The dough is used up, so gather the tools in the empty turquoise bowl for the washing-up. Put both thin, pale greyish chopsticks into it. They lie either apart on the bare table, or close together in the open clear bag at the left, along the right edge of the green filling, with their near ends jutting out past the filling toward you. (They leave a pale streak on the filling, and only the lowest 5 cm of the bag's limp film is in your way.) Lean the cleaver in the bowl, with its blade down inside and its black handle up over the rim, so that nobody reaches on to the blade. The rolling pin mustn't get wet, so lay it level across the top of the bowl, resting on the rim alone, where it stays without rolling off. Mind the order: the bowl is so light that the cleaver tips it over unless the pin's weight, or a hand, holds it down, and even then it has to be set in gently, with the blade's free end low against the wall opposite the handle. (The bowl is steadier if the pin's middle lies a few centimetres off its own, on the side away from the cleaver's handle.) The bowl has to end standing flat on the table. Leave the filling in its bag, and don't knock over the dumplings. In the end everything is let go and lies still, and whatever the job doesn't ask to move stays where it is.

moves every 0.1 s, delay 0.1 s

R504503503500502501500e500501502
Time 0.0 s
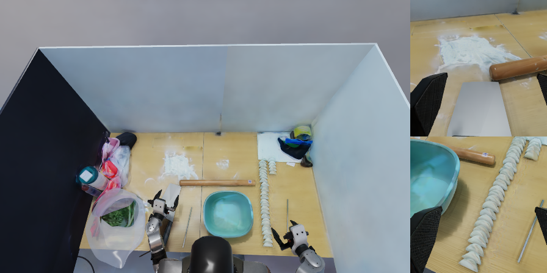C562 R573733271470558575594506533083e570726205 L454755309529528591596497471083e456748224

R516512510498509502500e501505507
R531527518496518502500e502510514
R543544522490525502500e502513521
R547560520485527500500e502514525
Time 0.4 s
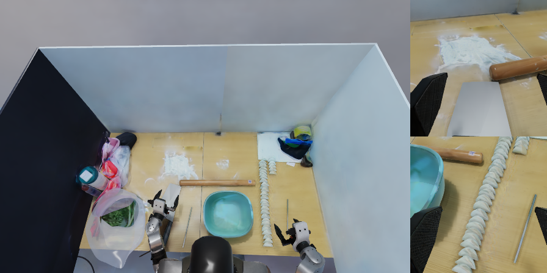C562 R580739275478559577597509521083e571728208 L454755309529528591596497471083e456748224

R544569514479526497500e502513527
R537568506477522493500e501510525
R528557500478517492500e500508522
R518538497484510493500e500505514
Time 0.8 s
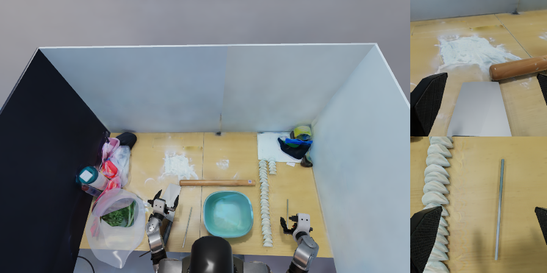C562 R595763280504578563599506487083e571733217 L454755309529528591596497471083e456748224

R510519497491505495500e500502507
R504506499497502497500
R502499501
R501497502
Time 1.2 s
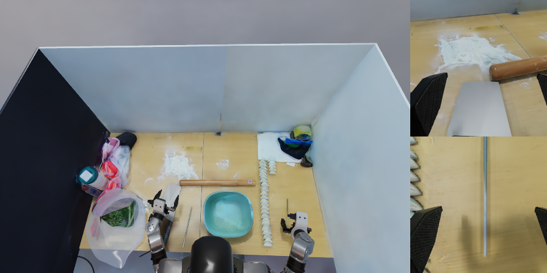C562 R597768279508583556598502482083e571734220 L454755309529528591596497471083e456748224

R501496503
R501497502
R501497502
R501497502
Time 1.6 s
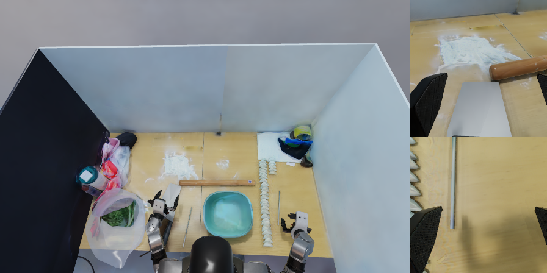C562 R597768279509582556598502482083e571734220 L454755309529528591596497471083e456748224

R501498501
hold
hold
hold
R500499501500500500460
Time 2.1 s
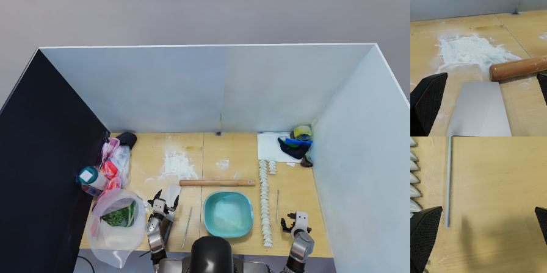C562 R597768279509582556598501482083e571734220 L454755309529528591596497471083e456748224

R500499500500500500460
R500499500500500500460
R500500500500500500476
R500501499500500500488
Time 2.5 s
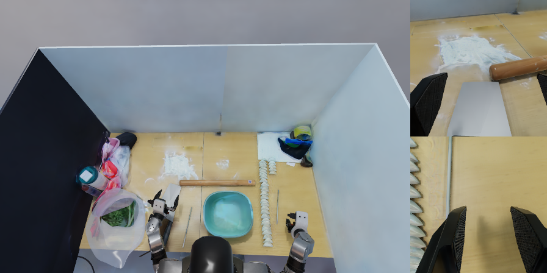C562 R597768279509582557598501483034e571734220 L454755309529528591596497471083e456748224

hold
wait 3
R499501501
R499502503
R498503504
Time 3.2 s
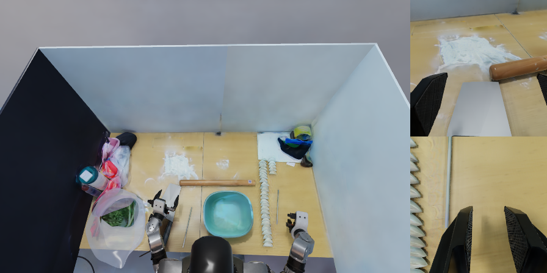C562 R597767280509582557598501483027e571734220 L454755309529528591596497471083e456748224

R497504505
R497504504
R497503504
R497504504
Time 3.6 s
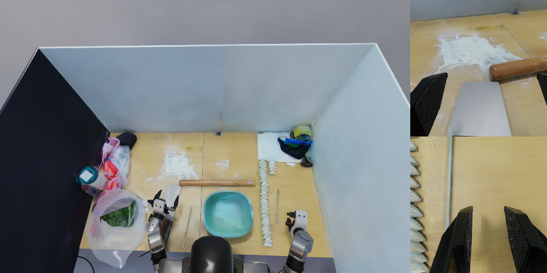C562 R597768281510582557598501483027e571734221 L454755309529528591596497471083e456748224

R496504505
R496505504
R497504503
R497504503
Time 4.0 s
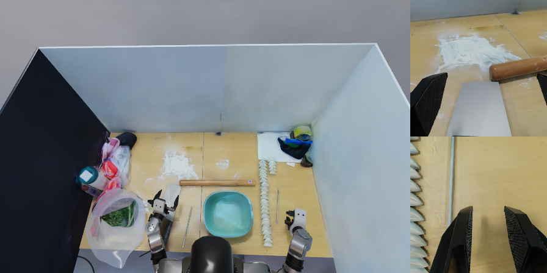C562 R596768282510582557598501483027e571735222 L454755309529528591596497471082e456748224

R497504504
R496504505
R496505505
R496504504
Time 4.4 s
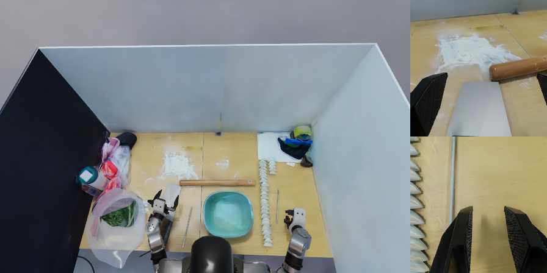C562 R596769284510582557598501483027e571735223 L454755309529528591596497471082e456748224

R497504504
R496504504
R496504505
R496504505
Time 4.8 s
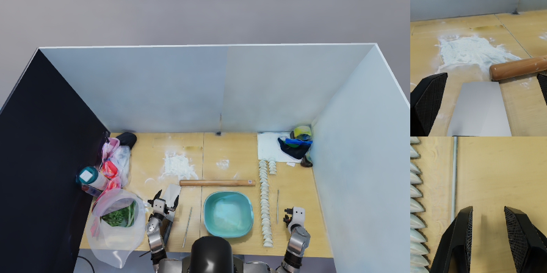C562 R595770285510582557598501482027e570735224 L454755309529528591596497471082e456748224

R497504504
R496504503
R496504504
R495504506
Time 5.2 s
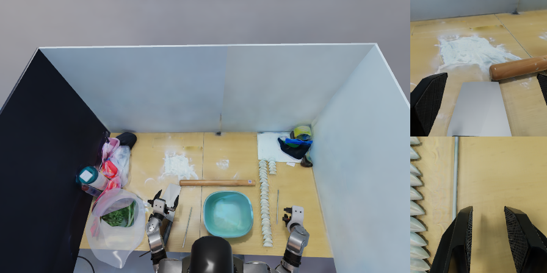C562 R595770286510582557598501482027e570736225 L454755309529528591596497471082e456748224

R496504506
R496503505
R496503504
R496503505
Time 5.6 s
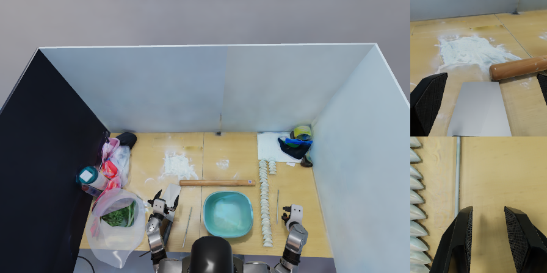C562 R594771287510582557598501482027e570736227 L454755309529528591596497471082e456748224

R495504506e502498503
R495504506
R493503506
R495503505
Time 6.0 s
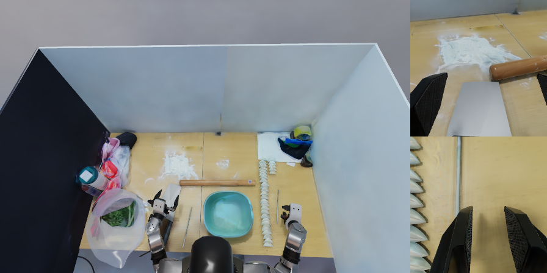C562 R594772288511582556598500482027e570736227 L454755309529528591596497471082e456748224

R495502506
R495502507
R494503507
R495503506
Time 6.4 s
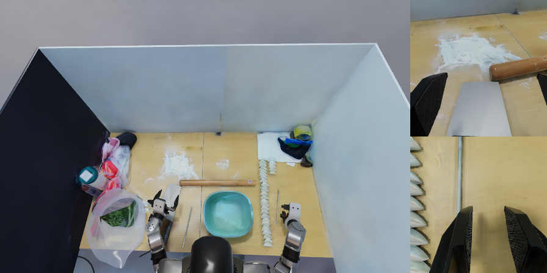C562 R594773289510582556598500482027e570736228 L454755309529528591596497471082e456748224

R495503506
R495503506
R494503507
R494503506
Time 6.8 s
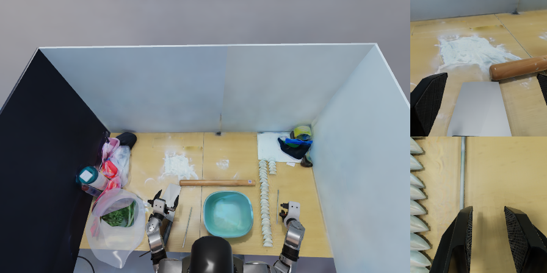C562 R593773291510582556598501482027e570736229 L454755309529528591596497471082e456748224

R495502505
R496502505
R496503506
R495503507
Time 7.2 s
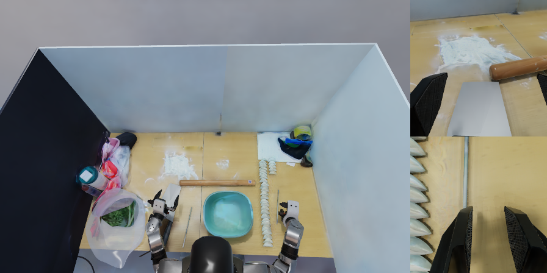C562 R593774292510582556598501482027e570737230 L454755309529528591596497471082e456748224

R495503507
R495503505
R495503505
R495503506
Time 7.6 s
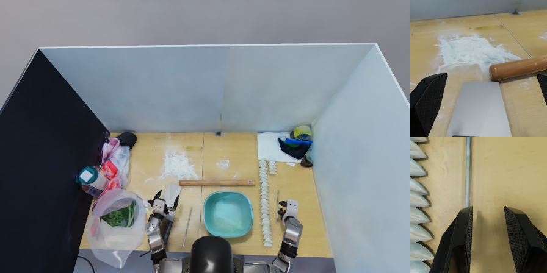C562 R592775293510582556598501482027e569737231 L454755309529528591596497471082e456748224

R495503508
R495503508
R495502506
R495502505
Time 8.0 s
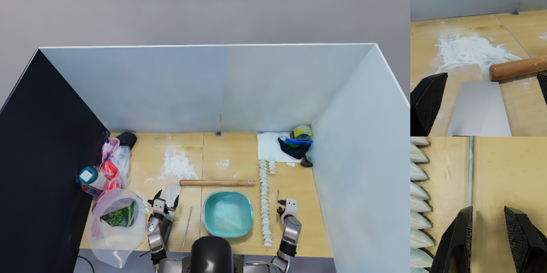C562 R591775295510582556598501482027e569737233 L454755309529528591596497471082e456748224

R495502506
R495503507
R495503507
R495502506
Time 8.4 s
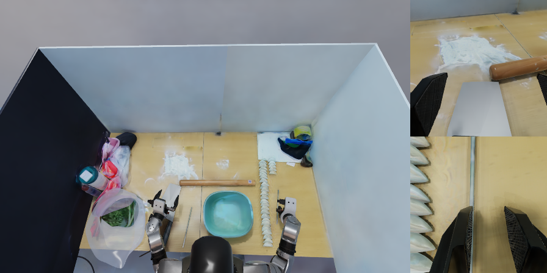C562 R591776296510582556598501482027e568737234 L454755309529528591596497471082e456748224

R495502507
R494502507
R494503508
R494503507
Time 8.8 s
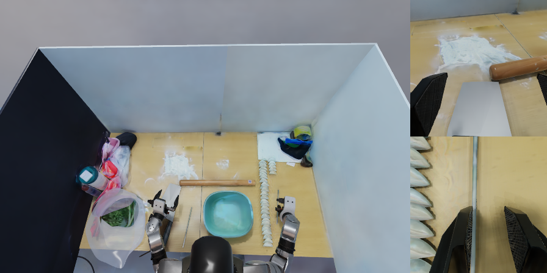C562 R590777297510582556598501482027e568738235 L454755309529528591596497471082e456748224

R495502506
R495502506
R494501507
R494502508
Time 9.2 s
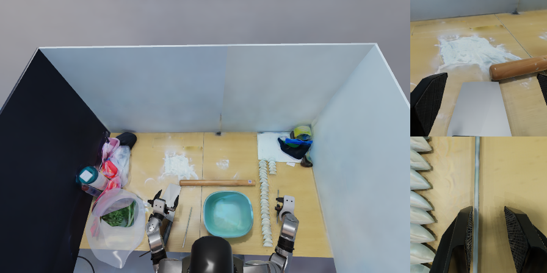C562 R590777298510582556598501482027e568738236 L454755309529528591596497471082e456748224

R494502508
R495502507
R494502507
R494503507
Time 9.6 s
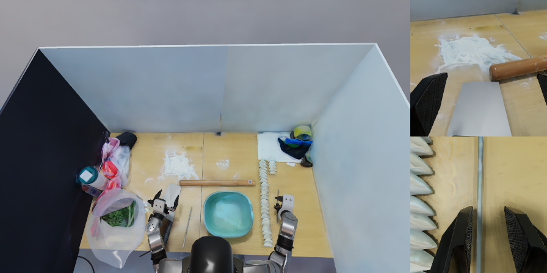C562 R590778299510582556598501482027e567738237 L454755309529528591596497471082e456748224

R494503507
R495502507
R495503506
R494504506
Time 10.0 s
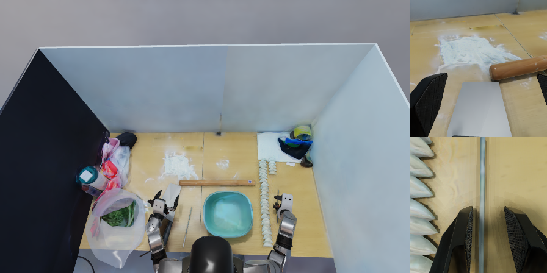C562 R589779300510582556598501482027e567738238 L454755309529528591596497471082e456748224

R494505506
R495504506
R496504505
R495504504
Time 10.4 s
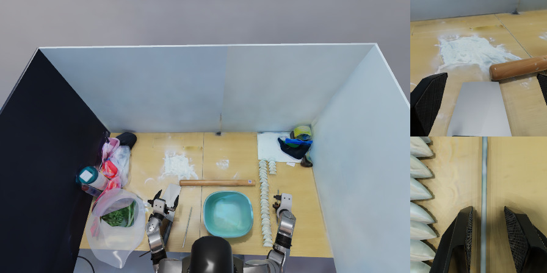C562 R589780301510582556598501482027e566738238 L454755309529528591596497471082e456748224

R495506503
R494507502
R494508501
R500500500500500500500
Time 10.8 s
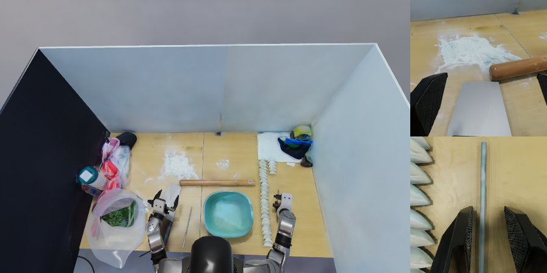C562 R590780302511581558598500482027e566738239 L454755309529528591596497471082e456748224

R500500500
hold
hold
hold
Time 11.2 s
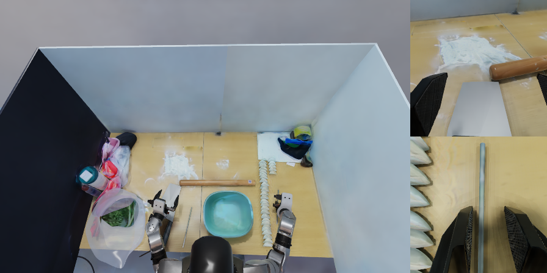C562 R590780302511580558598500482027e566738239 L454755309529528591596497471082e456748224

hold
R498501500500500500473
R499501500500500500473
R499501500500500500487
hold
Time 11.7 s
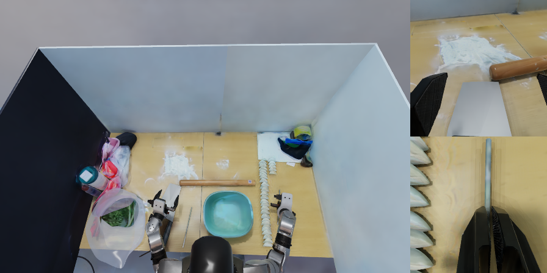C562 R590780302511581558598500482004e566738239 L454755309529528591596497471082e456748224

hold
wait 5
R499490500
R499480500
R496461501500497500497
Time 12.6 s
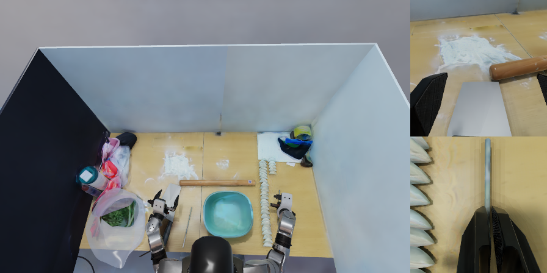C562 R589780302511581557598500482004e567738239 L454755309529528591596497471082e456748224

R495445503503494499497
R485445504504488500497
R475453504505483501497
R470461504505479502497
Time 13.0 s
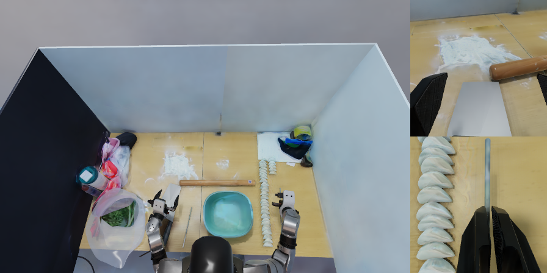C562 R586763302504581559600500493004e572733239 L454755309529528591596497471082e456748224

R469467503504478502497
R469471501504478502497
R468472500504478502497
R467473499504477501497
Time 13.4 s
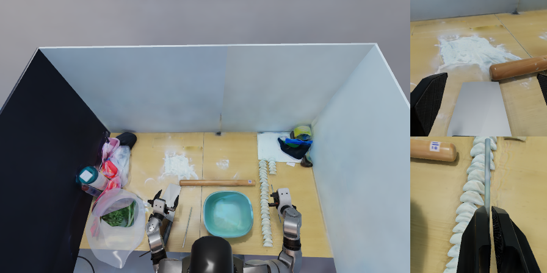C562 R575754302486578560598503519004e576728238 L454755309529528591596497471082e456748224

R467474499504477501497
R472481499503482501497
R478485500503486501497
R482487501503489500497e506488500
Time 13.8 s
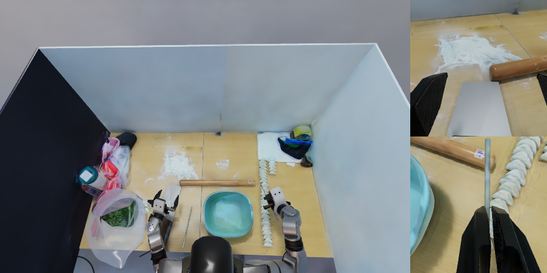C562 R566749301473577557592504539004e578724238 L454755309529528591596497471082e456748224

R484487501503490500497e507487500
R486488501503492500497
R486491500502492501497
R486490500503491500497
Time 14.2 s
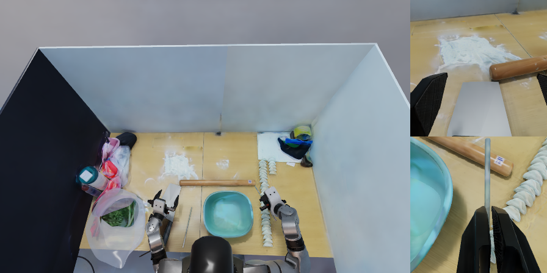C562 R560747300465577554587504550004e580721238 L454755309529528591596497471082e456748224

R485490500503490500497
R484490500503490500497
R486490500503492500497
R486491499503492500497
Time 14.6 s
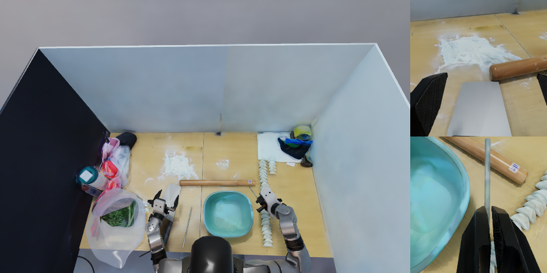C562 R555746300460577550581504558004e580720239 L454755309529528591596497471082e456748224

R486492499502492499497e503491502
R485493499502491499497e503490503
R484493499502491500497
R483494498502491501497
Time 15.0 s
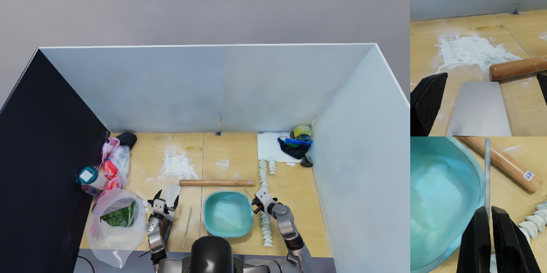C562 R550745298455577546575504566004e581718240 L454755309529528591596497471082e456748224

R484494498502492500497
R484495498502492499497
R484496498502492499497
R484497497501492500497
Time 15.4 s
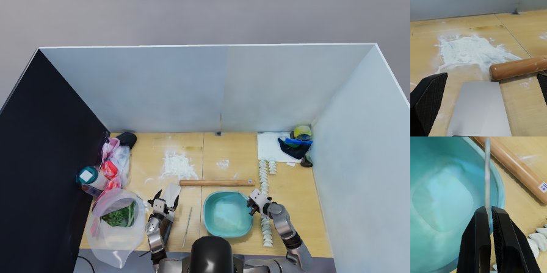C562 R544745297451577541567503574004e580718242 L454755309529528591596497471082e456748224

R484497497501492500497
R488496499501494500497e501493504
R488496499501494500497e501493505
R487496499501493501497
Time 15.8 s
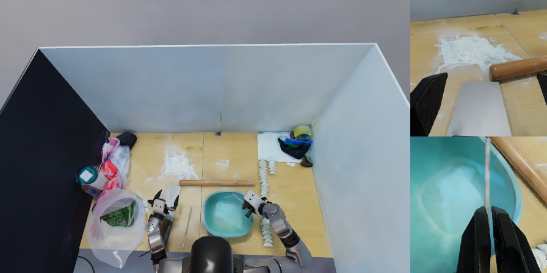C562 R538746295448578536560504580004e580717244 L454755309529528591596497471082e456748224

R485496499502493501497
R484496498502492500497
R483496498502492500497
R488497499501494500497
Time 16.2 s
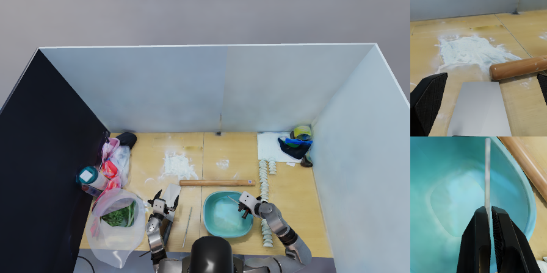C562 R532746293445578530551503586004e580717246 L454755309529528591596497471082e456748224

R489498499501495500497
R489497500501495500497
R488496500502494500497
R489496500501495500497
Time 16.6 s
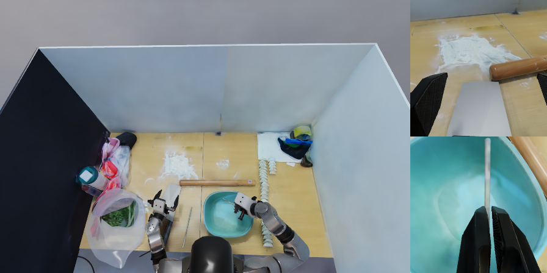C562 R528746292443578525545504589004e578717249 L454755309529528591596497471082e456748224

R490497500502495500497
R491496501502496500497e499495506
R493496502502496500497e500494505
R493495502502497501497
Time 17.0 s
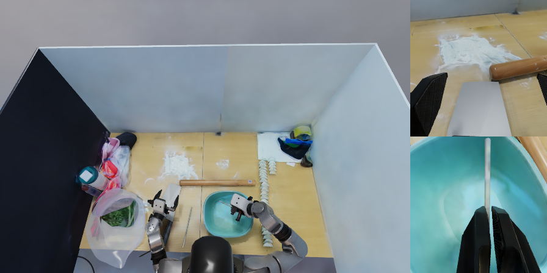C562 R525747290442579522540504592004e578717251 L454755309529528591596497471082e456748224

R494496502501498501497
R494495503502498501497
R494495503502498501497
R495495503502498501497
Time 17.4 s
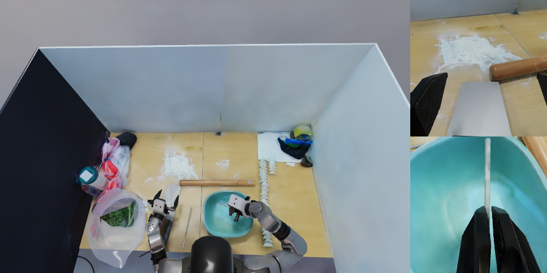C562 R523747290441579519536505593004e577716252 L454755309529528591596497471082e456748224

R495495503502498501497
R495495503502498501497
R494495504502498501497
R494494504502498500497
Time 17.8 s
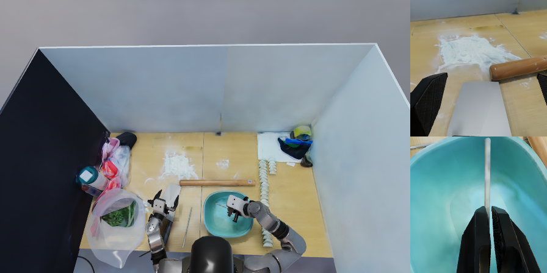C562 R521748289441579517534505594004e577716253 L454755309529528591596497471082e456748224

R495494504503498500497
R496496504502498500497
R496496504502498501497
R495495505503498501497
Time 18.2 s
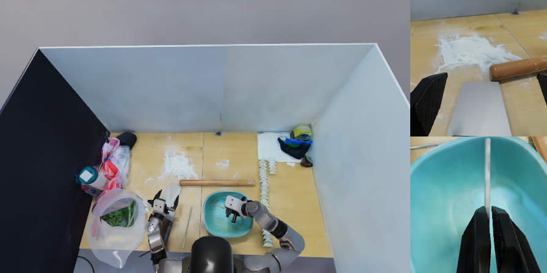C562 R519748288440579514530506595004e576716254 L454755309529528591596497471082e456748224

R497494506503500501497
R498494506503500501497e501493503
R499494506e501493502
R499494505
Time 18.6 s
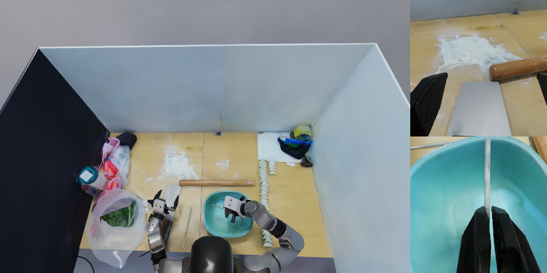C562 R518748288440579514529505596004e575716255 L454755309529528591596497471082e456748224

R499494506
R500493506
R500494505
R500496504
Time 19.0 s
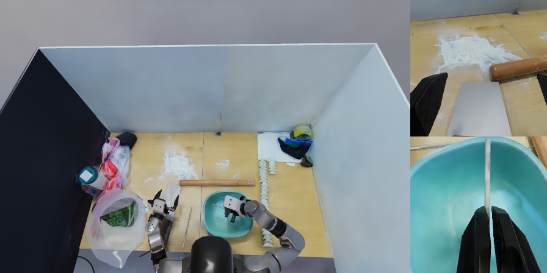C562 R518747289440579514529504596004e576715255 L454755309529528591596497471082e456748224

R500497503
hold
hold
hold
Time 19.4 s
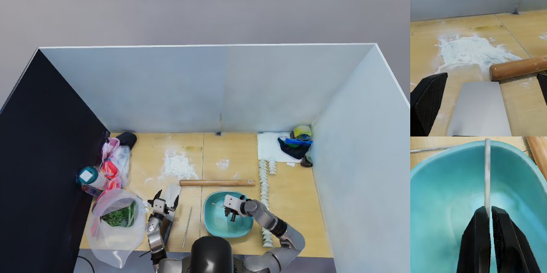C562 R518746289439578515529504596004e576715255 L454755309529528591596497471082e456748224

hold
R499506499501500503497
R497511499502500506497
R496515499504500508497
R496509502504500506497
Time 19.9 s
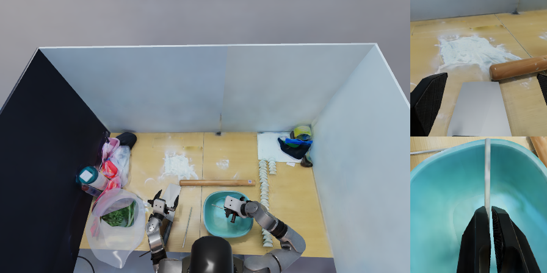C562 R517749288435574516529505596004e577717252 L454756309529528591596497471082e456748224

R496509501504500506497
R495512500504500507497
R494516498503499509497
R494512499503499507497
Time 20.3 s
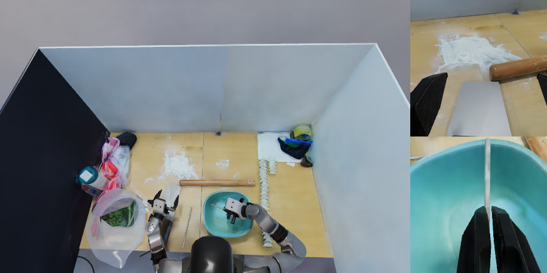C562 R516753289429568520530503595004e577721247 L454756309529528591596497471082e456748224

R494513498503499506497
R494515496503499507497
R494517496503498508497
R494513497503498506497
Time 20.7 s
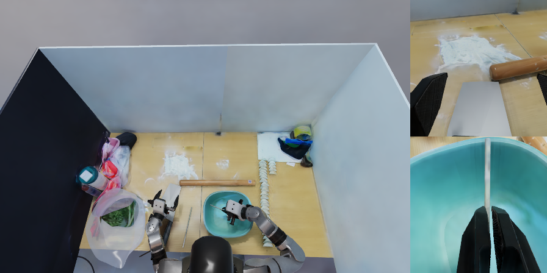C562 R515757289425562522530503595004e577724244 L454755309529528591596497471082e456748224

R495514497502498504497
R495516495501498503497
R496515494
R496515494
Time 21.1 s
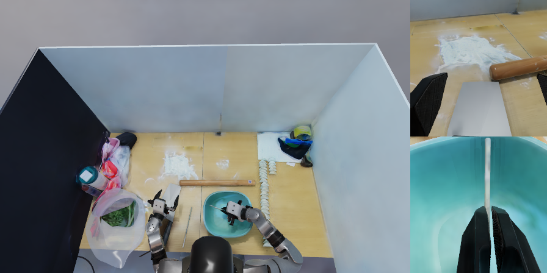C562 R514762289422557524530501596004e576727241 L454755309529528591596497471082e456748224

R497516495
R496513494
R497508494
R497504493499498500521
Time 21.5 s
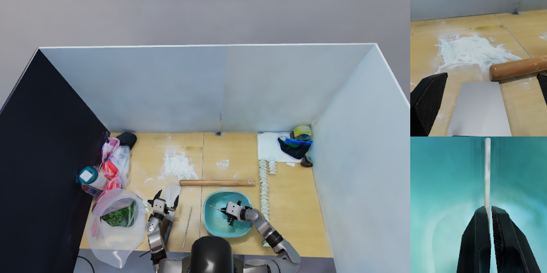C562 R514765290422557524529500596004e574729241 L454756309529528591596497471082e456748224

R497503494499499501521
R496502494499499501515
R496502494
R497501495
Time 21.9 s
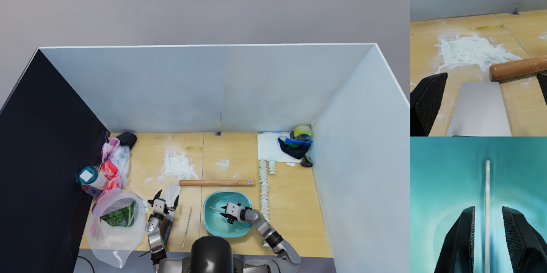C562 R514766289421557523529501596023e574729240 L454756309529528591596497471082e456748224

R498501496
R499501498
hold
hold
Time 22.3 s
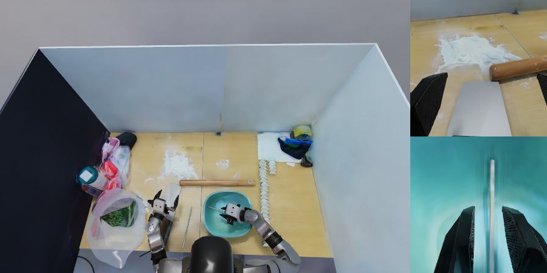C562 R514766288421557523529501596023e575729240 L454756309529528591596497471082e456748224

R504491499500500502500
R508482497501500504500
R516466497502500507500
R520455497503500509500
R527449497503501509500
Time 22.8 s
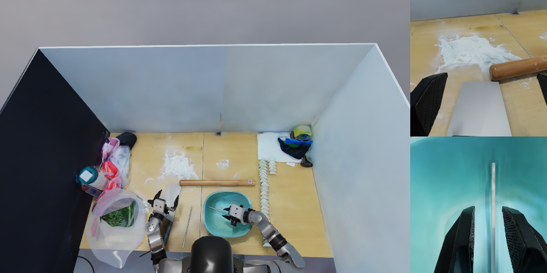C562 R518761286419554523528502596023e577726237 L454756309529528591596497471082e456748224

R530447497503502508500
R536448498503503506500e513470477
R539447499504504505500e509470477
R543448500504504503500
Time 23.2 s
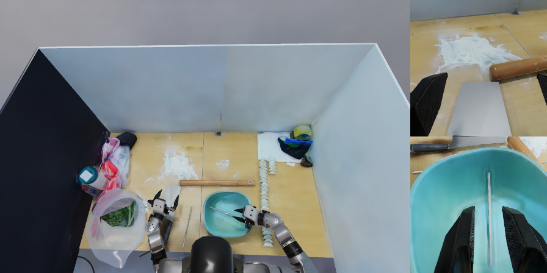C562 R529746283416548525531505595023e583715229 L454756309529528591596497471082e456748224

R545447501505504502500
R546447502505505502500
R546447501505505502500
R536460500504506500500
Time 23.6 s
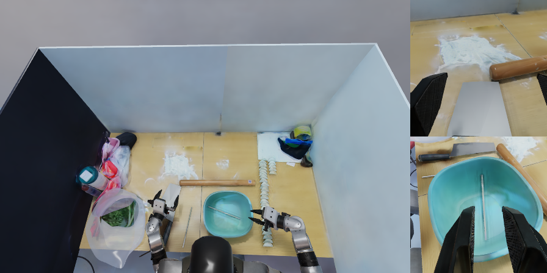C562 R544731280416546529535505594023e584707221 L454756309529528591596497471082e456748224

R526473500503507500500
R519483498502507500500
R518487498501508501500
R518489498501508500500
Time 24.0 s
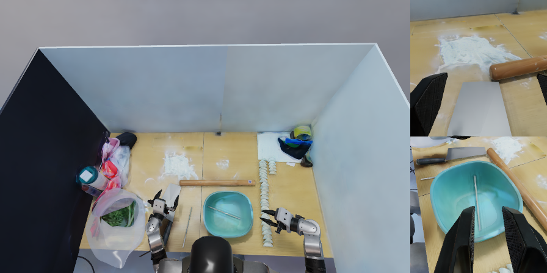C562 R553723279419546536541503591023e583705217 L454756309529528591596497471082e456748224

R517490498501507500500
R514492500501505499500
R513494499501506499500
R513496498500508499500
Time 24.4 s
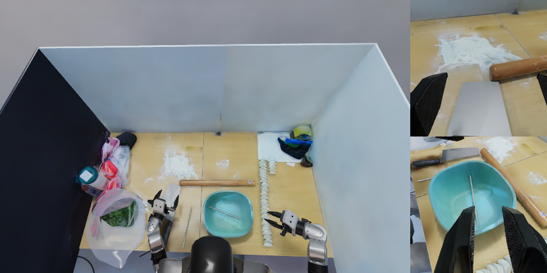C562 R557721278421546540546503589023e582705214 L454756309529528591596497471082e456748224

R513497497500509499500
R512497497501507499500e497494489
R511497497501507499500e497493490
R510496498501506500500
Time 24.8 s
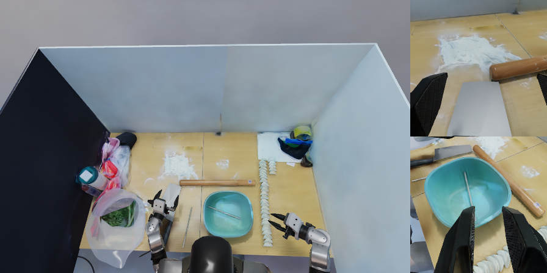C562 R560722275425548545554504584023e581705211 L454756309529528591596497471082e456748224

R508494500502506501500
R507495499502505500500
R507496498501505500500
R507497499501504500500
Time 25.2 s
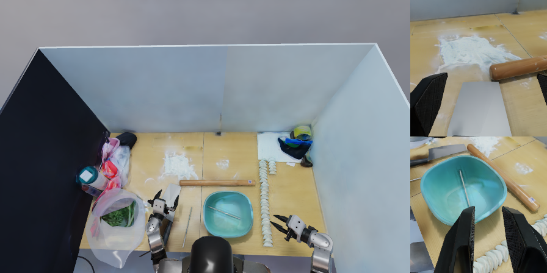C562 R562721275427547550557502582023e580705209 L454756309529528591596497471082e456748224

R508498499500505500500
R508498498500505500500e498493494
R509498498500505500500e497493493
R507496499501505500500
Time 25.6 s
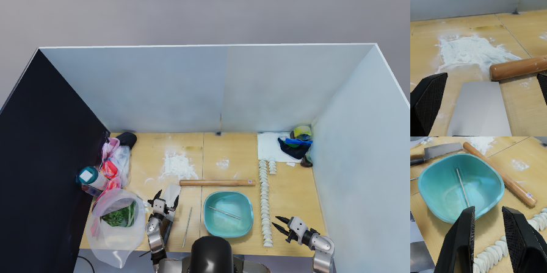C562 R564722274429548552560503580023e580704207 L454756309529528591596497471082e456748224

R507495500502505500500
R508496499501505500500
R508497498501505500500
R508497498500505500500
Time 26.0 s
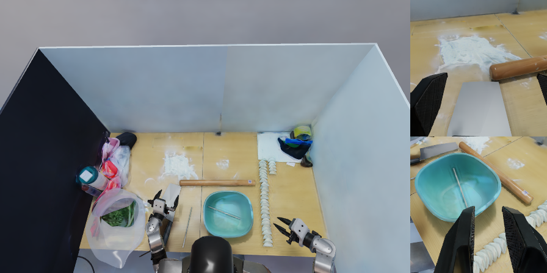C562 R565721273432548555563501577023e579704206 L454756309529528591596497471082e456748224

R506498499500504500500
R504498500
R504498500
R504498500
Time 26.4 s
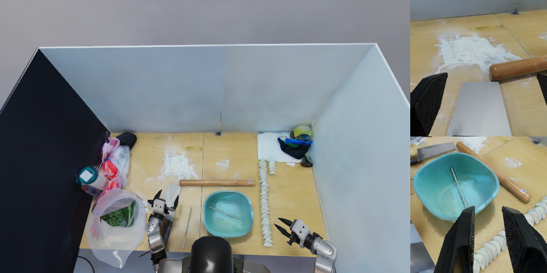C562 R566721273433548557565501576023e578704205 L454756309529528591596497471082e456748224

R504498500
R503498501
R503499501
R502499500
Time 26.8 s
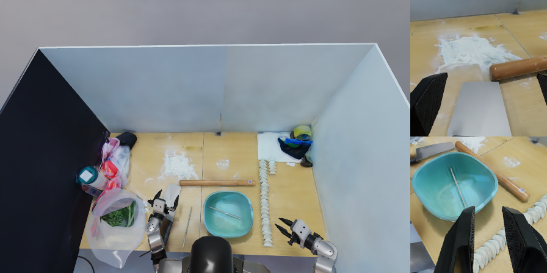C562 R566721273434548557566501575023e578703204 L454756309529528591596497471082e456748224

hold
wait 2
L501499500e499500500
L502498501501500502500e497499498
L504495502502500504500e493497497
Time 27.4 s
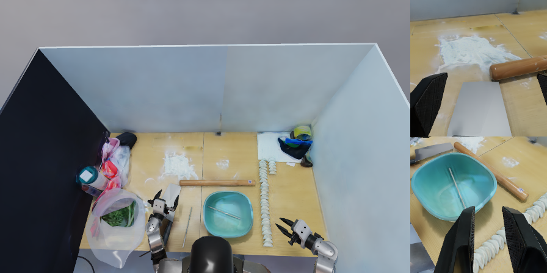C562 R567720273434548558566501575023e578703204 L454756309528528592596498471082e455748224

L509492502503501505500e489496495
L514489502505502506500e486494493
L518489500505502506500e484492492
L522490498505503505500e482490491
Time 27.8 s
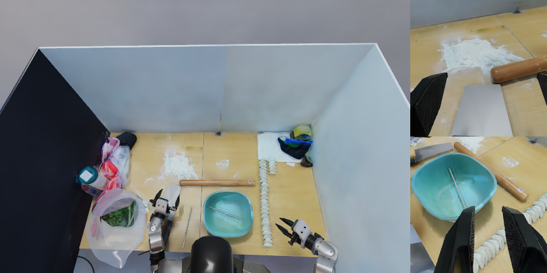C562 R567720273434548558566501575023e578703204 L456754310526528592595508470082e451746222

L526492495504503503500e480489491
L529495490502503501500e479487490
L530500485500502499500e479485490
L530504480497501498500e480483490
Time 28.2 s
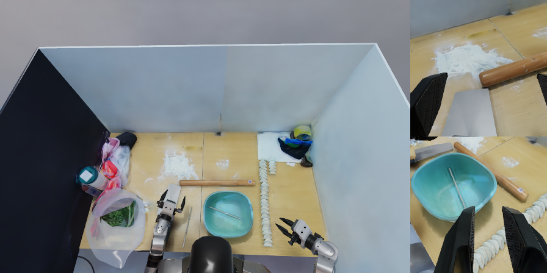C562 R567720273434548558566501575023e578703204 L463752307528527592594513468082e444742219

L528509475494499497500e480482491
L524514470491498496500e481480492
L520518465488497495500e482479492
L515521462485495495500e483479494
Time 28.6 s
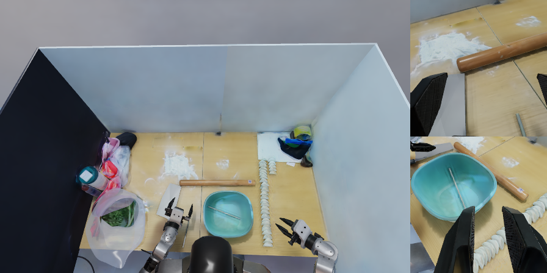C562 R567720273434548558566501575023e578703204 L472757298527534590594510468082e437735216

L510521460483494496500e485480495
L506522458482493497500e487480496
L502521459483493499500e489482496
L499518462484494500500e491484498
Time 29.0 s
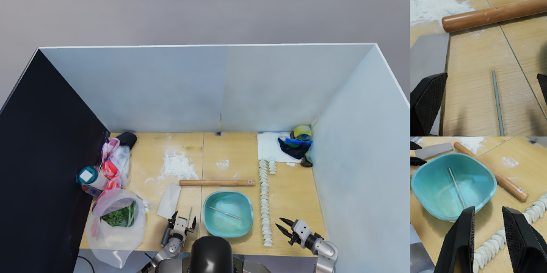C562 R567720273434548558566501575023e578703204 L474764284522551584596503473082e431728215

L498515467485494500500e493486498
L497511474488495500500e495490499
L498507482492497500500e497494499
L499504490496498500500e499496499
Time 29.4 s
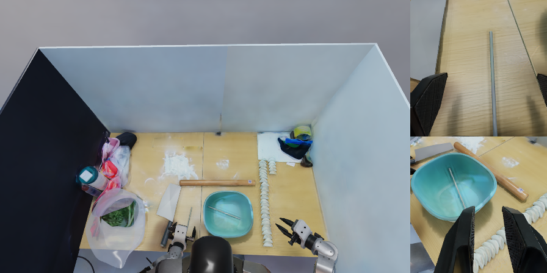C562 R567720273434548558566501575023e578703204 L473769274516564575598501479082e429724215

L500502495
L501501497
hold
hold
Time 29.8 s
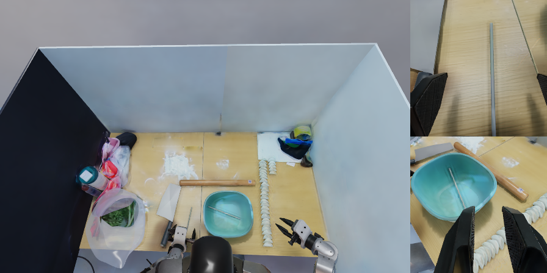C562 R567720273434548558566501575023e578703204 L473769273515565575598500480082e429723215

hold
hold
L500500500499500500460
L500500500499500500460
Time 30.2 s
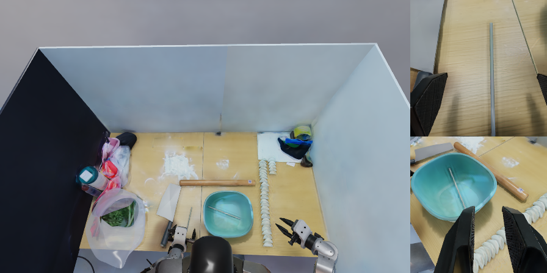C562 R567720273434548558566501575023e578703204 L473769272515565575598500480069e429723215

L500500500500500500460
L499500501501500500477
L499499501501500500489
hold
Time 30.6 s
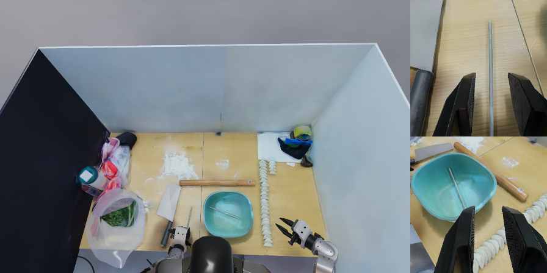C562 R567720273434548558566501575023e578703204 L473769272515565574598499480028e429723215

hold
hold
hold
L500504500
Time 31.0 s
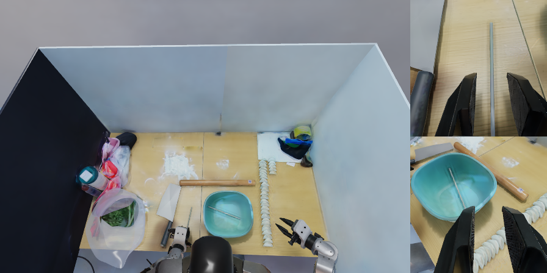C562 R567720273434548558566501575023e578703204 L473769272515565574598500480027e429724215

L501507501
L501507502
L503507501
L503507501
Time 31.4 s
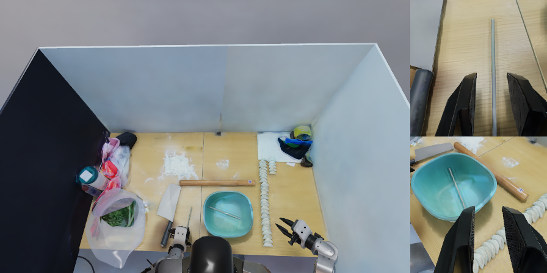C562 R567720273434548558566501575023e578703204 L473771273514565574598500481027e429724215

L503507501500501500500
L502507502e499503506
L503507502e500503506
L503507501
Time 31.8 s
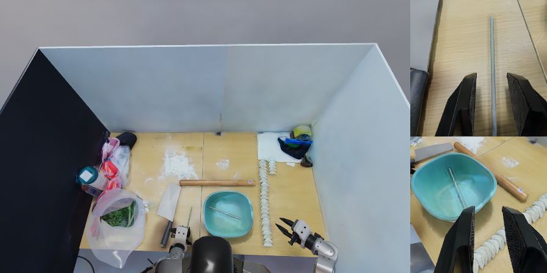C562 R567720273434548558566501575023e578703204 L473773273515565574598501480027e430726215

L502508499498500499500
L502508501
L503507501
L503508501
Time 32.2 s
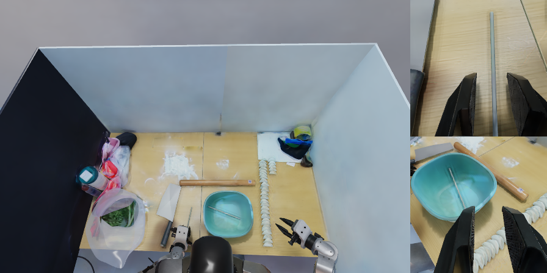C562 R567720273434548558566501575023e578703204 L474776274515566574598501480027e430727216

L503508501500501499500
L502505501
L502505501
L502505501
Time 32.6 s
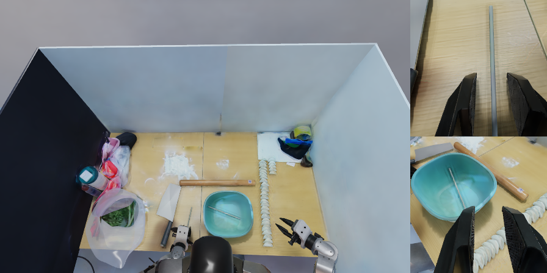C562 R567720273434548558566501575023e578703204 L474778274516566574598500479027e431728216

L502507501
L502507500
L502507500
L502507500
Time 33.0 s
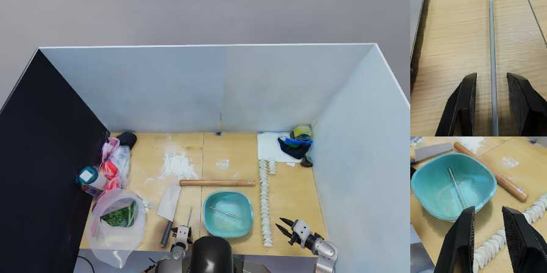C562 R567720273434548558566501575023e578703204 L474780274516566574598500479027e432729216

L502506501
L501508499
L500500500500500500500
L500500500
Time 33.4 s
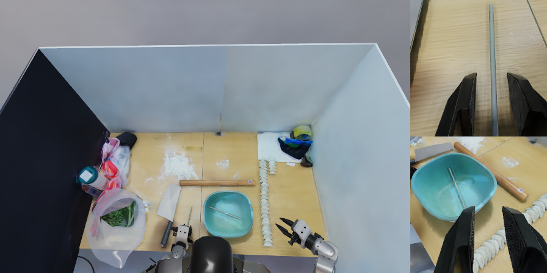C562 R567720273434548558566501575023e578703204 L474780276516563576598499480026e432730216

hold
hold
hold
L501501499500500499474
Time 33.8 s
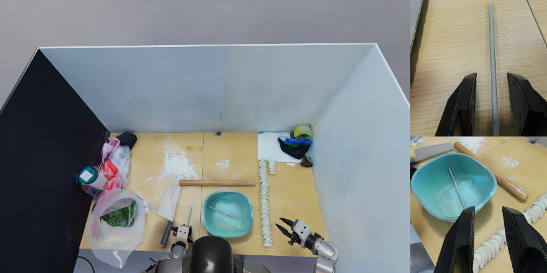C562 R567720273434548558566501575023e578703204 L474780275516564575598500479026e432730216

L501500500500500499474
L501500500500500499487
hold
hold
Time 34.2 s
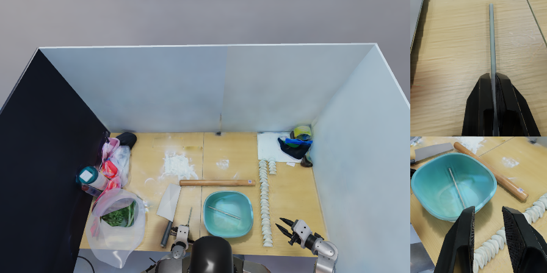C562 R567720273434548558566501575023e578703204 L474780275516563576598500479003e432730217

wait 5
L500492506
L499484513
L500467522500503500498
L501455528500506500498
L505450522499513501498
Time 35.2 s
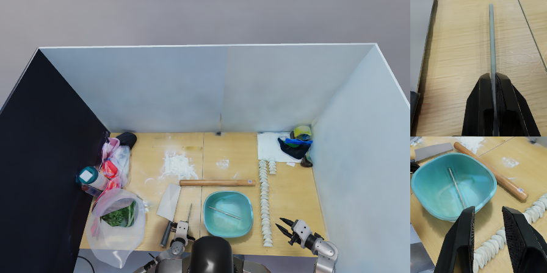C562 R567720273434548558566501575023e578703204 L474772282519564575597500476003e429726222

L508451513499518500498
L510454507499521500498
L512455507499521499498
L515461507500521500498
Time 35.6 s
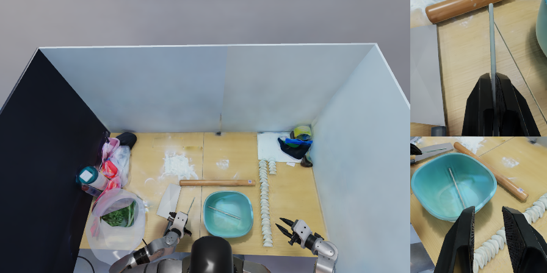C562 R567720273434548558566501575023e578703204 L476757285534566567589501454003e423714232

L516466506500521500498
L518474504500521500498
L518479504500521501498
L519487503500520502498
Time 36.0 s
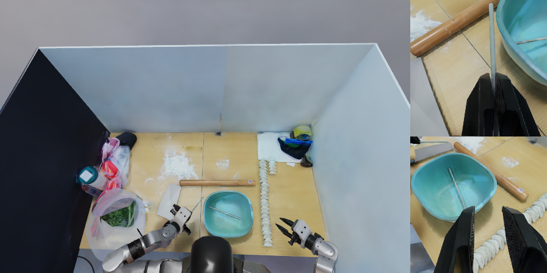C562 R567720273434548558566501575023e578703204 L483746286551565556573501432003e422705239

L519494500499520504498
L520502497497520505498
L520505497497520505498
L519507497497520506498
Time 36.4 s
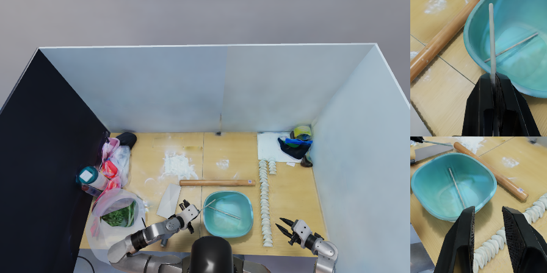C562 R567720273434548558566501575023e578703204 L493744284564567538551500414003e424709248

L518506500499519506498
L519505501500519506498
L519504502501518505498
L511502505501511504498
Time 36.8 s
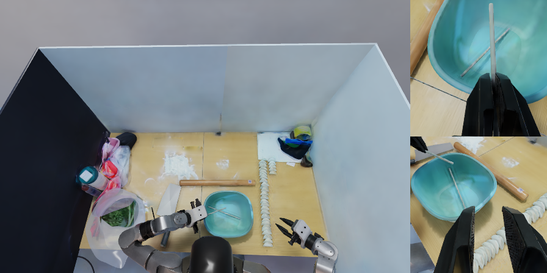C562 R567720273434548558566501575023e578703204 L502746282569570519526500403003e430714258

L509501506502509503498
L509499507502509502498
L512497507503510502498
L508497508502507502498
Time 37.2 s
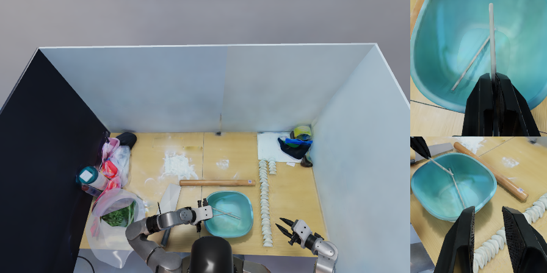C562 R567720273434548558566501575023e578703204 L506747281569572508513500401003e434715263

L506497508502505502498
L506497508503504501498
L508496508503505500498
L508496509503505500498
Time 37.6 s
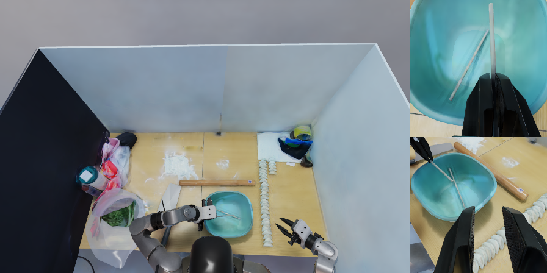C562 R567720273434548558566501575023e578703204 L508748280568573502504499400003e437715266

L508494509503505500498
L506494509504503500498
L503494509504500500498
L501494509504499499498
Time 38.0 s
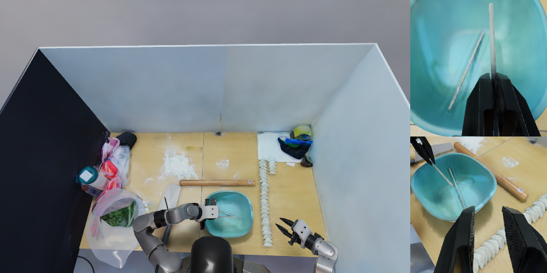C562 R567720273434548558566501575023e578703204 L510748280567574498499498400003e439715268

L501493510504498499498
L501493510504498499498
L501493509503498499498
L501493508
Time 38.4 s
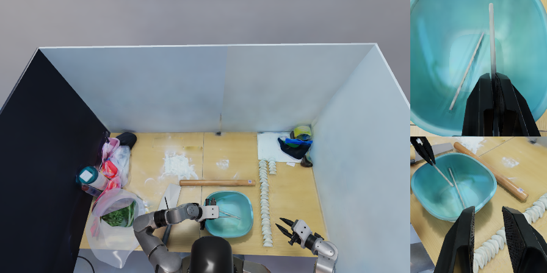C562 R567720273434548558566501575023e578703204 L510748281567574499499499400003e439715268

L501495505
L500497502
hold
hold
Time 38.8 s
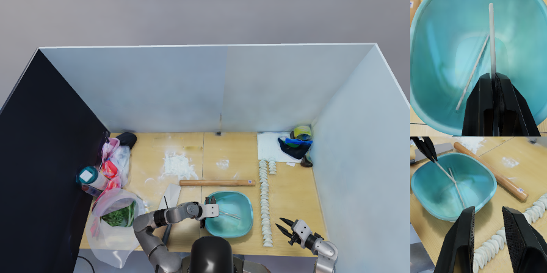C562 R567720273434548558566501575023e578703204 L511747282568573501500501400003e440715269

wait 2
L505509501500502504498
L510517501500505507498
L514527501499506512498
L514533502499506514498
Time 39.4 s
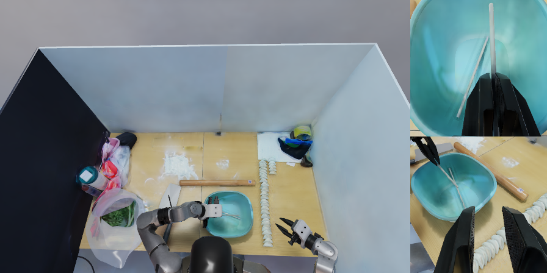C562 R567720273434548558566501575023e578703204 L514750282564577498495502400003e445715272

L515535502499507515498
L514536503499507515498
L510532503499505513498
L505529502500503510498
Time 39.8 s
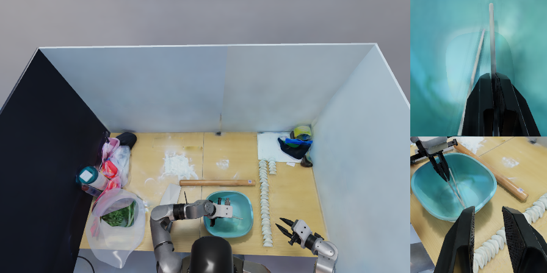C562 R567720273434548558566501575023e578703204 L521761282551586492486499401003e455716277

L501523502501502506498
L501519501501502504498
L501512501
L501507499
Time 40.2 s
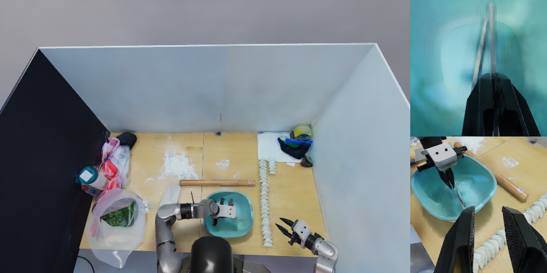C562 R567720273434548558566501575023e578703204 L521767283546588492485499401003e459717278

L500503499500501501522
L500502498500501500522
L500502498500501500515
L500502498
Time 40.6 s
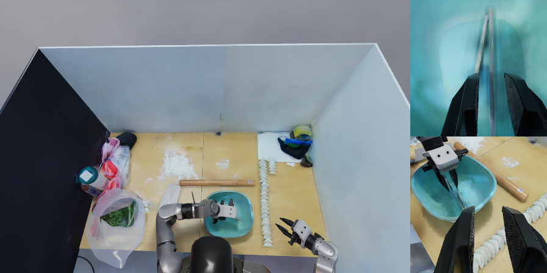C562 R567720273434548558566501575023e578703204 L521767283545589492485499401022e460717278

L500502498
hold
hold
hold
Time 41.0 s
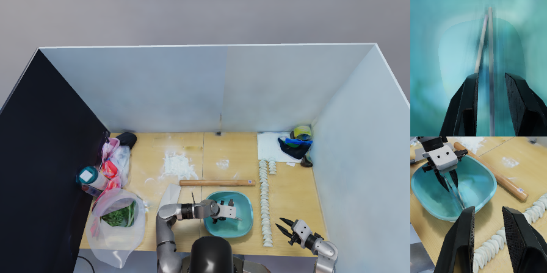C562 R567720273434548558566501575023e578703204 L521768283545589492484499401023e459717278

hold
L498490500499500498500
L496481501499500497500
L493466502499500494500
L492456502499500492500
L486454513500499493500
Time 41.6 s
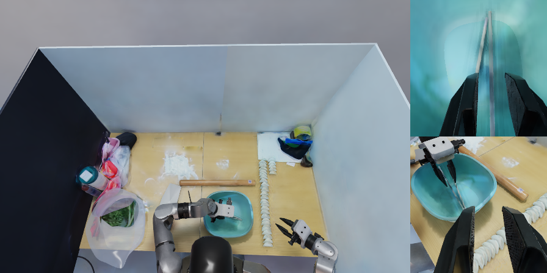C562 R567720273434548558566501575023e578703204 L518759284549587492485500401023e455714278

L483457522502498495500
L483471532504497498523
L484483537505496500523
L485491539506495502513
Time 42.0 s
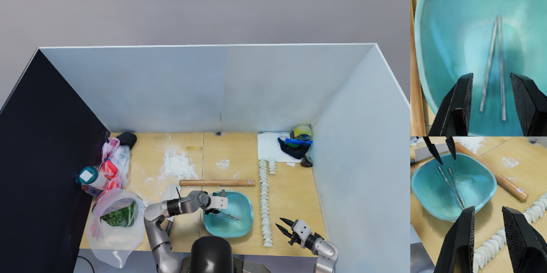C562 R567720273434548558566501575023e578703204 L513749293553585495486503401044e450707277

L482496541507494503500
L481497541508494504500
L481498541508494504500
L481504540508495503500
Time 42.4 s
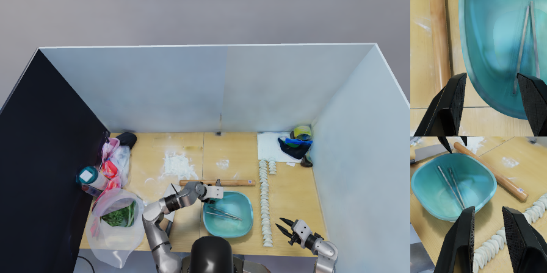C562 R567720273434548558566501575023e578703204 L508748305549587504491510401046e450705277

L481511540508495503500
L483514537508495503500
L485518531507495503500
L487518526506496502500
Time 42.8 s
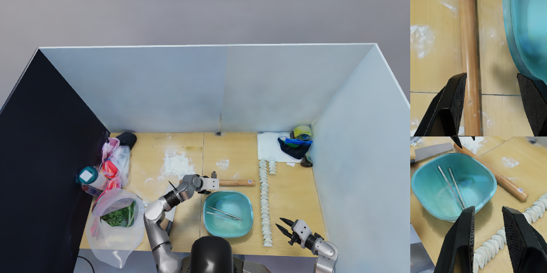C562 R567720273434548558566501575023e578703204 L503754316546588513495517402046e451706278

L489516522505496501500
L490512519505497501500
L491509515504497501500
L493507513504498501500
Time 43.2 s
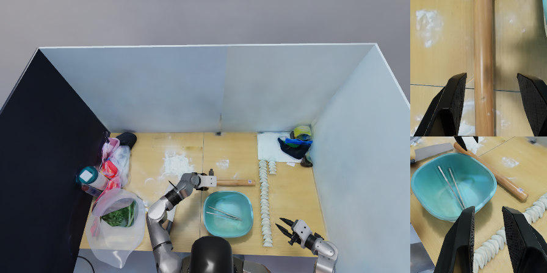C562 R567720273434548558566501575023e578703204 L500759321545588517497521402046e452709278

L494506511503498501500
L495505510503498501500
L495505509502498500500
L494505509502498500500
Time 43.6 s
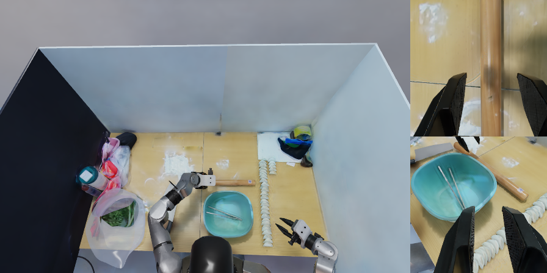C562 R567720273434548558566501575023e578703204 L499762324544587520498524403046e453711278

L494504509502497501500
L495502507502498501500
L496500505
L497499504
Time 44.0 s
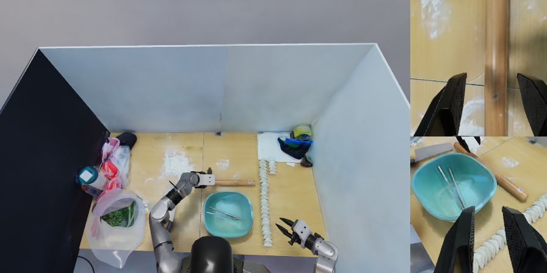C562 R567720273434548558566501575023e578703204 L499763325544587522499525403046e454712278

L497499504
L497499503
L498498503
L498498502
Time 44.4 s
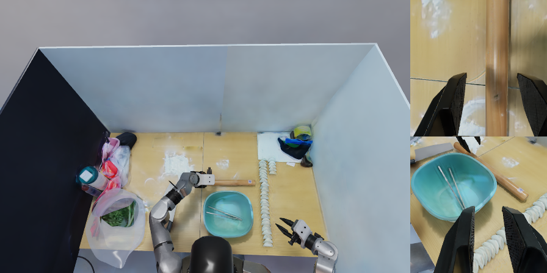C562 R567720273434548558566501575023e578703204 L498764326543587522499525403046e454712278

L498499502
L499498502
L499498502
hold
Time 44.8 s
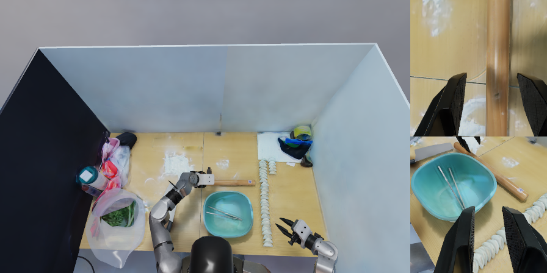C562 R567720273434548558566501575023e578703204 L498764326543587523499525403046e454712278

hold
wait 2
L504508499
L507516499
L511525498
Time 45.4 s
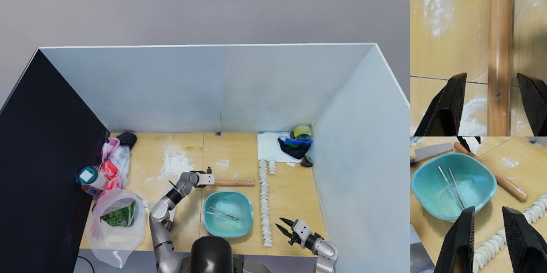C562 R567720273434548558566501575023e578703204 L499764326543587523499526403046e455712278

L511530498
L508527499
L507523501
L504519502
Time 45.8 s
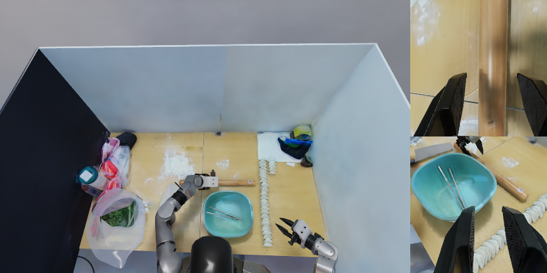C562 R567720273434548558566501575023e578703204 L503772326544587523500526403046e460717278

L503517502
L502515501
L502514501
L500511499
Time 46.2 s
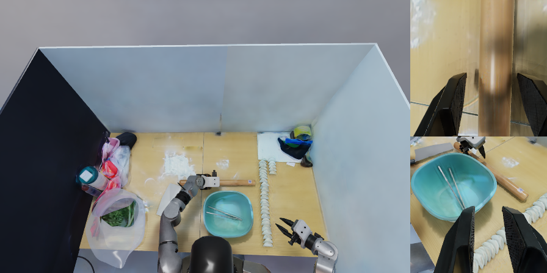C562 R567720273434548558566501575023e578703204 L505777327544587524500526404046e465719278

L498507498
L498505497499501501460
L499505497499501501460
L499505497499501501468
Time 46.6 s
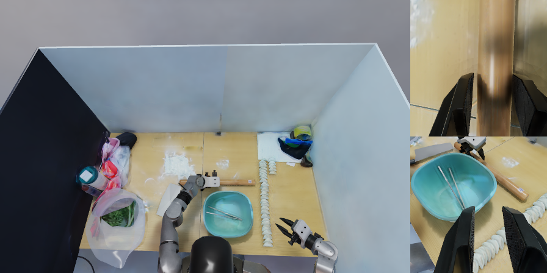C562 R567720273434548558566501575023e578703204 L505778328544587524500526404031e466720278

L500505497499501501470
L500504497499501501470
L499504497499501501470
L500504496
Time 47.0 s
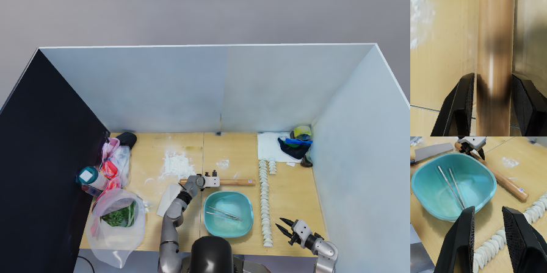C562 R567720273434548558566501575023e578703204 L505778328544586524500527404031e466720278

L499504497
L499504497
L499504497
L497496497
L495487497
L493477498
L496469500
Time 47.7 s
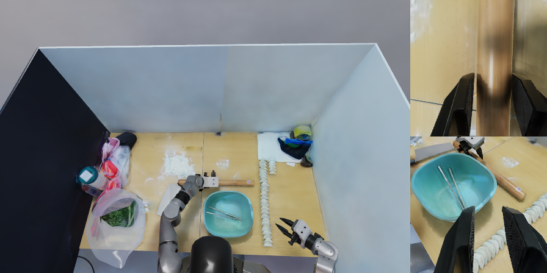C562 R567720273434548558566501575023e578703204 L502777327542588522499525403031e463719278

L500466501
L503467501501501497490
L505477501501500497490
L505485503501500497490
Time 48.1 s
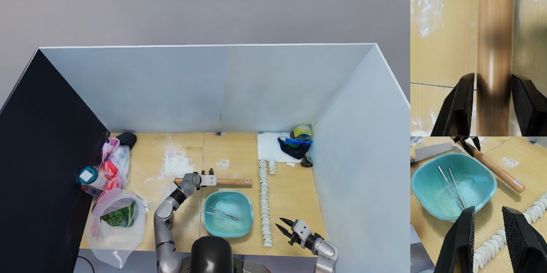C562 R567720273434548558566501575023e578703204 L499769326540589522498525403031e458715278

L506490503501500497490
L505490504502500497490
L505490504502500497490
L506490504502500497490
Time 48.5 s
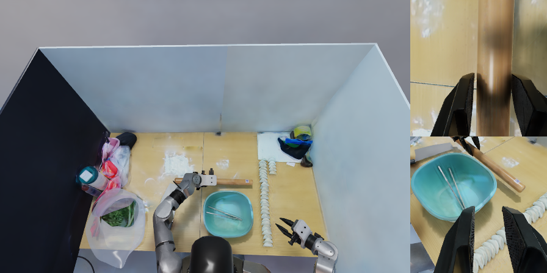C562 R567720273434548558566501575023e578703204 L500767326541589521498524403031e457714278

L504492504501500497490
L502495503
L501498501
hold
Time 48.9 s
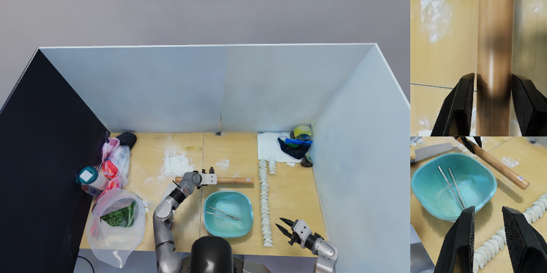C562 R567720273434548558566501575023e578703204 L501766327543588522499525403031e457713279

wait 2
L501490500
L501479500
L505465495501504500490
L509459489500508500490
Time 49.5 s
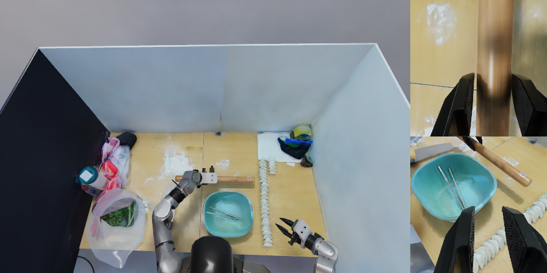C562 R567720273434548558566501575023e578703204 L501759327543587523498526404031e457710279

L517458480500513500490
L522460475499517500490
L522471473500519500490
L522480474500519499490
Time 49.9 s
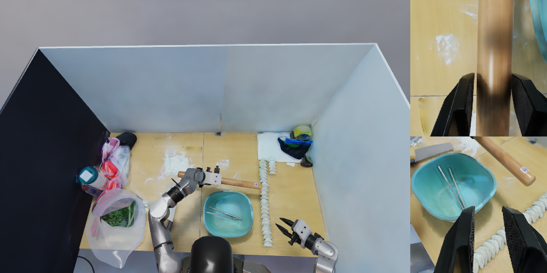C562 R567720273434548558566501575023e578703204 L507746321546587516482527405031e455703279

L520491475501519499490
L521496476502519498490
L521502476502519498490
L520506477503519499490
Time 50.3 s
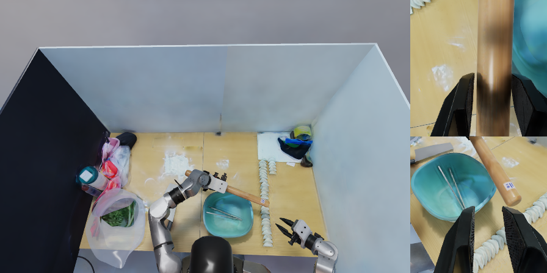C562 R567720273434548558566501575023e578703204 L515742311551586504459528413031e456702280

L518510477503518499490
L517512478502518500490
L511510485502512500490
L509509488502510500490
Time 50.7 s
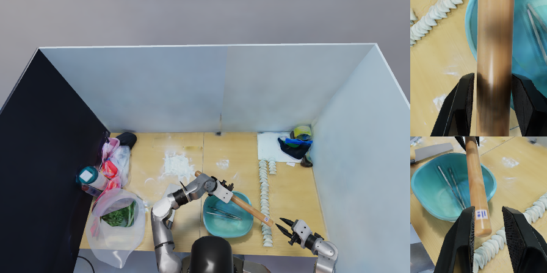C562 R567720273434548558566501575023e578703204 L522744303553585495442532425031e458703280

L507509490501508500490
L509509488501509499490
L507507490501507499490
L504507494501505500490
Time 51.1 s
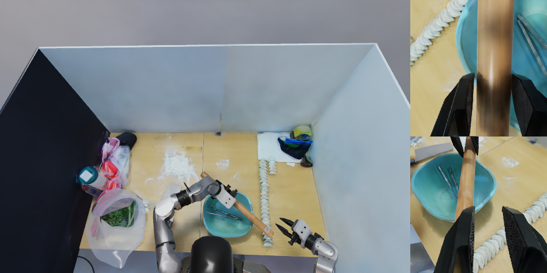C562 R567720273434548558566501575023e578703204 L524745300553585492436533430031e460704281

L505506493501505500490
L506507493500506500490
L504507495500504500490
L504507494500505500490
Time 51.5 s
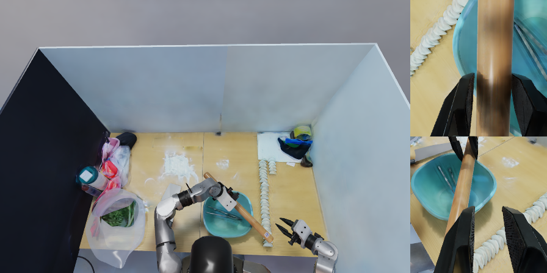C562 R567720273434548558566501575023e578703204 L526746297553584489432534436031e461705281

L502507495500503500490
L502506497
L500505499
L500504500
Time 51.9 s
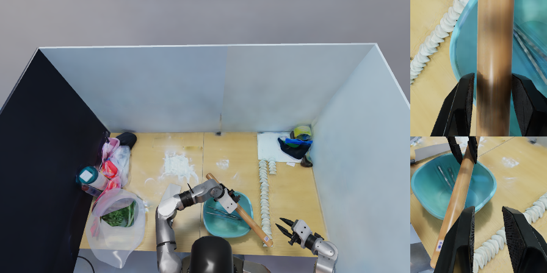C562 R567720273434548558566501575023e578703204 L528747296552584487429535439031e462706281

L499503501
L499504501
L499504501
L500503501
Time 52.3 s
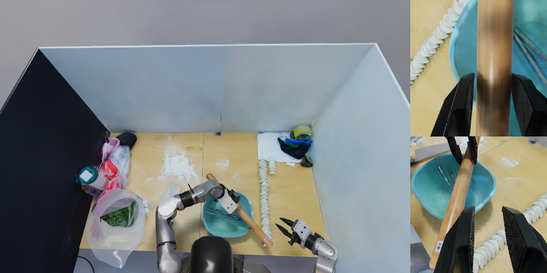C562 R567720273434548558566501575023e578703204 L528747295552584487429534439031e462706281

hold
hold
hold
hold
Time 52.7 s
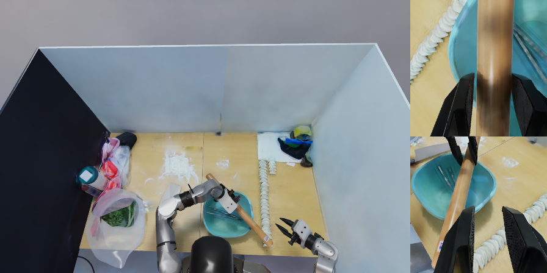C562 R567720273434548558566501575023e578703204 L528748296552584487429534438031e462706281

L499505500498501503490
L499509500496500505490
L499508500496500505490
L498507500497500504490
L498507500497500504490
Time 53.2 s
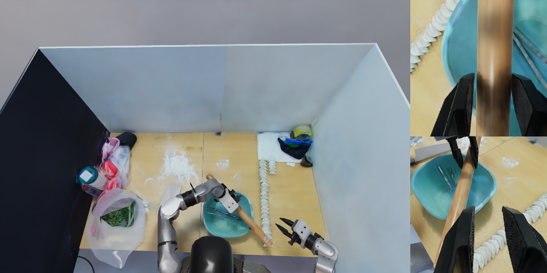C562 R567720273434548558566501575023e578703204 L528751296549586484428529437031e464707281

L498507500497501504490
L498507500497500503490
L498506500
L499506500
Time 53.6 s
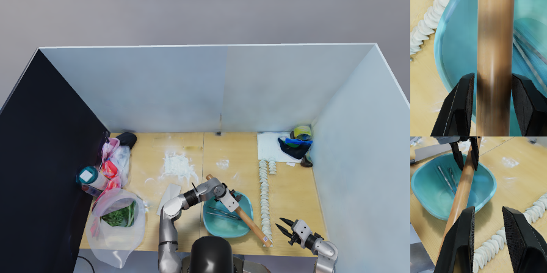C562 R567720273434548558566501575023e578703204 L527753296545587482427525436031e466708281

L499506499
L500504499
L499504498
L499504498
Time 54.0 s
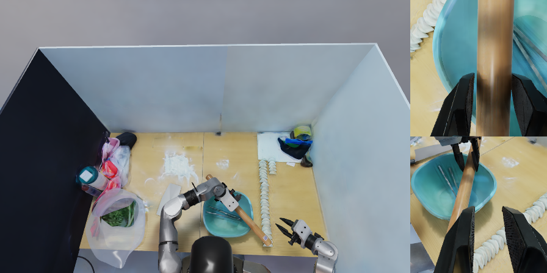C562 R567720273434548558566501575023e578703204 L527754296546587482427525436031e466708281

L499504498
L499503498
L499503498
L499503498
L499503498
L499503498
L498503498
L499503498
L499503498
L499502499
L500500500500500500490
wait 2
L499501500500500500526
L499501500500500500526
L499501500500500500522
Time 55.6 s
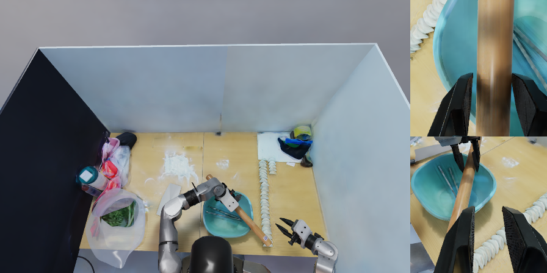C562 R567720273434548558566501575023e578703204 L527754296546587482427525436042e466708281

L500498501
L500498501
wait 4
L499488501498501499500
L497477501497501497500
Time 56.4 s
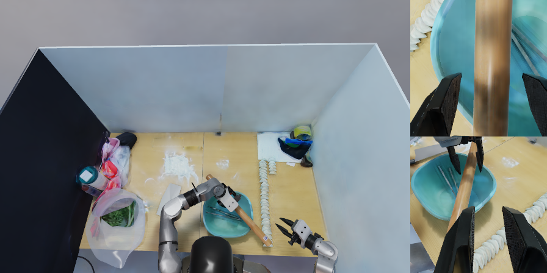C562 R567720273434548558566501575023e578703204 L527754296545587481426525437055e465708281

L490463501494499493500
L484456499491495491500
L478466493492489490500
L475480488494484491500
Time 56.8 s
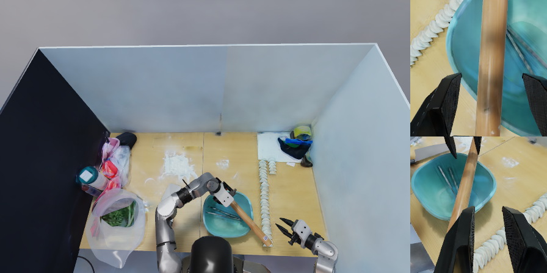C562 R567720273434548558566501575023e578703204 L522743298552583479431526432055e459705280

L473493486495481492500
L475499484496481493500
L475501485496480494500
L474501486497479494500
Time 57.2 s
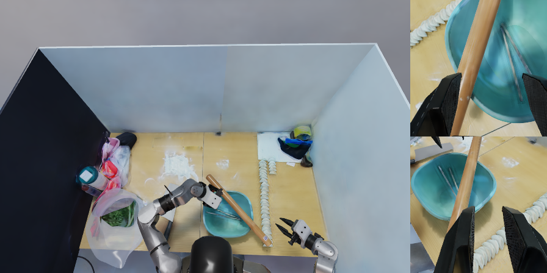C562 R567720273434548558566501575023e578703204 L511740295563577490452528417055e444704274

L474501486497479494500
L474502487497479494500
L474502487496479493500
L474502488496479493500
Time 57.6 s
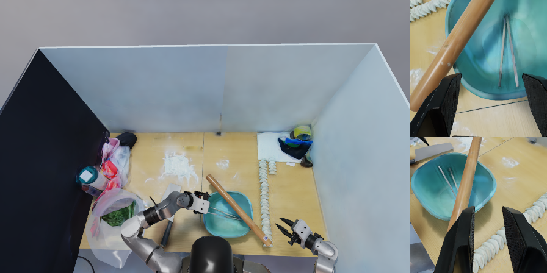C562 R567720273434548558566501575023e578703204 L500741291568573506478528407055e431702262

L474503488497479493500
L475503487497480493500
L475505487497479493500
L476505487497479493500
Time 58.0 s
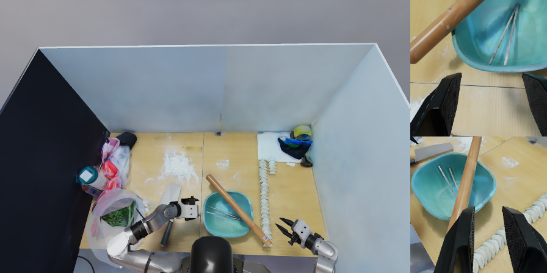C562 R567720273434548558566501575023e578703204 L489742288568570523505526404055e425697248

L477507487497479493500
L476510486496479492500
L476512485496478492500
L476513485495478492500
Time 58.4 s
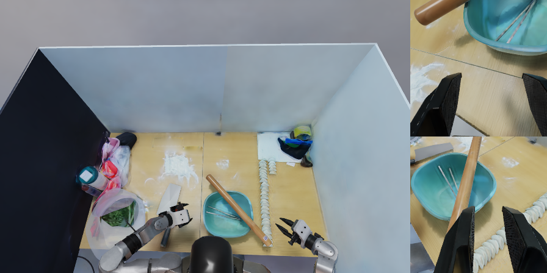C562 R567720273434548558566501575023e578703204 L478744284564565541535523409055e424688237

L476515484495478493500
L475518483495478494500
L474520481495477494500
L473521481495477494500
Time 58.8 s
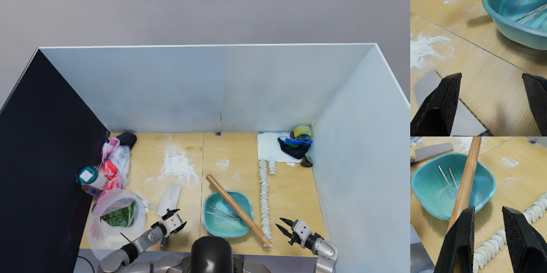C562 R567720273434548558566501575023e578703204 L471748281558562554556518419055e426684234

L472523481494476495500
L472524479494477495500
L473525478494477495500
L473525477494477495500
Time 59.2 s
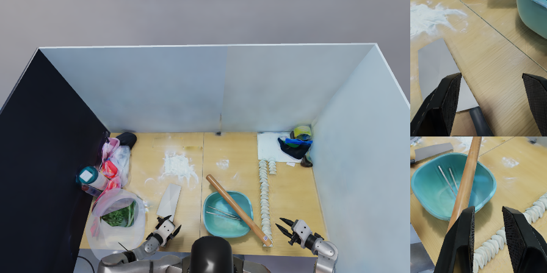C562 R567720273434548558566501575023e578703204 L463754277546560566577511437055e425687234

L481518481494484497500
L482516482494487498500
L483516482494487499500
L483518480493487498500
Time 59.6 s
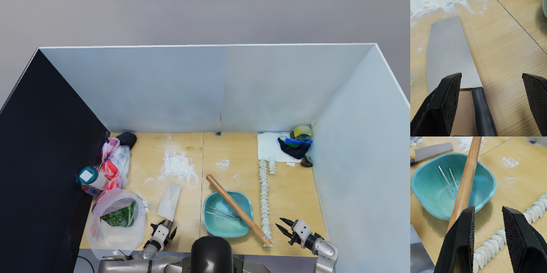C562 R567720273434548558566501575023e578703204 L457758274535559573588506452055e423691235

L487515482494490499500
L488513483494492499500
L490512483494493499500
L490512483494493499500
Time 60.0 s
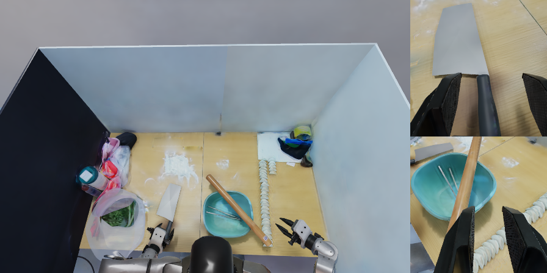C562 R567720273434548558566501575023e578703204 L453761272529559576593503462055e422695236

L490512483494493499500
L490512483494493499500
L490512483494493500500
L492511484494494500500
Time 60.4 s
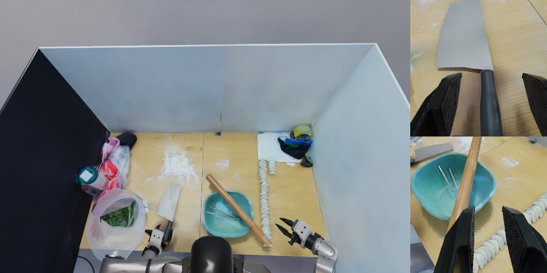C562 R567720273434548558566501575023e578703204 L451762272525558578595501469055e422698236

L494509485494497501500
L496507486494498501500
L496507485494499501500
L496508485494499501500
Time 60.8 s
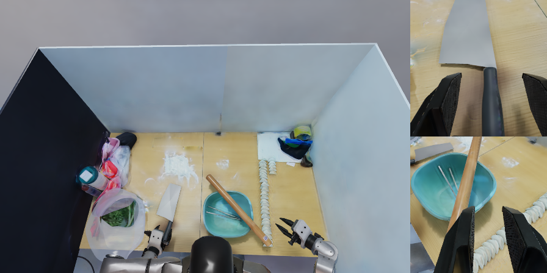C562 R567720273434548558566501575023e578703204 L451763271523558578596501471055e422699236

L497507485494499501500
L498505490495499501500
L499503494
L500502496
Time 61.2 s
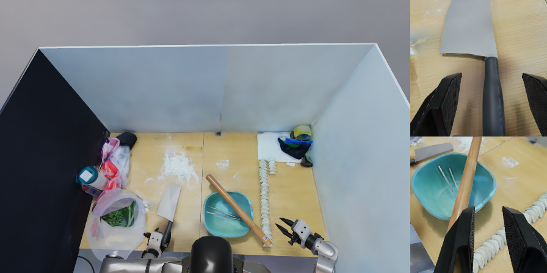C562 R567720273434548558566501575023e578703204 L450765268521562576596501472055e422698235

L500501498
hold
hold
hold
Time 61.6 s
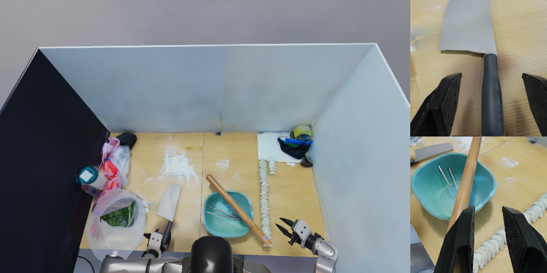C562 R567720273434548558566501575023e578703204 L450765268521562575596500473055e422699235

hold
L501508504
L503517507500501500500
L504526510
L504527514501502500500
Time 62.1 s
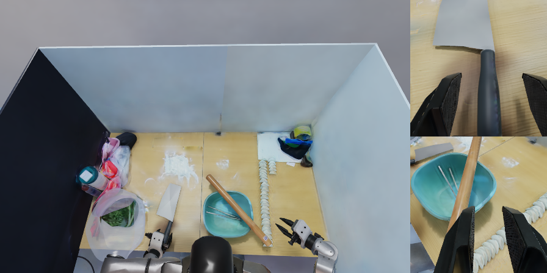C562 R567720273434548558566501575023e578703204 L451769268522563574596499472055e422702236

L503524513
L500519510
L499515508
L499513508
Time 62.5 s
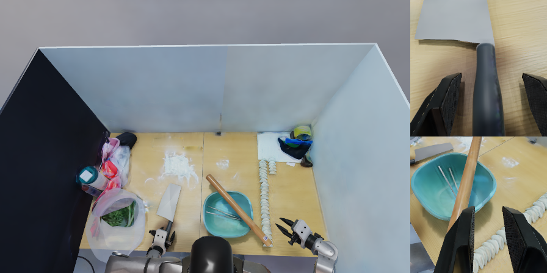C562 R567720273434548558566501575023e578703204 L452777271523563574596498471055e422710237

L499508506
L499503505
L499499504502500501460
L500499504501500500460
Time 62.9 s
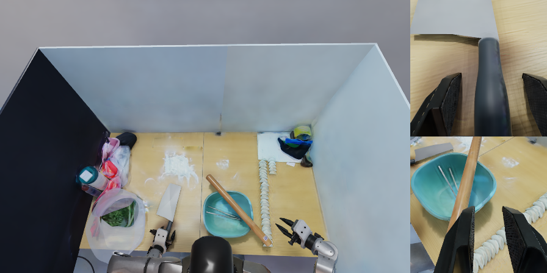C562 R567720273434548558566501575023e578703204 L452780271523563574596499471049e422712237

L501499504501500500460
L501500503501500500475
L501499502501500500475
L501499502501500500475
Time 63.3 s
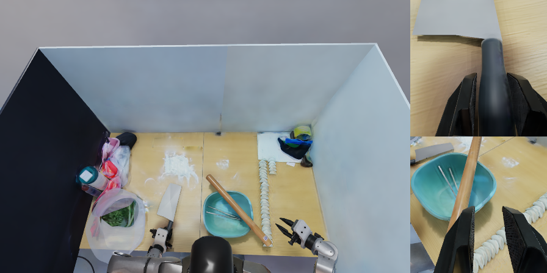C562 R567720273434548558566501575023e578703204 L452780272523563574596499471026e422712237

hold
hold
L500489501
L500478500
L501463502501504499490
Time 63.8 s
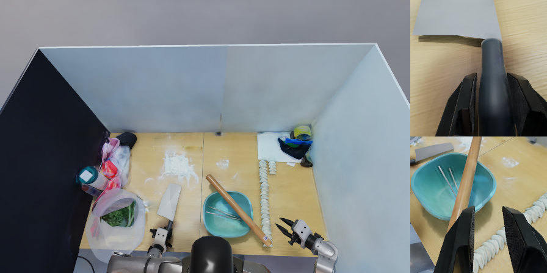C562 R567720273434548558566501575023e578703204 L451779272522564574596501471026e422710237

L505453504502509497490
L505458505502515496490
L506468505502519495490
L505475507502520495490
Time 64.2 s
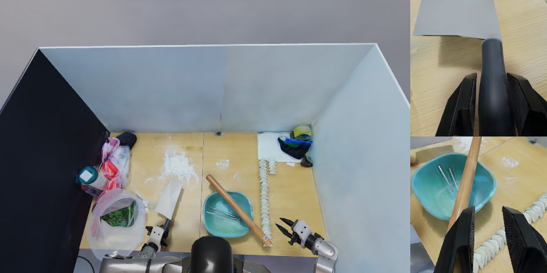C562 R567720273434548558566501575023e578703204 L452765272535564569590499456026e422695236

L500475510503520496490
L499476511503520497490
L499476511504521497490
L498476511504521497490
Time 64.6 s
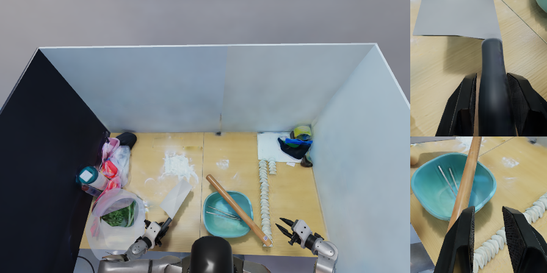C562 R567720273434548558566501575023e578703204 L452759274551562560578496437026e424689235

L496476511504521497490
L496475511504520498490
L497475511504520499490
L498476510504520500490
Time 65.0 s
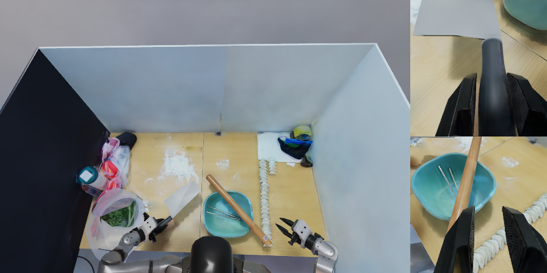C562 R567720273434548558566501575023e578703204 L452751276569558542556493417026e424688235

L501477509503521500490
L503478508502521501490
L506479507502521502490
L508481505501520504490
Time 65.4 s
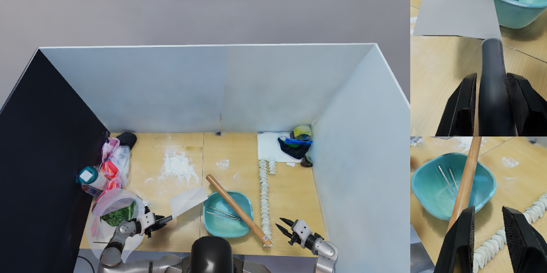C562 R567720273434548558566501575023e578703204 L454746277577558525536492407026e424688236

L510483503500520505490
L513485500499521506490
L516486499499520506490
L511489501501514504490
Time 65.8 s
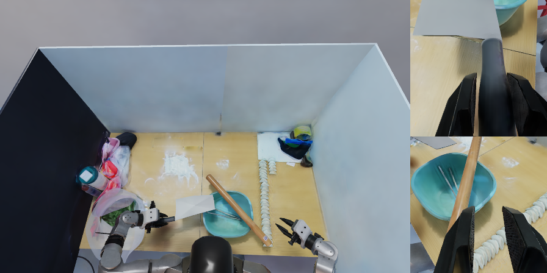C562 R567720273434548558566501575023e578703204 L458742276577564501510489401026e424688237

L510490501501512504490
L509490501501511504490
L510489502501511504490
L508491502501509503490
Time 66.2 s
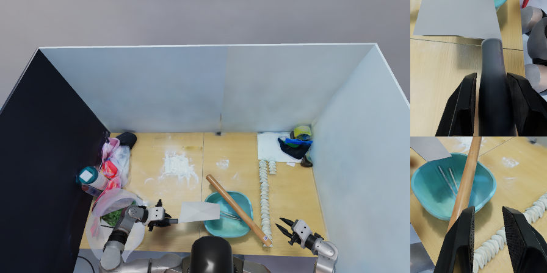C562 R567720273434548558566501575023e578703204 L461741274573567488497486401026e424690238

L508491503502508502490
L508491502502508502490
L509490502502509502490
L508490502501509503490
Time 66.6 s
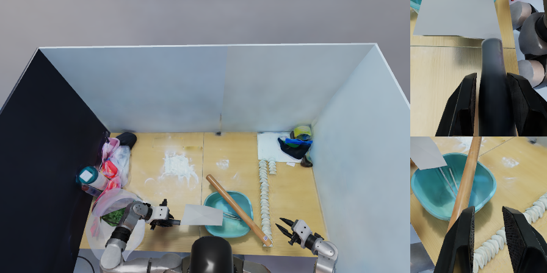C562 R567720273434548558566501575023e578703204 L463740273569569480488484402026e424691240

L505492503502506502490
L503493504503503501490
L501493504503501500490
L502493504504501499490
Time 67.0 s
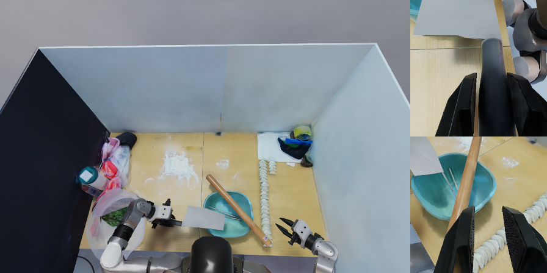C562 R567720273434548558566501575023e578703204 L464739273566571476484482403026e424692241

L502493505504501499490
L502493505504501499490
L501494504503500499490
L501496502
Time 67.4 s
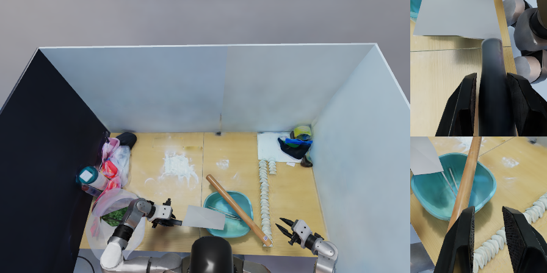C562 R567720273434548558566501575023e578703204 L465738274566571477483485403026e424692241

L501497501
L501498501
hold
hold
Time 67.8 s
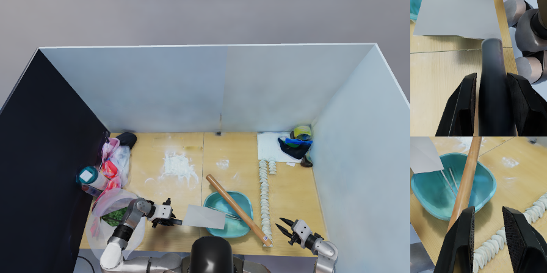C562 R567720273434548558566501575023e578703204 L465738274567571478483485403026e424692241

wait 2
L509503498502499504490
L517505496504497508490
L524508493505496512490
L526511492506495515490
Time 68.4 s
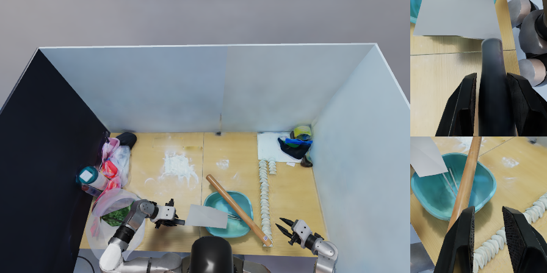C562 R567720273434548558566501575023e578703204 L469738273564574482486488402026e424691240

L527514494505494515490
L527515496504493514490
L526516499501492511490
L523518502500491510490
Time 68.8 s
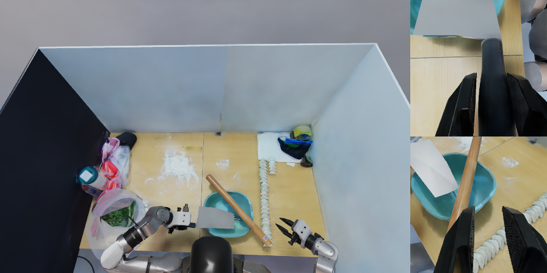C562 R567720273434548558566501575023e578703204 L481742271553584490493493400026e425694246

L520519504498490509490
L518519505498490508490
L509514504499492507490
L507513504499493506490
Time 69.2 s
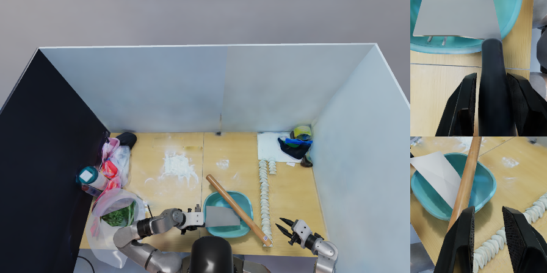C562 R567720273434548558566501575023e578703204 L489746272548588493501492400026e429702259

L508512505499493505490
L512510504499495503490
L506508504499496503490e508498510
L502508505500497501490e502496503
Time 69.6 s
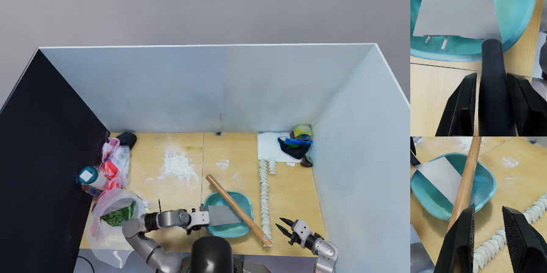C562 R567720273434548558566501575023e578703204 L492749272544590495508491401026e433705265

L502509505499497499490
L502509505
L501508507
L500508506501500499490
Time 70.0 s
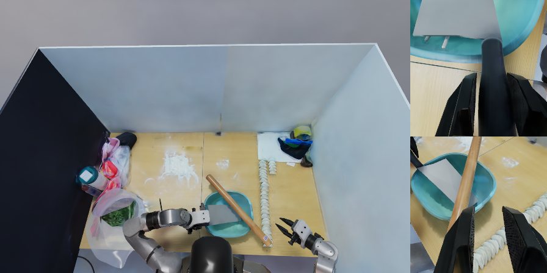C562 R567720273434548558566501575023e578703204 L492752273544589495511489401026e433705265

L500508506500499498490
L499508507
L500505506
L499504505
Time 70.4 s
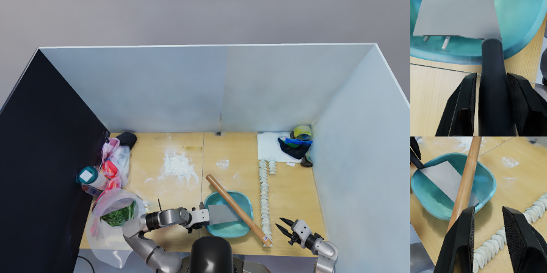C562 R567720273434548558566501575023e578703204 L493753274547588494512487402026e433706264

L499504503
L499504503
L499503503
L499503503
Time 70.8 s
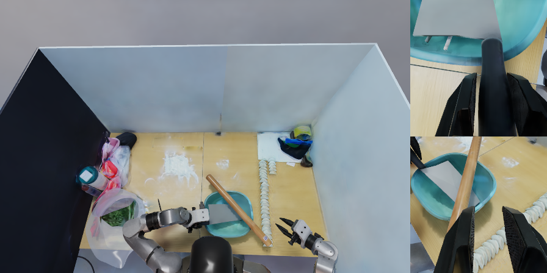C562 R567720273434548558566501575023e578703204 L493753274547588494512487402026e433706264

L498503502
L498503501
L498502501
L498502500
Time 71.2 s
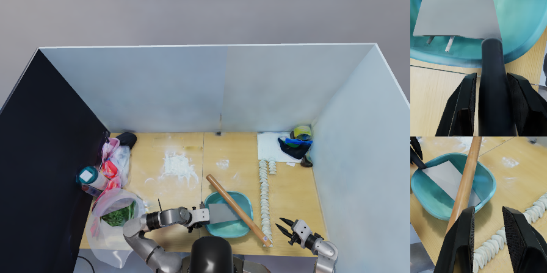C562 R567720273434548558566501575023e578703204 L493754275547588495511488401026e433707264

L498501500
hold
hold
hold
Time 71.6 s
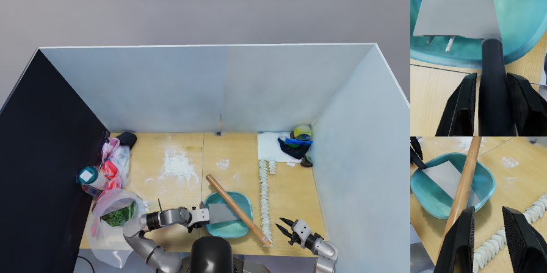C562 R567720273434548558566501575023e578703204 L493754275547588495511488401026e433707264

L499500500499500500523
L499500500500500500523
L500500500500500499518
L503499499
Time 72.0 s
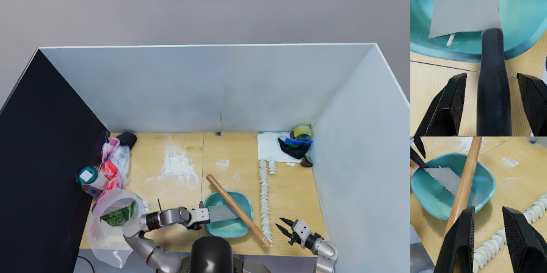C562 R567720273434548558566501575023e578703204 L492755275546589495513488401046e433706264

L503499500
hold
hold
hold
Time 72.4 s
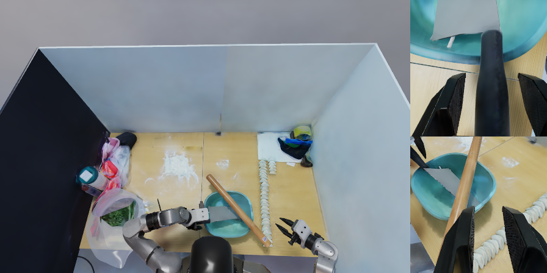C562 R567720273434548558566501575023e578703204 L492754275547588495512488401047e433706264

hold
L500489501
L501478502
L494462502500498501500
L487454500499495501500
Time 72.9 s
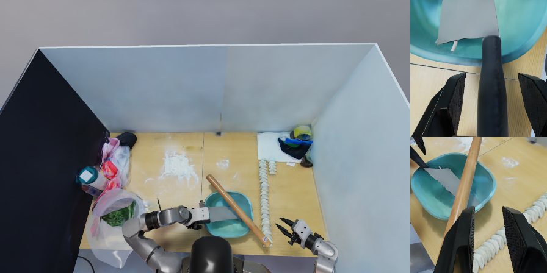C562 R567720273434548558566501575023e578703204 L492748276547588497512490401047e432702263

L471453497500491501500
L462456494500488500500
L464465494501489500500
L474471495501493499500
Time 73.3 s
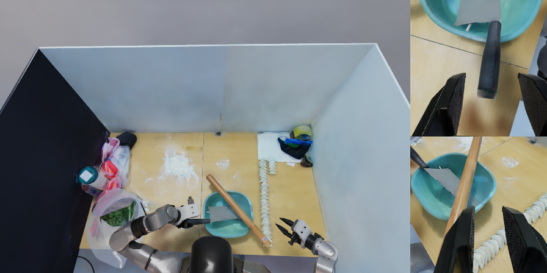C562 R567720273434548558566501575023e578703204 L482734276545589502524490403047e428694255

L487484499501497500500
L495492502
L501497501e500497498
L499498502e500496496
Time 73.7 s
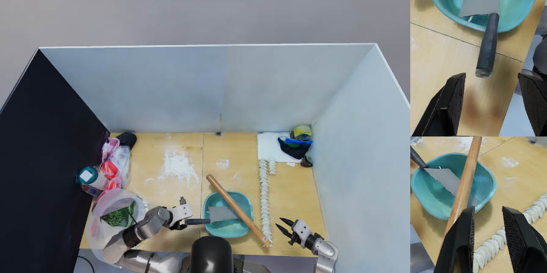C562 R567720273434548558566501575023e578703204 L477729275545589505527492404047e426690248

hold
L499502499
hold
L500499502
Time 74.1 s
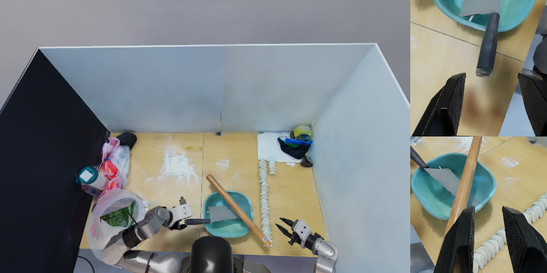C562 R567720273434548558566501575023e578703204 L477729275545589504528490404047e426689248

hold
hold
hold
hold
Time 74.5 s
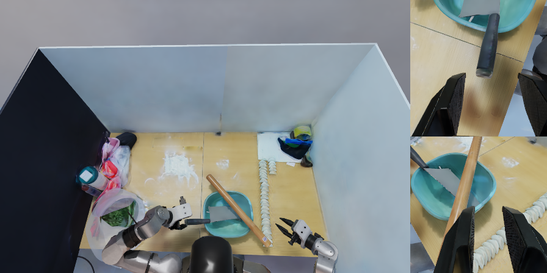C562 R567720273434548558566501575023e578703204 L477729275545589504528490404047e426689248

hold
hold
hold
hold
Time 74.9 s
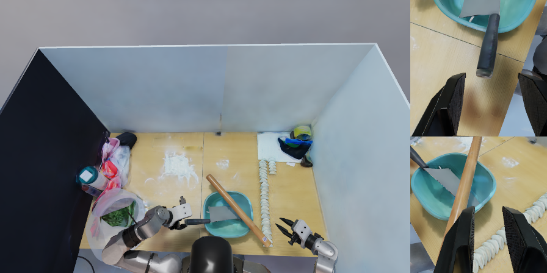C562 R567720273434548558566501575023e578703204 L477729275545589504528490404047e426689248

hold
hold
hold
hold
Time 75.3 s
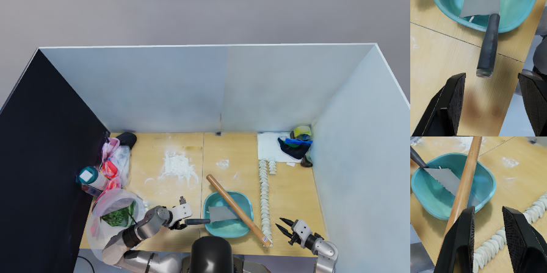C562 R567720273434548558566501575023e578703204 L477729275545589504528490404047e426689248

hold
hold
hold
hold
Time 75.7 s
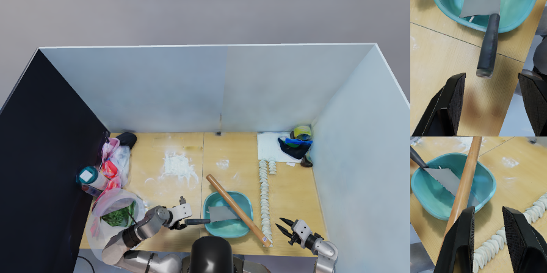C562 R567720273434548558566501575023e578703204 L477729275545589504528490404047e426689248

done
